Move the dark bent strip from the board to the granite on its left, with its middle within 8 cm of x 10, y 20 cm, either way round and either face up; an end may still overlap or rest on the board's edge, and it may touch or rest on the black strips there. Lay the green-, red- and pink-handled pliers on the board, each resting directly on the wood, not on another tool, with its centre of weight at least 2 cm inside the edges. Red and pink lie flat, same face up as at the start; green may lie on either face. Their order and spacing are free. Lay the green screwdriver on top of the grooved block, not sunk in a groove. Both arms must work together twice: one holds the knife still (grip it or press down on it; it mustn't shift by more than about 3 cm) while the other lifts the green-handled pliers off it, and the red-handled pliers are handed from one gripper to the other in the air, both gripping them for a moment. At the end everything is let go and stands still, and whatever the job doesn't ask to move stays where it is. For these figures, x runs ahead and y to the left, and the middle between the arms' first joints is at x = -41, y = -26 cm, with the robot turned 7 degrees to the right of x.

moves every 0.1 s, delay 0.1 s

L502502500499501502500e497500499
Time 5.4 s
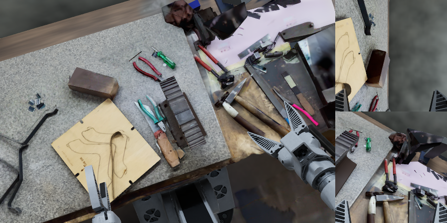C576 R572720302473565571572465560119e663685214 L451725262471533590489406531118e514692109

L506509501496505506500e488500495
L513517502493510511500e474501490
L518525503490515518500e461500487
L521530503489520523500e450499487
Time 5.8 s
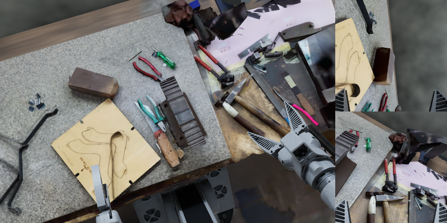C576 R572720302473565571572465560119e663685214 L453730262475537589503408539118e507692107

L521535501488523527500e440497489
L519538500487525530500e433494493
L515538499487527533500e429492499
L509536499487529535500e427489506
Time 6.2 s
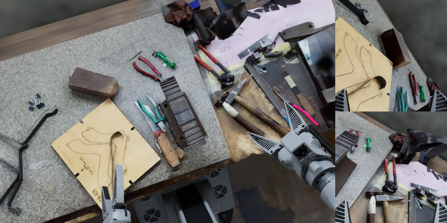C576 R572720302473565571572465560119e663685214 L459744262486545588550427546118e485690104

L503532500488529534500e429486512
L498528502490528533500e433484518
L494523504492526531500e439482522
L491518505493523527500e449483523
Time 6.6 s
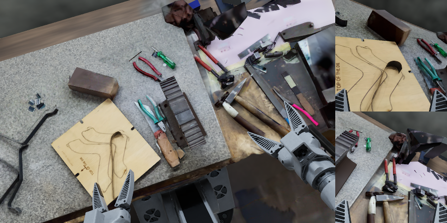C576 R572720302473565571572465560119e663685214 L458756262495554584591468526118e459685108

L491513506495519523500e459485522
L492508506496514518500e470488519
L496504505498509511500e482492512
L499502502499504504500e492497506
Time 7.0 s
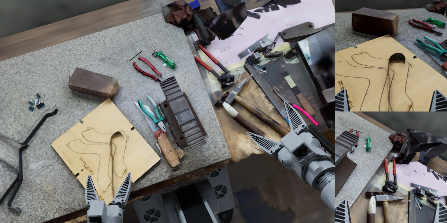C576 R572720302473565571572465560119e663685214 L454761264497558581600498505118e444680115

hold
hold
hold
hold
L500504503500500500460
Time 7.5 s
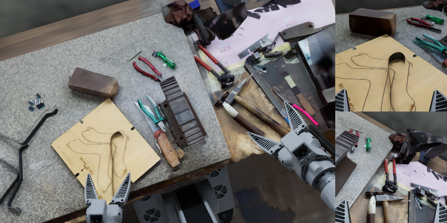C576 R572720302473565571572465560119e663685214 L454761264497559581600500503118e442679117

L500507507500500500460
L500508509500500500460
L498507510500500501461
L498509509500500501469
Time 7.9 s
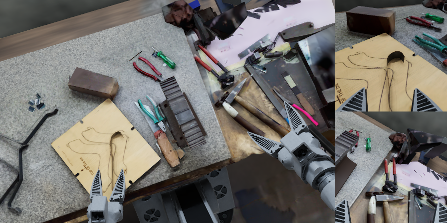C576 R572720302473565571572465560119e663685214 L454764266498559581600499503054e441682119

L498509508500500501492
L497509507
L497509507
L497509507
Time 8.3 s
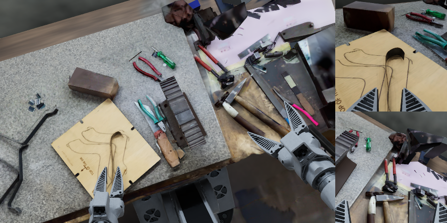C576 R572720302473565571572465560119e663685214 L455768269498560580600499502033e439685122

L497509506
L497508504
L497507503
L498504502
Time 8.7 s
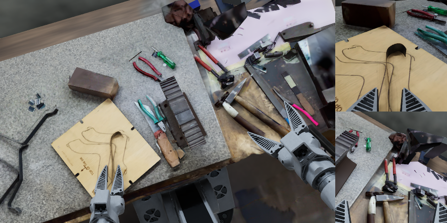C576 R572720302473565571572465560119e663685214 L454772270498559580600500503033e439687125

L499501501
L500500501501500500467
L501500501501500500467
L501500500500500500485
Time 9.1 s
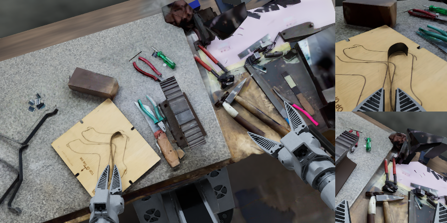C576 R572720302473565571572465560119e663685214 L454773271498559581600500503008e439688125

hold
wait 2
L498492499
L497484499
L492475495
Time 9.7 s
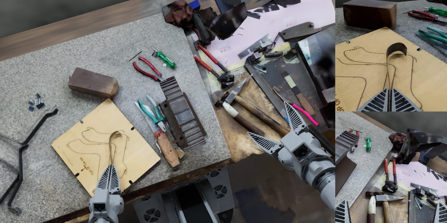C576 R572720302473565571572465560119e663685214 L453771271498559581600500503002e439686124

L486469490
L494482491
L502499494
L503502498
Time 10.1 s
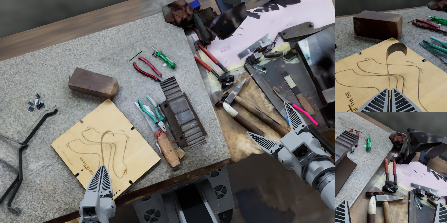C576 R572720302473565571572465560119e663685214 L448761269497558581600501503002e439681120

L502501499
L502501499
L502501499
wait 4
L482502500500499500499e502501499
L438506497500494502499e506504496
L386508488499488503499e510508494
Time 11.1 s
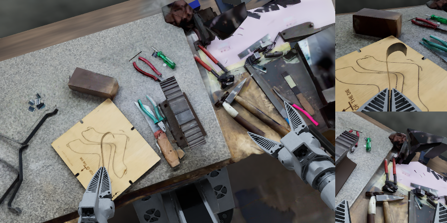C576 R572720302473565571572465560119e663685214 L444763268497559581600500504002e440682120

L363505474499484501499e513512493
L374502464500483499499e514512494
L415500469501487498499e511510496
L464500485501494499499e505505498
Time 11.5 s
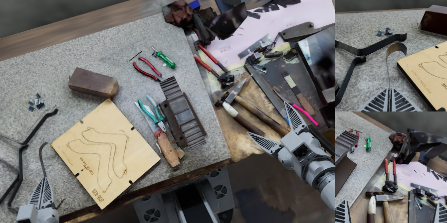C576 R572720302473565571572465560119e663685214 L398764258481560578597500523002e444685117

L490499496
L497498500
L496498501
L496498501
L497498500
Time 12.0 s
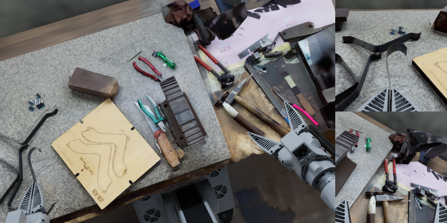C576 R572720302473565571572465560119e663685214 L393765256480560578597499526002e445686117

L498498501
L498498501
L498499500
hold
hold
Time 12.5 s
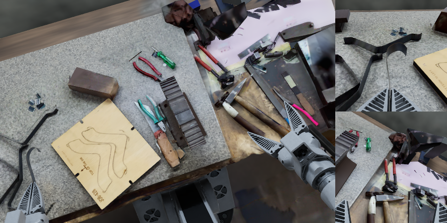C576 R572720302473565571572465560119e663685214 L392764256479559578597500526002e445686117

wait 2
L500506500
L500512500
L502516500
L501516501
L501516501
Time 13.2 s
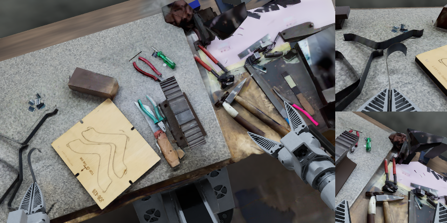C576 R572720302473565571572465560119e663685214 L392769255479559578597500526002e445687118

L501515500
L502515500499500500499
L502515500
L500512501
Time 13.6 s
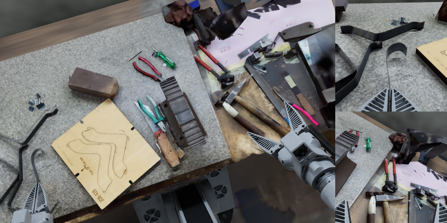C576 R572720302473565571572465560119e663685214 L392775255479560577597500526002e445689119

L499509501
L500505501500500500528
L501502500500500500528
L501501500500500500520
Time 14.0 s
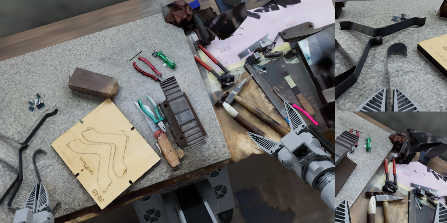C576 R572720302473565571572465560119e663685214 L392777256479560577596500526017e445690120

L501502500
L502502500
L502502500
hold
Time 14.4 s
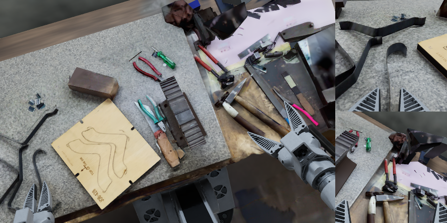C576 R572720302473565571572465560119e663685214 L392778256479560577597500526027e445690120

L500487500
L500472500
L501469499500500500473
L503474498499501500473
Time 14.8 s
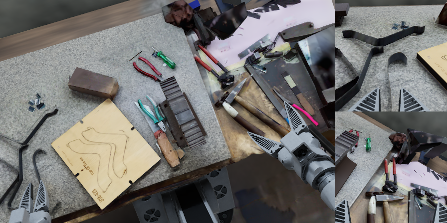C576 R572720302473565571572465560119e663685214 L391770256478559578596501526019e445688119

L502475497499500499490
L502474498
L503485498
L503497499
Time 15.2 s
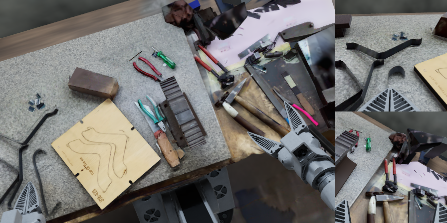C576 R572720302473565571572465560119e663685214 L391759256479559578597500526000e445684116

L501502499
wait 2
R500500501e500500500
R500500504e500501500
R499500510500500502500e499502501
R499501515499500504500e499504500
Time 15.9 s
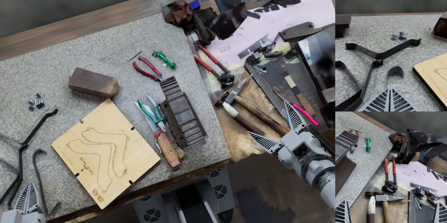C576 R571720303472565571572466560119e663685215 L392759256479560578597500526000e445684116

R500501519499501504500e498504501
R501501523499501504500e498505503
R501501527499500505500e497505503
R503502530499500506500e497506502
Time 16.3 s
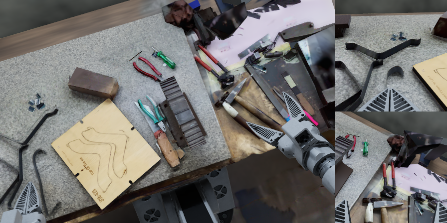C576 R571721311469565570574470560119e662687215 L392759256479560578597500526000e445684116

R505504531498500506500e497507503
R508505531498500505500e496507505
R511506533498500504500e496508506
R513510532498499504500e496508506
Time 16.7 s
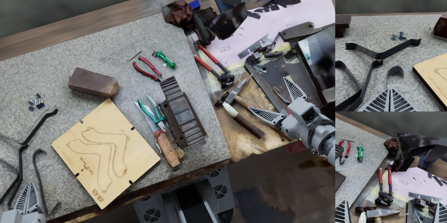C576 R574723323464564568575477562119e661689216 L392759256479560578597500526000e445684116

R517512532498499503500e496508505
R519516528496499503500e495508506
R522519526496499502500e495508507
R525522523495499501500e495507506
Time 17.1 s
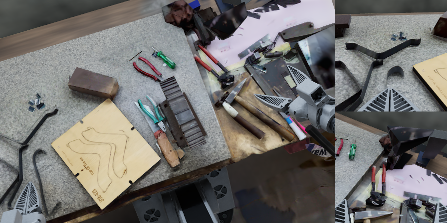C576 R581730334460566564575482564119e659692219 L392759256479560578597500526000e445684116

R527525518494498500500e495507507
R529527514493498500500e495507507
R529529508492498500500e495507506
R530530504492498499500e495507506
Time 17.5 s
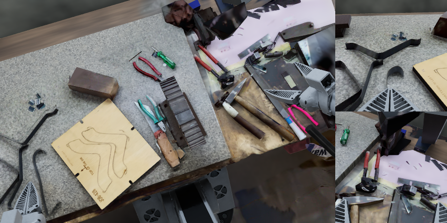C576 R592741340459572556572488568119e657695221 L392759256479560578597500526000e445684116

R530531500492499499500e495507506
R530531495491499499500e495506506
R529531491490499498500e495505507
R527529489490499498500e495505507
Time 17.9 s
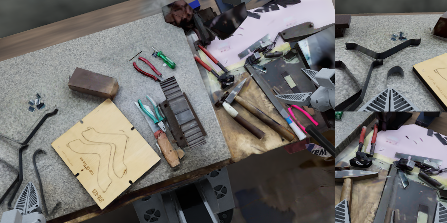C576 R605755338460580545570496571119e655697223 L392759256479560578597500526000e445684116

R525526487490499499500e496504506
R523523486491499499500e496503505
R520520487492499499500e497503504
R516517487493500499500e497503504
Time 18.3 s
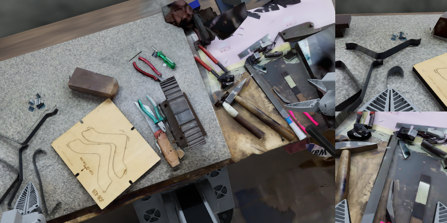C576 R615765332461586533569504572119e654699225 L392759256479560578597500526000e445684116

R513513489494500499500e497502503
R509509491495500500500e498502503
R506505495e499501502
R502502499e499500501
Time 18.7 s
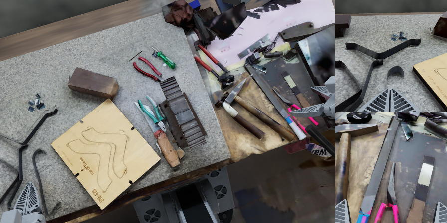C576 R620770328462589526569509572119e653700226 L392759256479560578597500526000e445684116

hold
hold
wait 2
R497506501500499500460
R494509503500499500460
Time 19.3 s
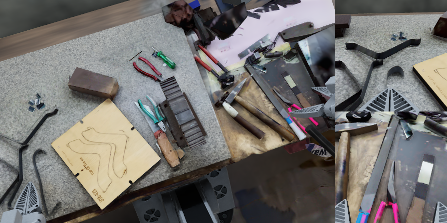C576 R620771328461589526569509572109e653700226 L392759256479560577597500526000e445684116

R494510506500499499460
R493509507501498500460
R493508507501498500466e501497505
R494509506501499500490e501497505
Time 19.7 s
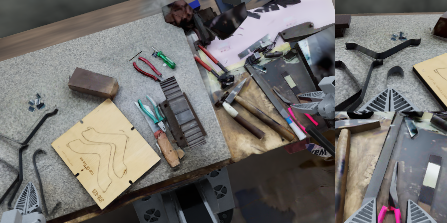C576 R617775329461589524567509573036e651701228 L392759256479560577597500526000e445684116

R496510505
R495511504
R495511504
R496511504
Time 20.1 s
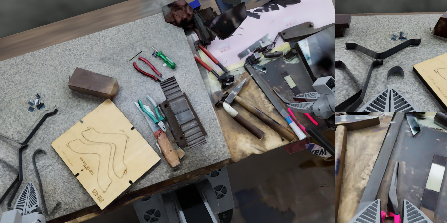C576 R615780330461589524567509574030e651701229 L392759256479560577597500526000e445684116

R498510503
R499509502
R500505502
R500502502
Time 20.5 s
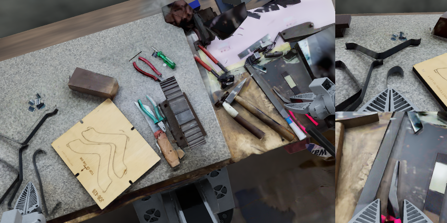C576 R614784331461589525567509574030e650703229 L392759256479560577597500526000e445684116

R501500502500500500470
R501500501500500500470
R501500501500500500482
R500500500500500500482
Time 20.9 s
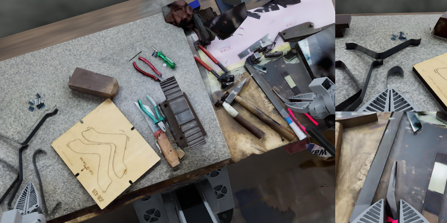C576 R614784331461589525567509574019e650703229 L392759256479560577597500526000e445684116

R500500500500500500482
R500492500
R499484501
R496467505
R492455508
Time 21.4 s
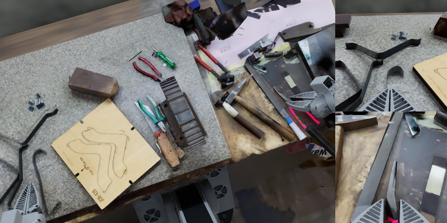C576 R614780332461589525567509574019e650701230 L392759256479560577597500526000e445684116

R489449514
R487448518
R485449522
R483451522
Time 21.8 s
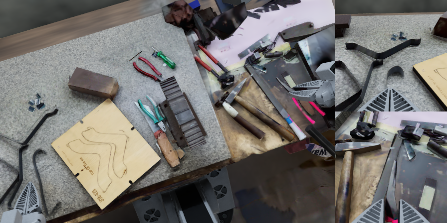C576 R610762337461589524567509574019e652695238 L392759256479560577597500526000e445684116

R489466517
R497483510e501488508
R499497501e502494502
hold
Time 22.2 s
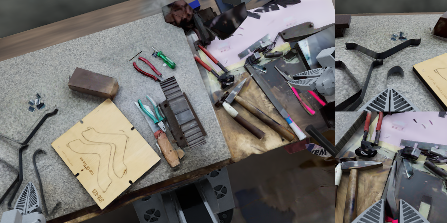C576 R606751342461588525567509574019e652689244 L392759256479560577597500526000e445684116

hold
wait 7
R497500500e499500501
R488501501499499502490e498501504
R475501502499499505490e495503507
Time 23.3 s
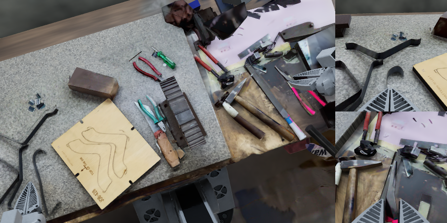C576 R605753341460589524567510574019e652689245 L392759256479560577597500526000e445684116

R463496506500500507490e492505511
R451495506499499509490e489507514
R440492504498498510490e485506519
R432486505499497511490e483505522
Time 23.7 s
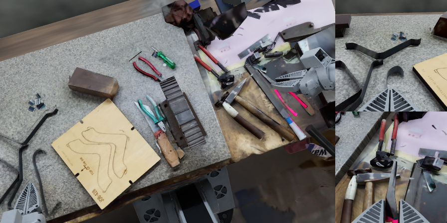C576 R589755340451585520564519574019e648691249 L392759256479560577597500526000e445684116

R425481503498496511490e480503525
R420477498497495510490e478500529
R419469496498494509490e476496531
R421466492498493508490e476492532
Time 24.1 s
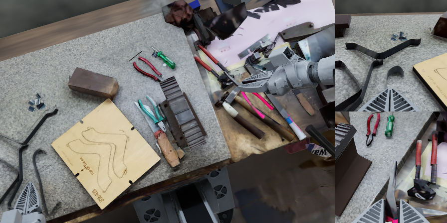C576 R559752337439578511556533576019e641692258 L392759256479560577597500526000e445684116

R424465485498492506490e475487532
R431463482498491504490e475483532
R439463478498490502490e476479531
R448464477499490500490e477475529
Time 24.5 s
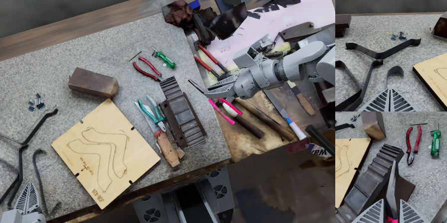C576 R530743327433574497544542579019e632688270 L392759256479560577597500526000e445684116

R459467478500491498490e480473526
R468471478501492497490e482473522
R477475481501493496490e485473518
R484479483501494496490e487475515
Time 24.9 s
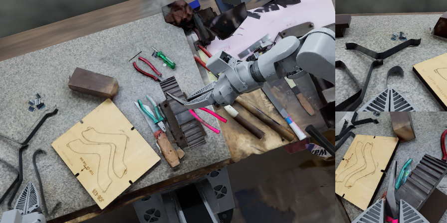C576 R515734315437577487536544582019e624679279 L392759256479560577597500526000e445684116

R489482487502495496490e490478512
R494487492502496497490e493483508
R497491496501498498490e495489505
R498493498e498495503
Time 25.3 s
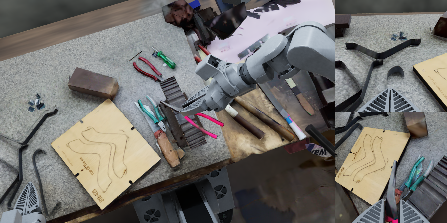C576 R512730310442580484533542585019e621672283 L392759256479560577597500526000e445684116

R499497500
hold
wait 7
R496501499500499500490e498500501
R482505495500498501490e489502504
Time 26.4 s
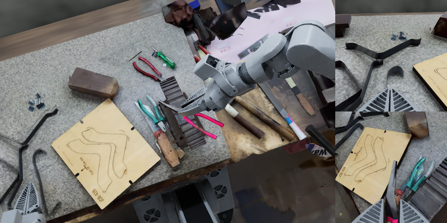C576 R511729310442580484533541585019e619671284 L392759256479560577597500526000e445684116

R464511490500496501490e477504508
R446516484500494501490e464505511
R433519477501492501490e453504511
R425523471503491501490e446503509
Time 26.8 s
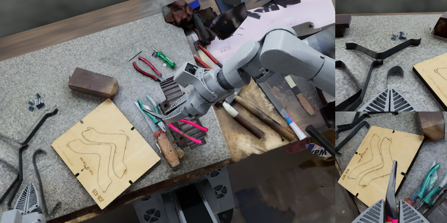C576 R496735304443580479528542586019e609672286 L392759256479560577597500526000e445684116

R422528465504491500490e440502506
R423531461506490499490e436500501
R426532457508489499490e435497496
R432532458511489499490e437495491
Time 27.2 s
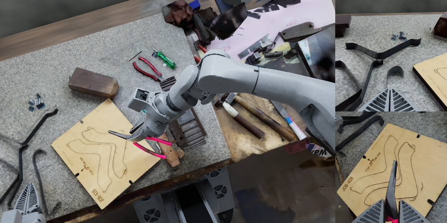C576 R468749290448582477517537591019e586673288 L392759256479560577597500526000e445684116

R439530462513490498490e440494486
R447527466513490499490e445493483
R455522471512491500490e454493482
R463516478512492500490e463494483
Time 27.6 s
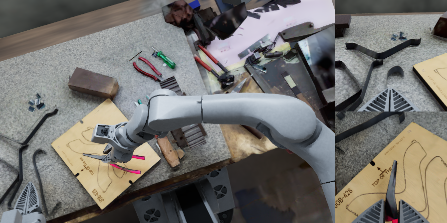C576 R447762277453587484506520598019e564671283 L392759256479560577597500526000e445684116

R471510485510494501490e472495486
R482505490506496501490e484497491
R492501497e494498496
R497499500
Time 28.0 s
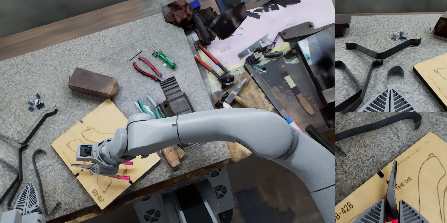C576 R438766271454588491499510599019e554670278 L392759256479560577597500526000e445684116

R499500502
hold
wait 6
R500505499500500501490
R501511499
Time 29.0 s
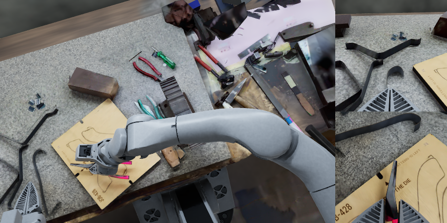C576 R437766272454588491498509600019e554670278 L392759256479560577597500526000e445684116

R503515497499500501490
R502516497
R501513496
R501510497
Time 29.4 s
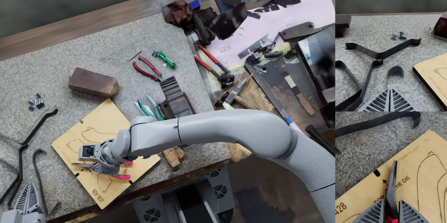C576 R438771272453588491498509600019e555672278 L392759256479560577597500526000e445684116

R501506497500500500514
R501504498500500500514
R500502498500500500513
R501502498
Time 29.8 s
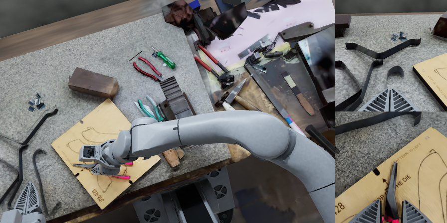C576 R438773272452587491498509600029e555673278 L392759256479560577597500526000e445684116

R501502498
R501502498
R501502499
R501487499
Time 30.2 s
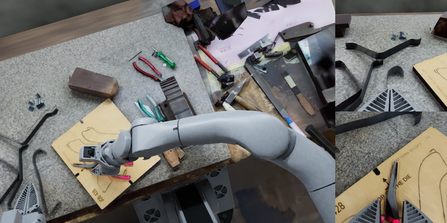C576 R438773272452587491498509600030e555673278 L392759256479560577597500526000e445684116

R501473499
R499467501
R499471502
R499483502
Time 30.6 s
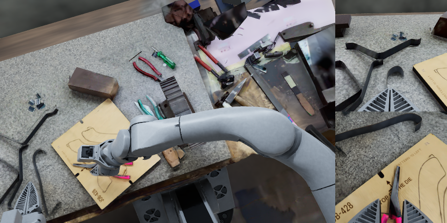C576 R438765271453588491498509600030e556670280 L392759256479560577597500526000e445684116

R498492501
R499496500
R499496500
R499496500
R499496500
R499497499
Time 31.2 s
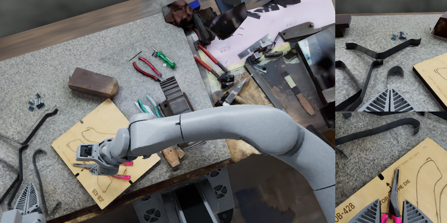C576 R438763271453588492498509600030e556668280 L392759256479560577597500526000e445684116

R499498499
hold
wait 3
R501500505500502500500e502500501
R506501519500508499500e506499503
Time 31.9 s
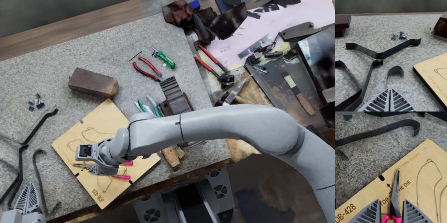C576 R438762271453588491499509600030e556667280 L392759256479560577597500526000e445684116

R514502537500514498500e510498506
R523503553501520496500e515496509
R535504565501525494500e518495510
R546504570501528492500e521494511
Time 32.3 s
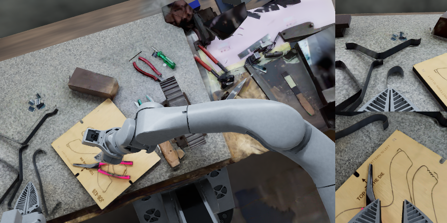C576 R445762285455590501521510597030e560666283 L392759256479560577597500526000e445684116

R555505569501529491500e522494511
R561504563500528490500e522494510
R562502552499525490500e521494508
R558501542499521490500e518495507
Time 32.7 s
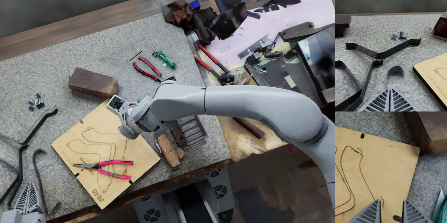C576 R466764309471595514557505582030e568664286 L392759256479560577597500526000e445684116

R548500530499516492500e514496505
R531501518500510495500e509498503
R514502509500504497500e504499501
R505502503
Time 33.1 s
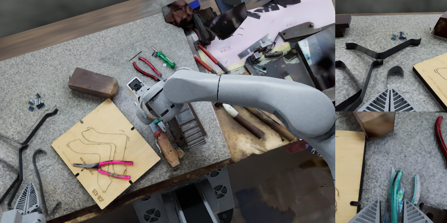C576 R482763318483597517572500570030e573663288 L392759256479560577597500526000e445684116

R503502502
R502502501
R502503501
R503503501
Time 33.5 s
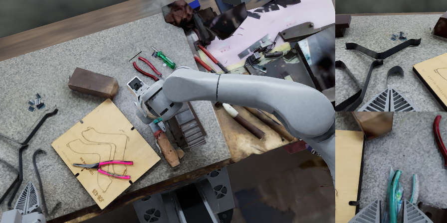C576 R482763319484597517572500569030e573662288 L392759256479560577597500526000e445684116

R502502500
hold
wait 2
L504501503500501500500e499501501
L516504512500504499500e497506505
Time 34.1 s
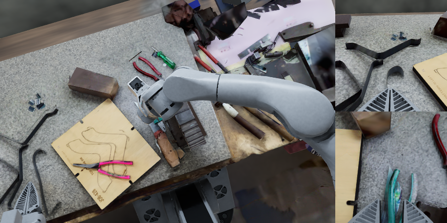C576 R483764319484597517572500569030e573663288 L392759256479560577597500526000e445685117

L533507526501508497500e494513512
L550506540502512496500e491519520
L564505549502515495500e489523527
L575502554502518495500e486525534
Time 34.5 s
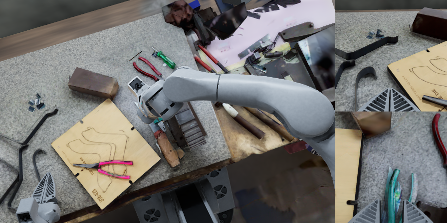C576 R483764319484597517572500569030e573663288 L408764266492560579599495514000e442690122

L583497556502521496500e484525540
L589493554502523498500e483523545
L591489549501524499500e482520550
L590488542501525501500e482515553
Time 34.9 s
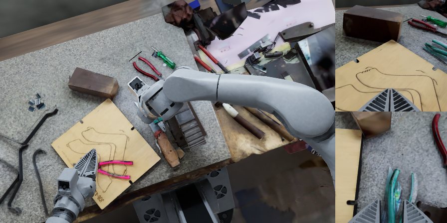C576 R483764319484597517572500569030e573663288 L444767285520560577598488484000e437699138

L584487534500525503500e482510555
L576488524499524505500e483505555
L564489516499523507500e484499553
L553492508498521508500e485494550
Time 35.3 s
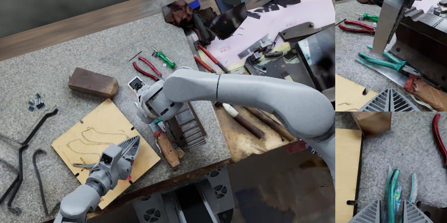C576 R483764319484597517572500569030e573663288 L480766295543564564587490451000e430703159

L540495503498519509500e486490547
L528496500498517510500e488488542
L518498498498514510500e490487537
L510498498498511509500e491486531
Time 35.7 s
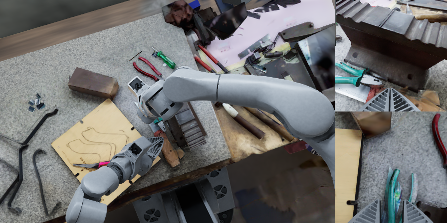C576 R483764319484597517572500569030e573663288 L497768293550572547572496430000e426700176

L505499498498508508500e493487525
L501499499499506506500e495490518
L499498500499504503500e497494510
L499498501e499497505
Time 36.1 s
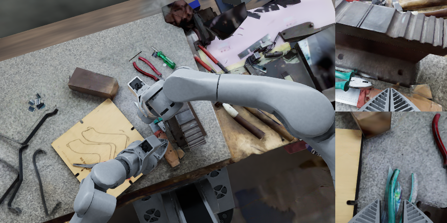C576 R483764319484597517572500569030e573663288 L499768291548578539564499423000e423696185

L499499501
hold
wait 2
L500506501
L500511501
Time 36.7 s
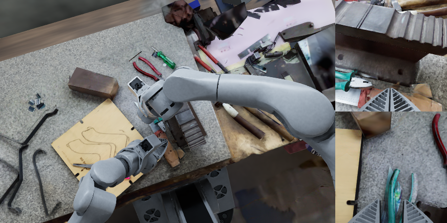C576 R483764319484597517572500569030e573663288 L499769291548579539563499423000e423695186

L501508502
L502507501
L501507501
L501508501
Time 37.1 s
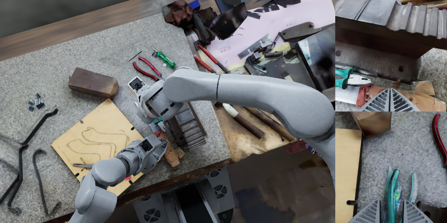C576 R483764319484597517572500569030e573663288 L499772291548579538563499422000e423696186

L501507502
L501504502
L500504502
L500505501
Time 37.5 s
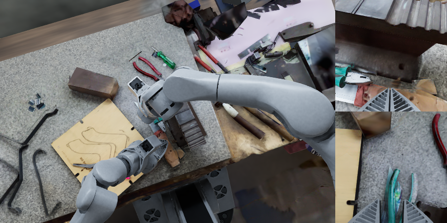C576 R483764319484597517572500569030e573663288 L499774291548579538563499422000e424697186

L501506501
L500505501
L500503501
L499502500
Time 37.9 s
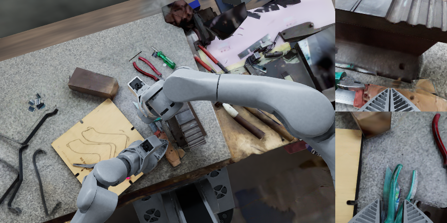C576 R483764319484597517572500569030e573663288 L499775292548579539563499422000e424697186

L499502500
L499502500
L499502500
L499502500
L500502500
L500502500
R497496503500504500495 L499502500
R494492506500508500495 L499502500
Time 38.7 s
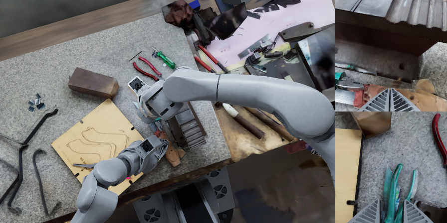C576 R483763319484597517573500569030e572662288 L499775292548579539563499422000e424697186

R494498508501507500500 L499502500
R493505507501504501500e492491499 L499502500
R495511503e493491499 L500502500
R495508506 L500502500
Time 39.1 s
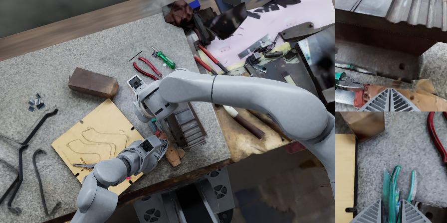C576 R481766320486597518578500563026e570662287 L499775292548579539563499422000e424697186

R495509504 L499502500
R498513503 L499502500
R499516501 L499502500
R500516501e494503497 L499502500
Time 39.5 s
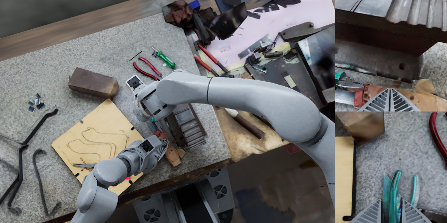C576 R480769322485597519578500563026e568662287 L499775292548579539563499422000e424697186

R500513501e495500498 L499502500
R498507501 L500502500
R497502502 L500502500
R499502502 L499502500
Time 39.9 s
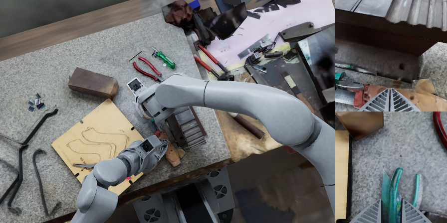C576 R480774322485597519578500563026e567664286 L499775292548579539563499422000e424697186

R500502501500500500475 L499502500
R501502500500500500475 L499502500
R501501500500500500490 L499502500
R500501500500500500490 L500502500
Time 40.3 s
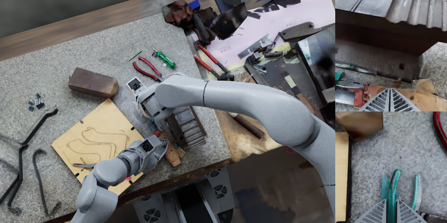C576 R480774322485597519578500563011e567663286 L499775292548579539563499422000e424697186

R500501500500500500490 L500502500
R500493501 L499502500
R500485501 L499502500
R497467507 L499502500
R492452514 L499502500
R492464513 L499502500
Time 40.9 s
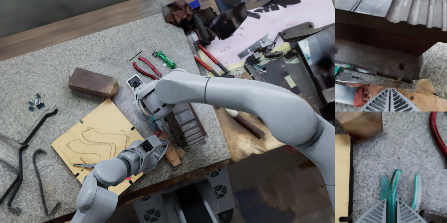C576 R480768323485597518578500563011e567661286 L499775292548579539563499422000e424697186

R495484506 L500502500
R497495500 L500502500
R498495500 L499502500
R498495500 L499502500
R498495500 L499502500
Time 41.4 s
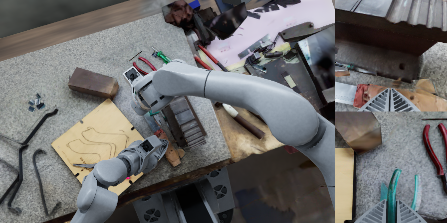C576 R479762325485597519578500563011e565658286 L499775292548579539563499422000e424697186

R498497499 L499502500
R499498500 L500502500
L500502500
L499502500
L499502500
L499502500
L497489499
L495475499
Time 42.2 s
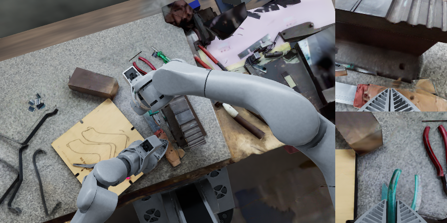C576 R478761325485597519578500563011e565657286 L499775292548579539563499422000e424697185

L487459497501500500540
L479452496501500500540
L470453494500500501540
L466456493500500501536
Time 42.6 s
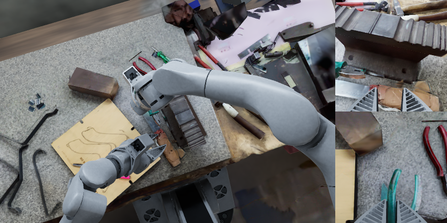C576 R478761325485597519578500563011e565657286 L493759290548578539563500423039e420690183

L462459492500500501526
L460462491500501501512e488460481
L458465491e491460479
L455466492
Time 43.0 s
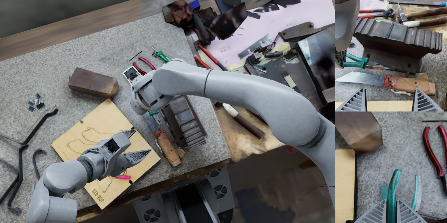C576 R478761325485597519578500563011e565657286 L478742288548578539563500422068e415676176

L455468489
L455470489
L455472489
L455472489
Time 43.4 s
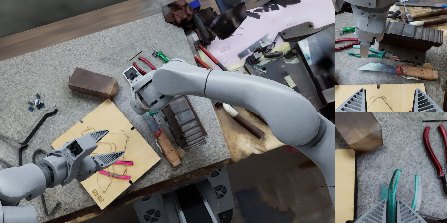C576 R478761325485597519578500563011e565657286 L459728284548579539563501422068e414663169

L454472489
L453473489
L471485494
L490496499
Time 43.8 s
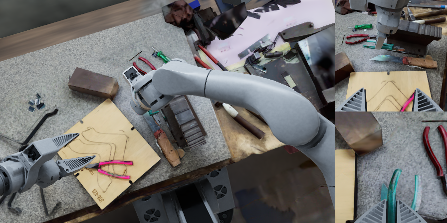C576 R478761325485597519578500563011e565657286 L442717280548579539563500422068e415655165

hold
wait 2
R487502478500491499490e489500495
R463506429501473496490e471498486
R452511388501459494490e457497477
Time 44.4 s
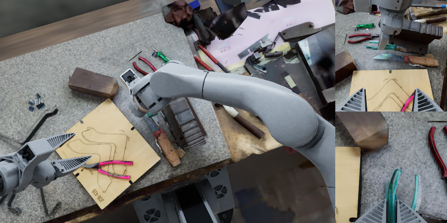C576 R475761320485597518572498569011e563657285 L441716280548579539563500422068e415654165

R464511397500464494490e463497478
R487506449500483497490e481498488
R497501488501496499490
hold
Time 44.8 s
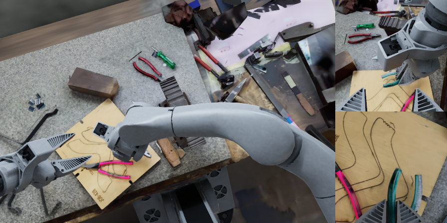C576 R463764290484598512542495591011e552656279 L441716280548579539563501422068e415654165

hold
hold
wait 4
R501506500
R501512500
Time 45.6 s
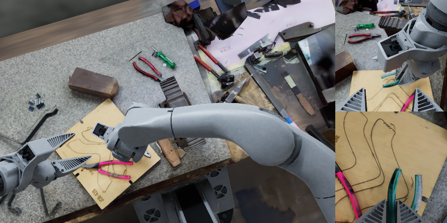C576 R463764290484598513542495591011e551656279 L441716280548579539563501422068e415654165

R501516500
R501517498
R500514498
R500511498
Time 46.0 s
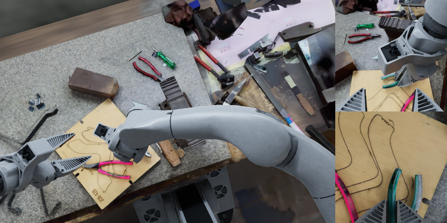C576 R463769290484598513542494590011e551659278 L441716280548579539563501422068e415654165

R501507499499500500517e501511500
R501504499499500500517e502509500
R501503497499500500514
R501502498
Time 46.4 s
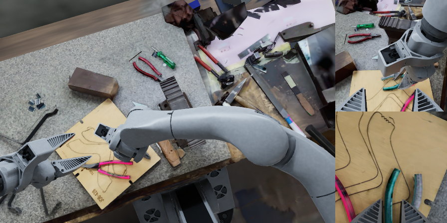C576 R463771290484598513543495590025e551661278 L441716280548579539563501422068e415654165

R500501498
R500501497
R500501498
R500487499
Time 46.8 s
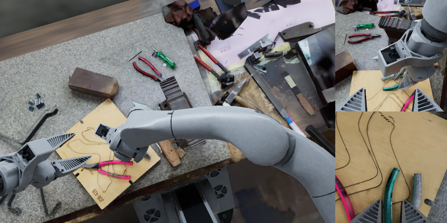C576 R463771290484598513543495590025e551661278 L441716280548579539563501422068e415654165

R500472499
R500469501500500500540
R500473503501500500540
R500485502501500500522
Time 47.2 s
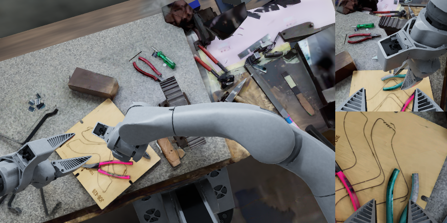C576 R463763290484598512542495590052e552657279 L441716280548579539563501422068e415654165

R499494501
hold
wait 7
R500502516500503502500e505501504
R500508558502512508500e518505511
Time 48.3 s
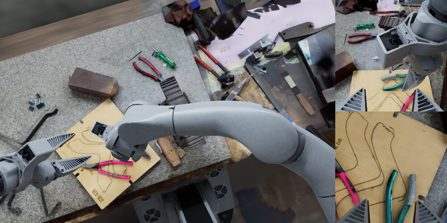C576 R463760290484598513543495590064e554656280 L441716280548579539563501422068e415654165

R507515612506521515500e535510519
R522516648509524519500e547514522
R540510654511522519500e550515519
R548504632511517515500e545513514
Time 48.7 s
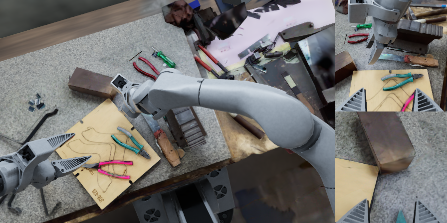C576 R467764335469591528564499577064e565658286 L441716280548579539563501422068e415654165

R540502585508510509500e531510507
R520502536504504504500e514506503
R506504508
R502505499
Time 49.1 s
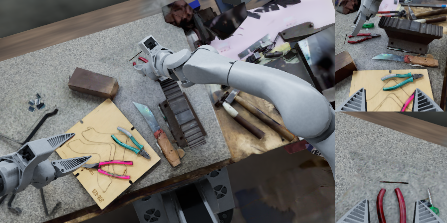C576 R479763364463584540574500568064e577661289 L441716280548579539563501422068e415654165

R502505499
R502504499
R502504500
R501503500
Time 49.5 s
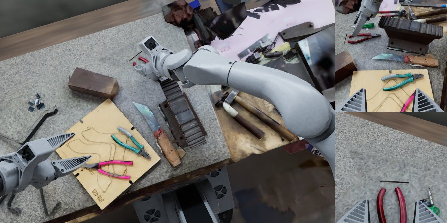C576 R479764364463584540574500568064e577661289 L441716280548579539563501422068e415654165

R501502499
hold
hold
hold
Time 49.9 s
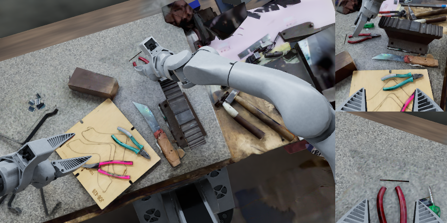C576 R479765363463584540573500568064e576662289 L441716280548579539563501422068e415654165

hold
R500506500499503499509
R500511499499506498509
R500515497498507498506
R497514495498507499500
R497514497498505500500
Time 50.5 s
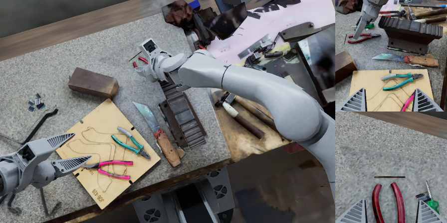C576 R480769364468585542578498562072e573665288 L441716280548579539563500422068e415654165

R496514497498503500500
R496514499
R495515498
R497511498
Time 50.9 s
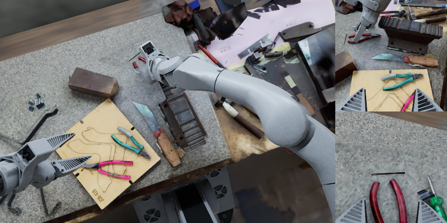C576 R480774364470586542581499559072e569670285 L441716280548579539563500422068e415654165

R499508498
R500506498
R500506498
R500504499
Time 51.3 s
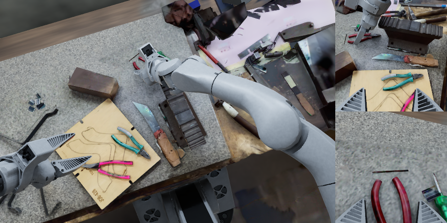C576 R479777364470586542581499559072e567672284 L441716280548579539563500422068e415654165

R500502500
R500501500500500500460
R501501499500500500460
R501501499500500500460
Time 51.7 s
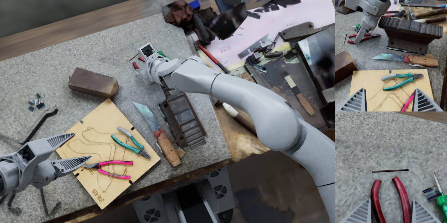C576 R479778364470586542581499559055e567673284 L441716280548579539563500422068e415654165

R501501499500500500460
R501501498499500500460
R498500501500500501490
R496499504502500501490
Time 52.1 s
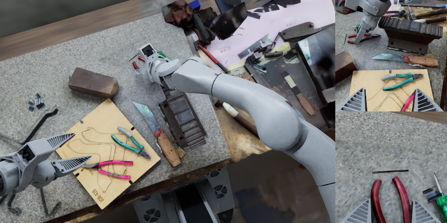C576 R479778364470585542581500559055e568673284 L441716280548579539563500422068e415654165

R495498505502500502490
R494497505502500502490
R496498503
R497499501
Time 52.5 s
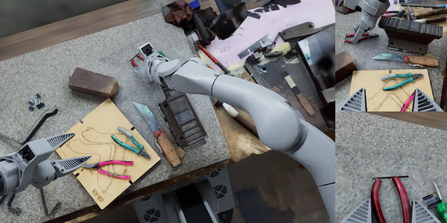C576 R477777366468584544581500559055e568673284 L441716280548579539563500422068e415654165

R498499501500500500520
R499499501500500500520
R500500500500500500519
hold
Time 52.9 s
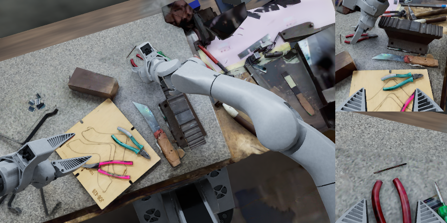C576 R476776367468583545581500559070e567674284 L441716280548579539563500422068e415654165

hold
hold
hold
R503501496499500499500
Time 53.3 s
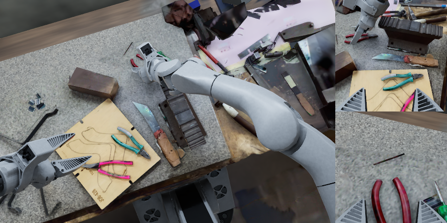C576 R477777367468583545581500559072e567674284 L441716280548579539563500422068e415654165

R506502493497500498500
R506502493497500498500
R504500497
R501499498
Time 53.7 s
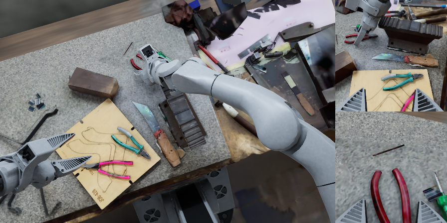C576 R479778364470586542581499559072e567673284 L441716280548579539563500422068e415654165

hold
R500498500499500500460
R500498500499500500460
R499499500500501500460
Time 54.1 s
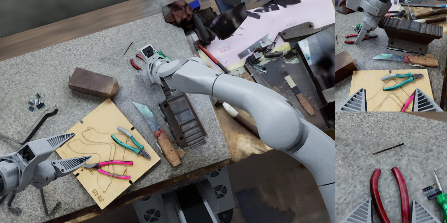C576 R479778364470586542581499559053e568673284 L441716280548579539563500422068e415654165

R499500499500501500460
R499500499500500500460
R499499500499500500460
R497492500500500500490
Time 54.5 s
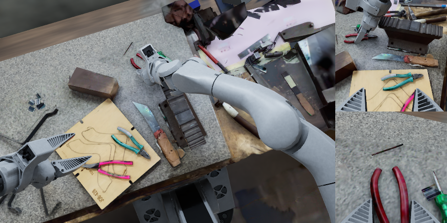C576 R479778364470586542581499559051e568673284 L441716280548579539563500422068e415654165

R496484501
R486473504503500503490
R478464509505500505460
R470463512506500506460
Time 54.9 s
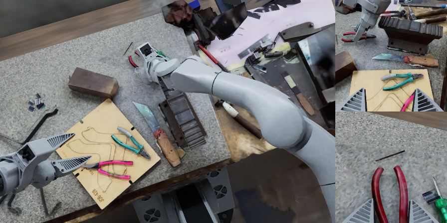C576 R477772364469584544581499559047e568670285 L441716280548579539563500422068e415654165

R468465514507500506460
R479478509505500504490
R492489505
R497495502
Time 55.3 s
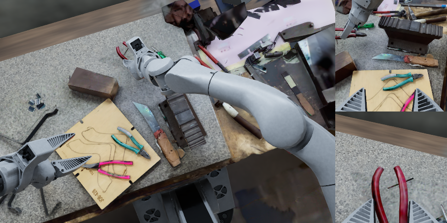C576 R468763367465580549581500559047e567668285 L441716280548579539563500422068e415654165

R498495503
R498495503
R498496503
R498497502
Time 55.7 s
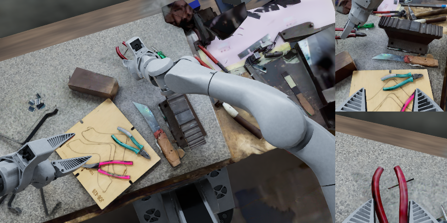C576 R468763367464579549581500559047e567667285 L441716280548579539563500422068e415654165

R499498502
R499498501
hold
hold
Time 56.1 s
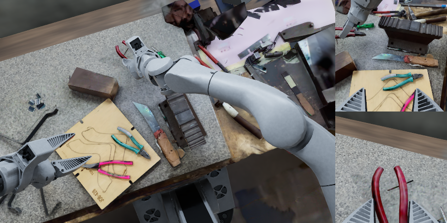C576 R468762368464579550581500559047e567667285 L441716280548579539563500422068e415654165

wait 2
R496496498501497500490e501496501
R486483493502490501490e505486505
R478469484503481501490e511472508
R479461473503473500490e516460510
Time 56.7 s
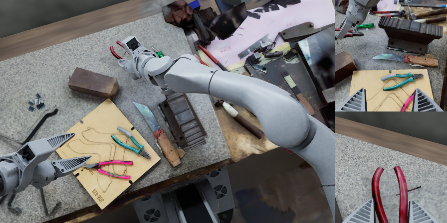C576 R463757365458578547575500567047e568663286 L441716280548579539563500422068e415654165

R486458460503469498490e520452509
R498461450501469496490e523448507
R512468444499470494490e523449503
R524476447498474493490e522454500
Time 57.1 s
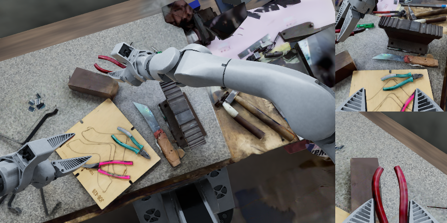C576 R457743347444578527539497592047e575646289 L441716280548579539563500422068e415654165

R527483457498481493490e519463498
R521490473498489495490e512477498
R512497490499496498490e506490499
R507502499
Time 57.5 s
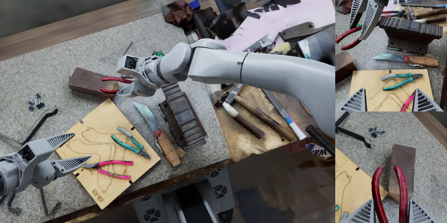C576 R464736332445582511516497599047e581634289 L441716280548579539563500422068e415654165

R504503500
R503502501
R503503501
R503502501
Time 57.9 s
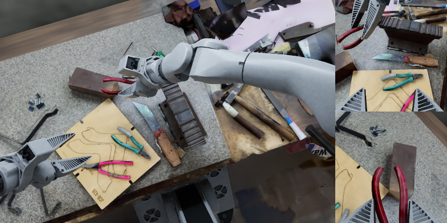C576 R465736331445583511516497599047e582633289 L441716280548579539563500422068e415654165

hold
hold
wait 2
R496501493500496500490e497500500
R486504476501486501490e492501499
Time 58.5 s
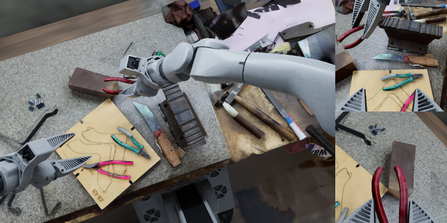C576 R466737331445583510515498599047e581633289 L441716280548579539563500422068e415654165

R480509454501474501490e486502498
R485516433500465499490e481504497
R498521424499462496490e480505497
R511523431499465494490e482505497
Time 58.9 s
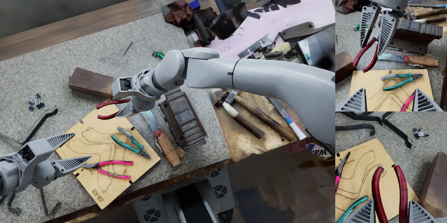C576 R461741311446583489476497597047e577633288 L441716280548579539563500422068e415654165

R514517454499477495490e487504497
R507508480499490497490e494502499
R501503496
hold
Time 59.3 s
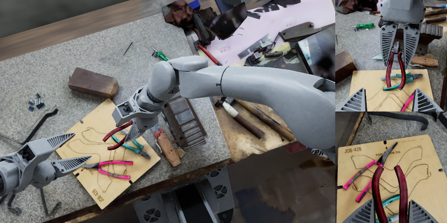C576 R465746295456586475451500587047e573634287 L441716280548579539563500422068e415654165

hold
hold
hold
hold
hold
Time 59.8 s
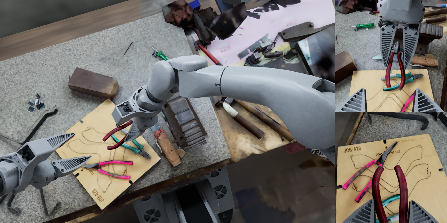C576 R465747296456586474450500587047e572635287 L441716280548579539563500422068e415655165

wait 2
L502506501e499502502
L507522505499501501500e498506507
L513540508498502502500e497512513
L518541512499504503500e496514516
L520535512500505503500e497513516
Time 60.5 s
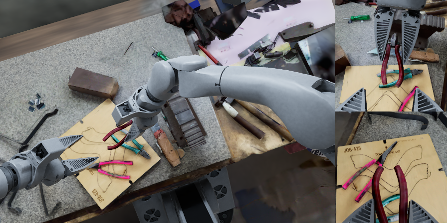C576 R465747296456586474450500587047e572635287 L444729281547581535561498421068e414657168

L515519511502504502500e498508511
L507504508e499503504
L501499504
L500499502
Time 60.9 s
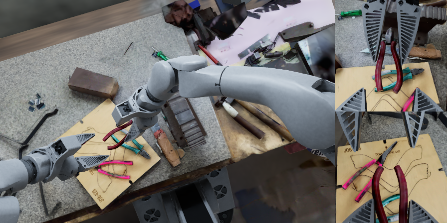C576 R465747296456586474450500587047e572635287 L449737283547582533558499419068e414660172

hold
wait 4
L502504502
L505509504
L507512505
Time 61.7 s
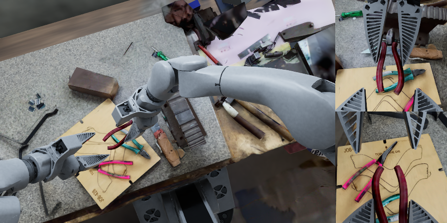C576 R465747296456586474450500587047e572635287 L450738284547582534558500418068e413661172

L506510505499500501500
L506510505
L506508507
L503505504
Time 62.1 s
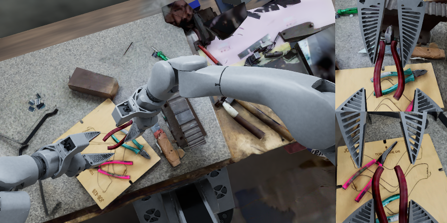C576 R465747296456586474450500587047e572635287 L453742286547582533557500418068e413664175

L503505503
L503507503
L503508503
L501504502
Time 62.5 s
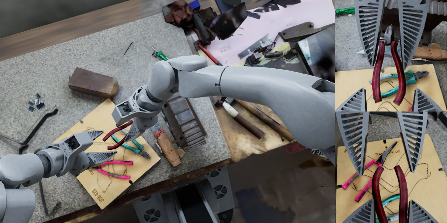C576 R465747296456586474450500587047e572635287 L454745287547582533557500418068e413666176

L501503502
L501504502
L501505502
L501505503
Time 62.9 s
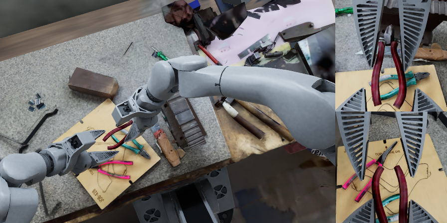C576 R465747296456586474450500587047e572635287 L455746288547582533557500418068e413668177

L501504502e499497502
L500502501e499495500
L498500501
L500500501500500500460
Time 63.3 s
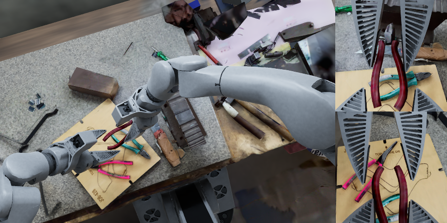C576 R465747296456586474450500587047e572635287 L456748288546582533558500418068e413667177

L500500501500500500460
L500499500500499500460
L500499500500499500460
L500500500500500500460
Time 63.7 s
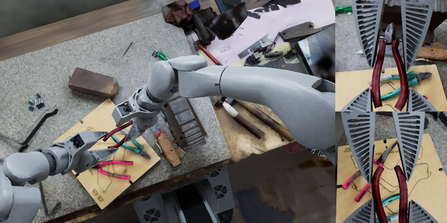C576 R465747296456586474450501587047e572635287 L456748288546582533558500418051e413667177

hold
hold
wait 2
R500500500500500501522
R500500500500500501522
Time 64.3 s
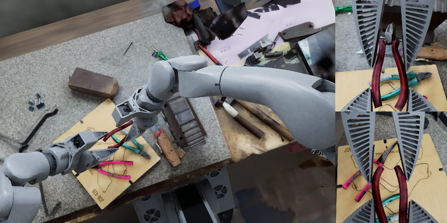C576 R465747296456586474450500587047e572635287 L456748288546582533558500418051e413667177

R500500499500500500521
R500500498
hold
hold
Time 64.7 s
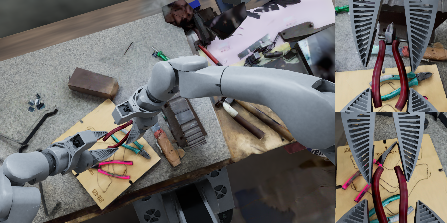C576 R465747296456586475450500587066e572635287 L456748288546582533558500419051e413667177

hold
R506489503
R511478507
R511477508
R509482507
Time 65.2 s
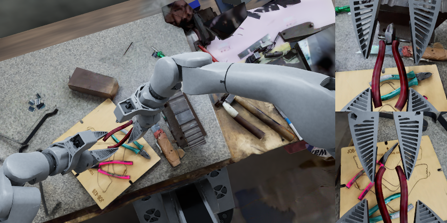C576 R467742296456586474450501587066e575632287 L456748288546582533558500419051e413667177

R509486506501501500477
R509487506501501500477
R506492505500500500490
R503497504
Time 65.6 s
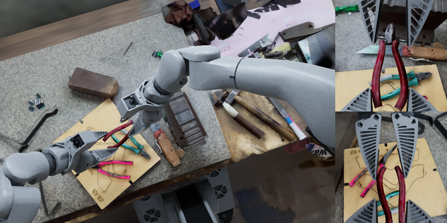C576 R469736298455586474450500587041e578628287 L456748288546582533558500419051e413667177

R502500503
R502501502
R502501502
R502501502
hold
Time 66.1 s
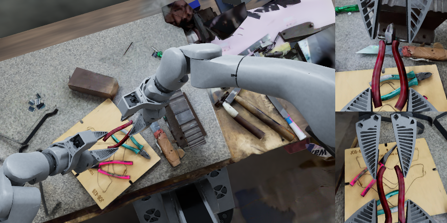C576 R470736298455586474450500587041e578628287 L456748288546582533558500419051e413667177

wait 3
L485510509500493499490e501505498
L449534523501477499490e503515496
L417559522499464501490e505523491
L425561503496469501490e505520492
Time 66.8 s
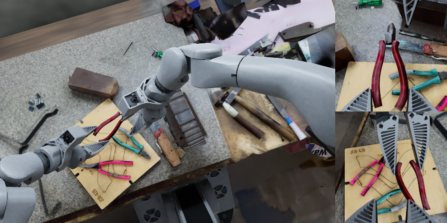C576 R470736299455586474450500587042e578628287 L442755295538582543573502432051e414670177

L465535493496485500490e503511495
L492510496499496499490
hold
hold
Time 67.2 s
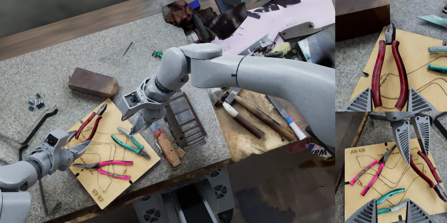C576 R470736299455586474450500587042e578628287 L428767295529583547585500448051e415675175

hold
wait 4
L500506500
L500511499
L500515498
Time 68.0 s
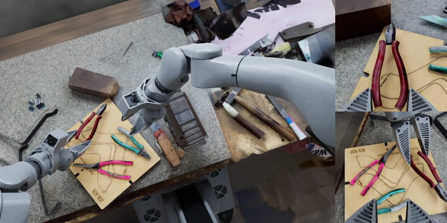C576 R470736299455586474450500587042e578628287 L428768295529583548585500448051e415675175

L500516498
L500513499
L500510499
L500506499499501501514
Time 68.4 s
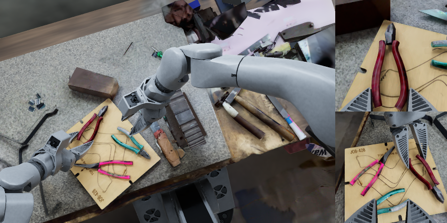C576 R470736299455586474450500587042e578628287 L428773295529583548586500448051e416677175

L500504499499501501512
L499500500500500500511
hold
hold
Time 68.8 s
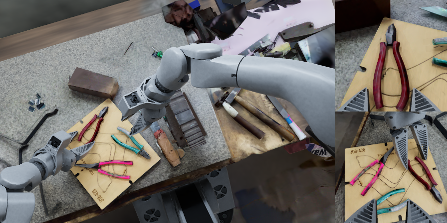C576 R470736299455586474450500587042e578628287 L428774295529583548585500448060e416677175

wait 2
L499487499
L498473498
L493463497
L490461495e498488494
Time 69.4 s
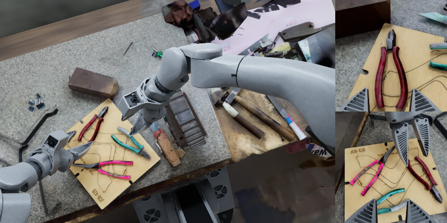C576 R470736299455586474450500587042e578628287 L428767294529583548585500448060e415675174

L487461494e499489493
L488466491
L491481493
L496494497
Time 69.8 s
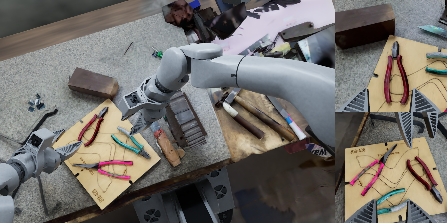C576 R470736299455586474450500587042e578628287 L423753292529583548585500448060e414670172

hold
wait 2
R496500507500504501500e502502501
R488501529499515505500e508511505
R483504559497529509500e517523509
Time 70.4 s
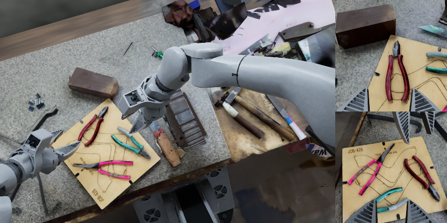C576 R469736302453585477455499589042e579629287 L422752292529583548585500448060e414668171

R494512586495540510500e524535511
R519526605493547508500e530542511
R551542610492550504500e533546508
R577555598491549499500e534545504
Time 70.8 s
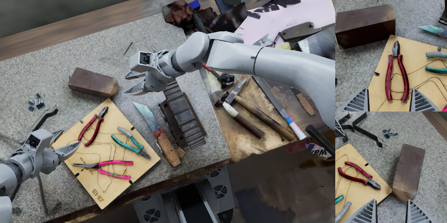C576 R471741338437578505510502599042e588641290 L422752292529583547585500448060e414668171

R589560573490543495500e530540500
R584556547490533494500e524532498
R557538523493520496500e516520498
R524517507497509499500e508509499
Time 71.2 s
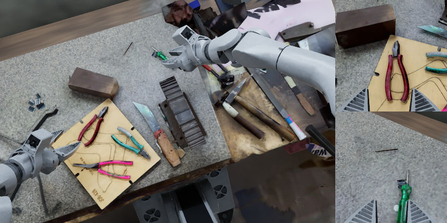C576 R502761366450583527560510580042e599654291 L422752292529583547585500448060e414668171

R503503500
R497500497
R496500497
R496500497
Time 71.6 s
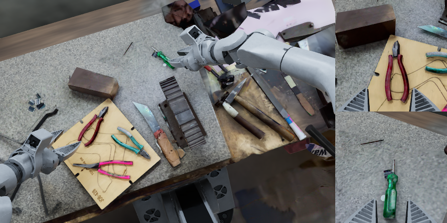C576 R506764367452583528564511576042e601656291 L422752292529583547585500448060e414668171

R497500498
R497500498
R498499499
hold
hold
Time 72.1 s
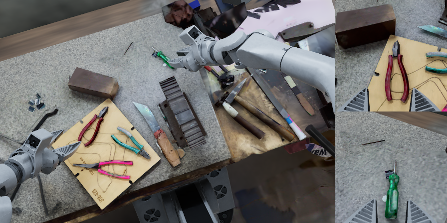C576 R506764367452583528564511576042e601657291 L422752292529583547585500448060e414668171

hold
R497505500
R495511501
R497509502
R496509502
R494510503
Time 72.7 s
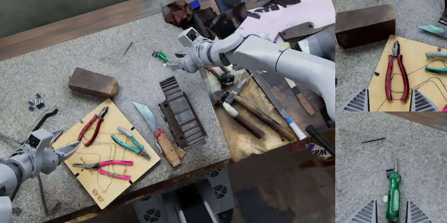C576 R504767367452583528564511576042e599659291 L422752292529583547585500448060e414668171

R496508502
R497509502
R497511503
R497515503
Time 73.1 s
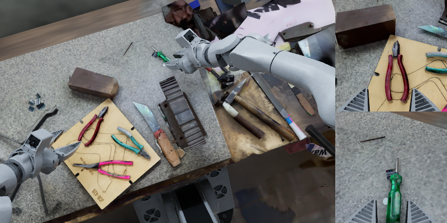C576 R503771368452583528564511576042e596662291 L422752292529583547585500448060e414668171

R497515502
R499513502
R500510501
R501506501
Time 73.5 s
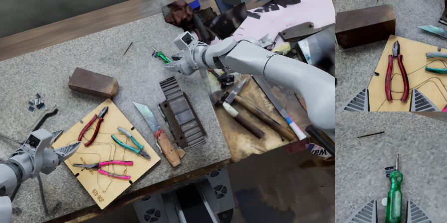C576 R502776368452583528564512576042e593666290 L422752292529583547585500448060e414668171

R501503501
R501501502500499500460
R501500502500499500460
R502501502501500499478
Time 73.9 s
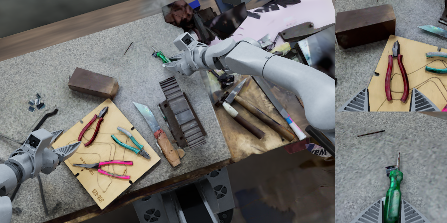C576 R501777368451583527564512576023e593667290 L422752292529583547585500448060e414668171

R503501501501500499479
R501500500500499500479
R501501500500499499479
R502493501
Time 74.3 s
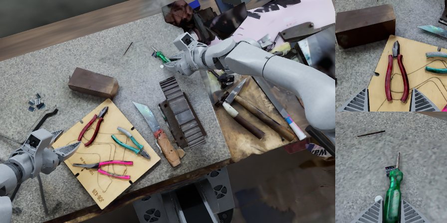C576 R501777368451583528563512576022e593666290 L422752292529583547585500448060e414668171

R502485500
R502467497
R502453495
R501446492
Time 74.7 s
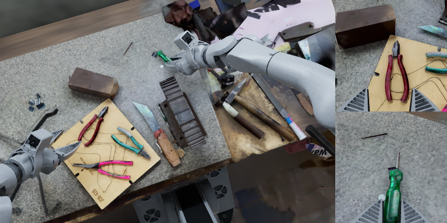C576 R502770366453584527563511577022e596661291 L422752292529583547585500448060e414668171

R501445489
R501446485
R502447483
R502448481
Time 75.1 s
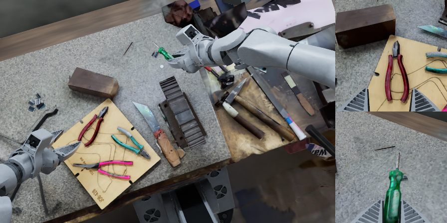C576 R504751360453584527563511577022e604647290 L422752292529583547585500448060e414668171

R502449480
R500467489
R499484498
R499496500
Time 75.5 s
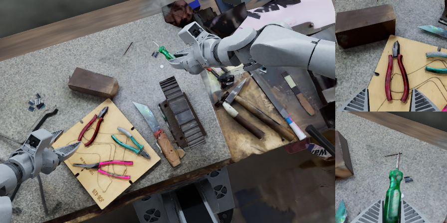C576 R504737354452584528563511577022e610639288 L422752292529583547585500448060e414668171

R499498499
R499498499
R498497500
R499498500
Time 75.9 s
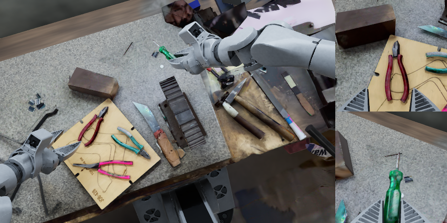C576 R505736354452583528563511577022e611638288 L422752292529583547585500448060e414668171

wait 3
R501501497e503499499
R507504488501499499490e510496497
R515509476501498498490e518493493
R521514463501497498490e526491489
R521512453502497498490e530490486
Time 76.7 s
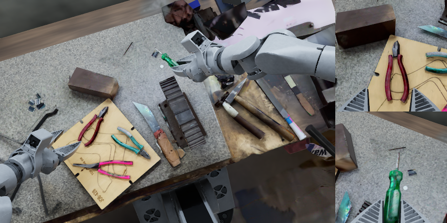C576 R508739347453584527562510578022e615636286 L422752292529583547585500448060e414668171

R517509444501497499490e531490484
R512505439500497501490e529492483
R509502441499497503490e527494483
R505498451499498503490e522496486
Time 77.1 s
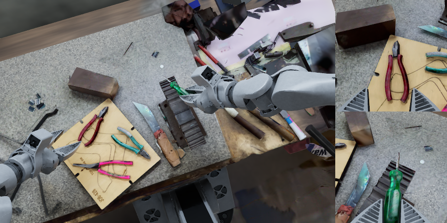C576 R515743323453585525559509581022e626633280 L422752292529583547585500448060e414668171

R502497470e513498491
R500498488e505500496
R501501498
R502501501
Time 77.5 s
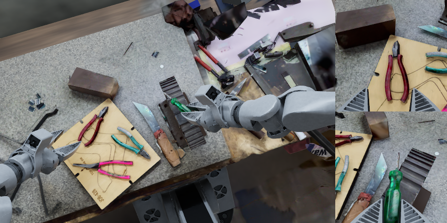C576 R515742313451584524557511581022e631632277 L422752292529583547585500448060e414668171

R501502500
R501502500
R501502500
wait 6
R500506500
R500511501499499500490
R500514501
R500514501
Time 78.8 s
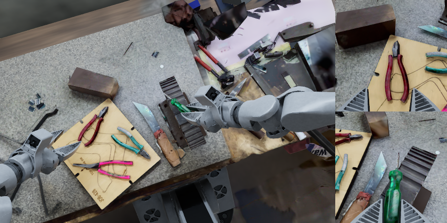C576 R515745313451584523557511582022e631634278 L422752292529583547585500448060e414668171

R500511500
R501507501
R500505502
R500505501
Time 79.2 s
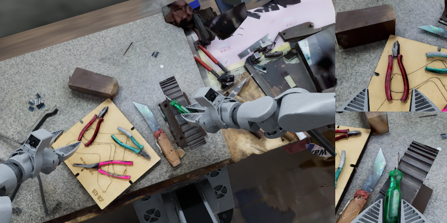C576 R515749313451584523557511582022e630635278 L422752292529583547585500448060e414668171

R500503501500500500514
R501502500
R502502500
R501501501500500500493
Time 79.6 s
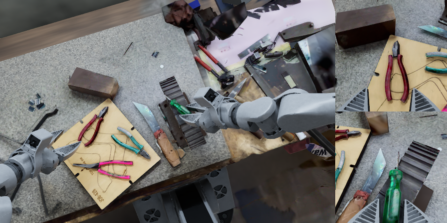C576 R515749313450584523557511582032e630636279 L422752292529583547585500448060e414668171

R501501501500500500491
R501501500500501500495
hold
hold
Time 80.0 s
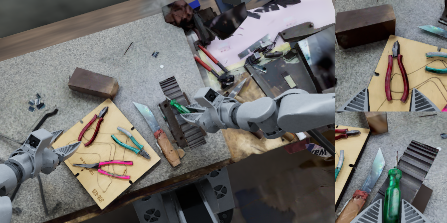C576 R515750313450584524557511582024e630636279 L422752292529583547585500448060e414668171

hold
R500500499499500500511
R500500499499500500511
R500500500500500500507
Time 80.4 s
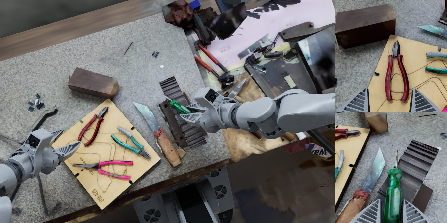C576 R515750313450584523557511582030e630636279 L422752292529583547585500448060e414668171

hold
hold
hold
R501486499
R501472498
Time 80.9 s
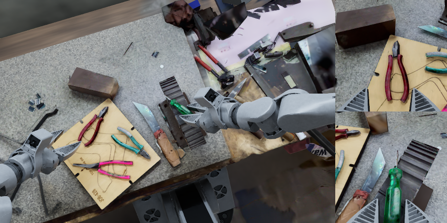C576 R515749313451584523557511581034e630635278 L422752292529583547585500448060e414668171

R501465497
R501465497
R500465496
R500464495
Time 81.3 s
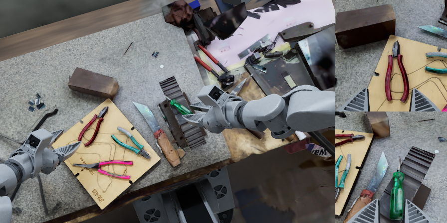C576 R517739311451584522557512581034e633631275 L422752292529583547585500448060e414668171

R499476497
R498488501
R498496500
R498497500
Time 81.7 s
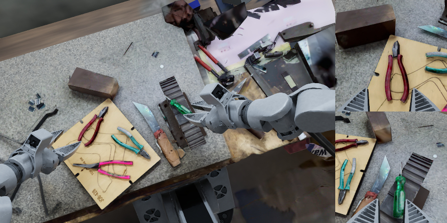C576 R517732310451584523557511581034e635628273 L422752292529583547585500448060e414668171

R498497500
R498496500
R498497500
hold
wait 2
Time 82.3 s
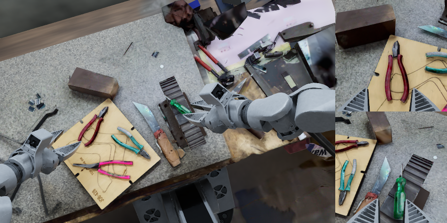C576 R517731310451584523557511581034e635628273 L422752292529583547585500448060e414669172

L508497513501498500460
L515494526502497500460
L512493523502498500469
L511490526503497500495
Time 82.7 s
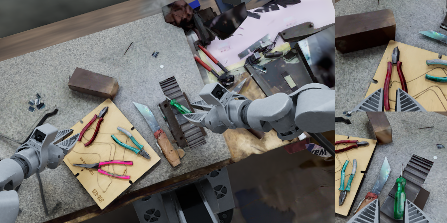C576 R517731310450584523557511581034e635628273 L426751297528583549586500450016e414671175

L513492530503496501500
L518491534504496501500
L518490536504496500500
L519492535504495500500
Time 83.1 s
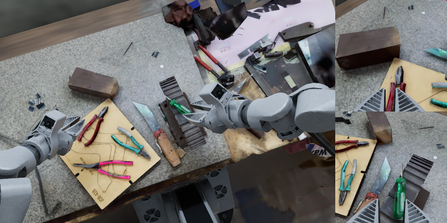C576 R517731310450584523557511581034e635628273 L432749308525581553589502455012e415677182

L519491535504495500500
L520494534503496500500
L519496535504496500500
L518496536504496500500
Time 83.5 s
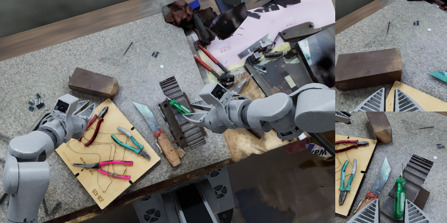C576 R517731310450584523557511581034e635628273 L439747321521579558592504461012e418683192

L519501534503496499500e511511527
L518502535503495500500
L517502535503495500500
L519505534503496499500
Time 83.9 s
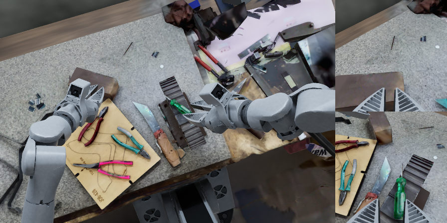C576 R517731310450584523557511581034e635628273 L445747334517576563594506467012e423689203

L517507534503496500500
L518509534504496500500
L519508535504496500500e516507522
L518510534503496500500e516504522
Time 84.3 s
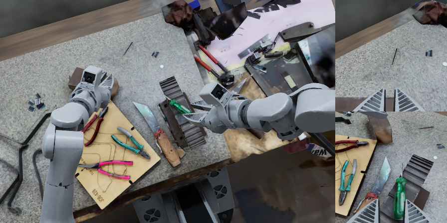C576 R517731310450584523557511581034e635628273 L452751347513573567596507473012e430694212

L515507535504496500500
L515510534504496500500
L515514533503496500500
L514514533503496500500
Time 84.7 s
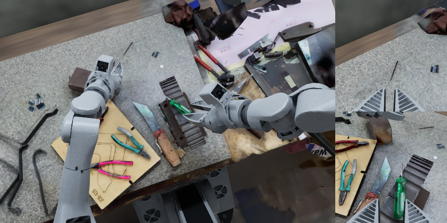C576 R517731310450584523557511581034e635628273 L457756359509571570598508479012e438696220

L512516533504496500500
L510518530504496500500
L508517525503496500500
L506512520502497500500
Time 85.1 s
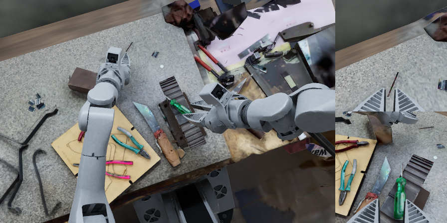C576 R517731310450584523557511581034e635628273 L461763371505568574599508486012e446697227

L504509517
L502508514502498500500
L502506512
L502506510
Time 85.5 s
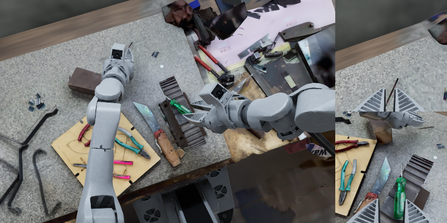C576 R517731310450584523557511581034e635628273 L462768377504566575599508489012e450696232

L500504509501499501500
L501502507
L502502506
L501502506501499501500
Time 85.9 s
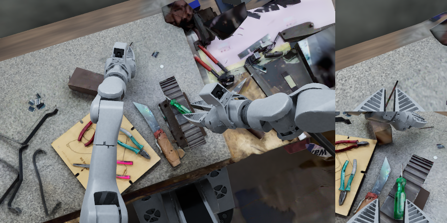C576 R517731310450584523557511581034e635628273 L463770379503566575599508490012e453695234

L501502507
L500502506
L500500504
L500499503
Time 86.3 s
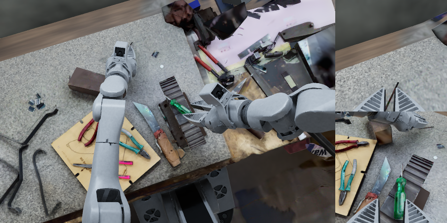C576 R517731310450584523557511581034e635628273 L463771381502566576599508491012e454694236

L500499502
L500498501
L501498501
hold
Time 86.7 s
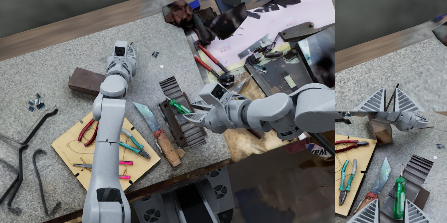C576 R517731310450584523557511581034e635628273 L463771381502565576599508491012e454693236

hold
hold
L500502502
L500504503
L500503504
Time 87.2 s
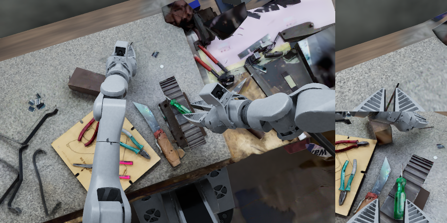C576 R517731310450584523557511581034e635628273 L463772382501565576599509491012e455693236

L501502504
L502503505
L502503505
L502502504
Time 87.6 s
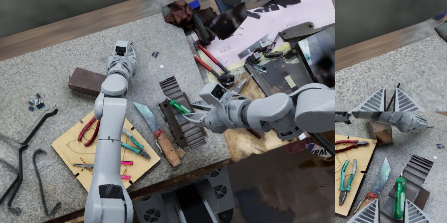C576 R517731310450584523557511581034e635628273 L463774383501565576599509491012e456691238

L501502504
L501502504
L501502504
L502503504
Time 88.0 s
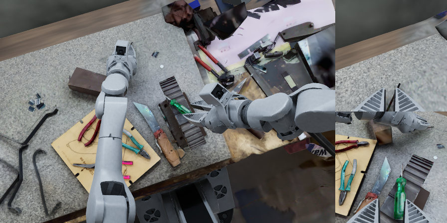C576 R517731310450584523557511581034e635628273 L462775384501565576599509491012e458689240

L502502504
L502502503
L501503502e502500501
L501502501e501502500
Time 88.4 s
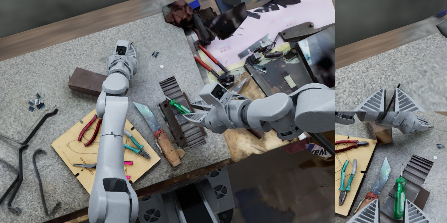C576 R517731310450584523557511581034e635628273 L462777385501565576599509491012e459687242

L505502500
L503503500
L502503500
L500500500
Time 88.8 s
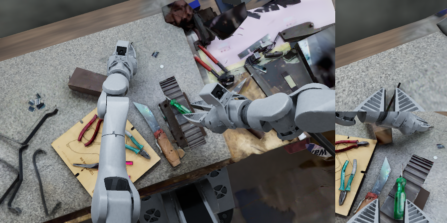C576 R517731310450584523557511581034e635628273 L462778385501565576599509491012e460687243

L500500500
hold
hold
hold
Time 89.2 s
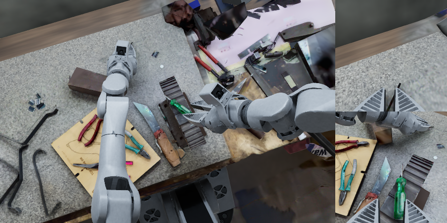C576 R517731310450584523557511581034e635628273 L462778385501565576599509491012e460686243

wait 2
L502500500
L502500500500500500495
L502501500500500500495
L501501499500500500492
hold
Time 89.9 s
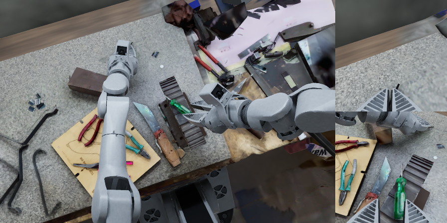C576 R517731310450584523557511581034e635628273 L463778385502565576599509490001e461686243

hold
L498502499
L499502499
hold
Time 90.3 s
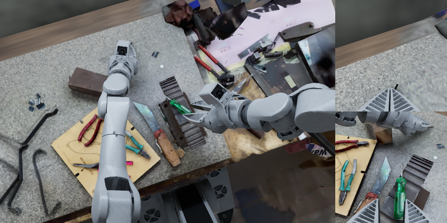C576 R517731310450584523557511581034e635628273 L463778385502565576599509490000e460687243

hold
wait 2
L501500499499501501500
L503500498499503501500
L505500495498505501500
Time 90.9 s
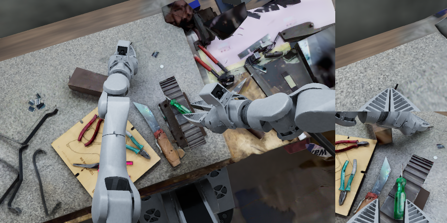C576 R517731310450584523557511581034e635628273 L463778385502565576599510490000e460687243

L506500494497507501500
L507500493497509502500
L507500492497509502500
L506500491497509502500
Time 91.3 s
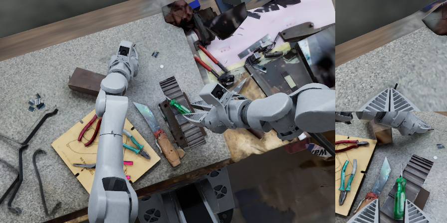C576 R517731310450584523557511581034e635628273 L466778383508568573597511479000e459686242

L505500492497509502500
L503500494497506502500
L502500496498505502500
L503500496498505501500
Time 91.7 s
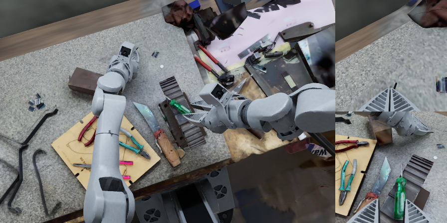C576 R517731310450584523557511581034e635628273 L469778380513571569594513469000e457684243

L503499495498505501500
L503499496499504501500
L503500497499504501500
L504500497498505501500
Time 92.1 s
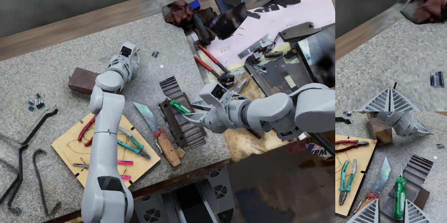C576 R517731310450584523557511581034e635628273 L470778379516572567592514463000e457683243

L502500497499503500500
L502499499
hold
hold
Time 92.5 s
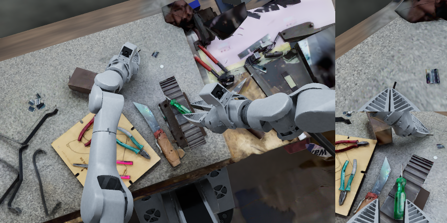C576 R517731310450584523557511581034e635628273 L470778378518573566590514460000e457682244

hold
L500500500499500500514
L500500500499500500506
L500499500500500500507
hold
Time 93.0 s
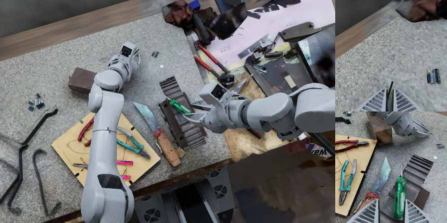C576 R517731310450584523557511581034e635628273 L470778378518573566591514460006e457681244

L500500499500501500507
L500499500500500500507
L500496500
L499492501
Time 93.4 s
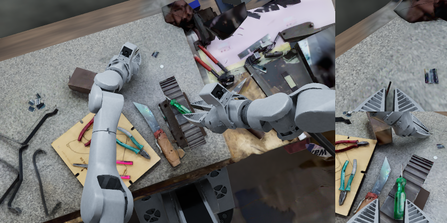C576 R517731310450584523557511581034e635628273 L471778378518573565590514460010e456682243

L499480498
L501469496
L502467491500500500529
L503470487500500500529
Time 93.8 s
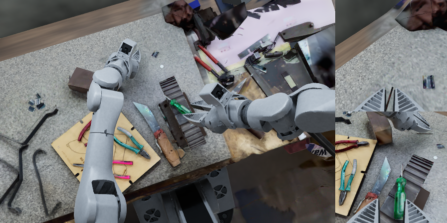C576 R517731310450584523557511581034e635628273 L471769377517573566590515460017e452684240

L504471484500500500516
L505472483
L504484489
L502495496
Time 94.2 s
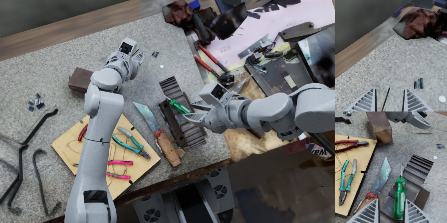C576 R517731310450584523557511581034e635628273 L472758371517574566590515460038e447687235

hold
hold
hold
hold
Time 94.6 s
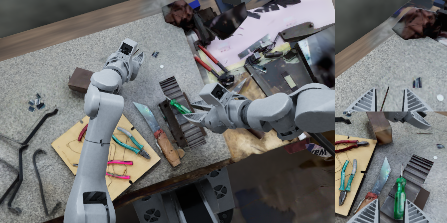C576 R517731310450584523557511581034e635628273 L472758370517574565590515460038e446688235

hold
hold
hold
hold
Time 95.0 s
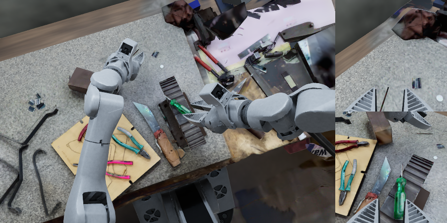C576 R517731310450584523557511581034e635628273 L473757370517574566590515460038e446688234

hold
hold
hold
hold
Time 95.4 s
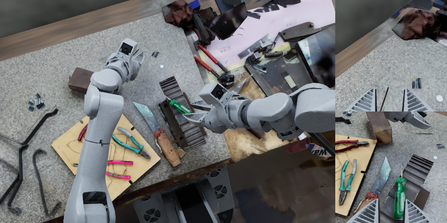C576 R517731310450584523557511581034e635628273 L473757370517574566590515460038e446688234

hold
hold
hold
hold
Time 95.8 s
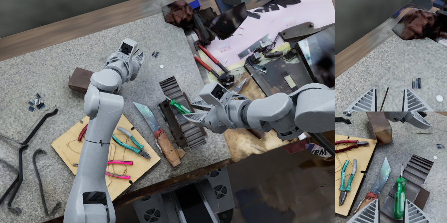C576 R517731310450584523557511581034e635628273 L473757370517574566590515460038e446688234

done
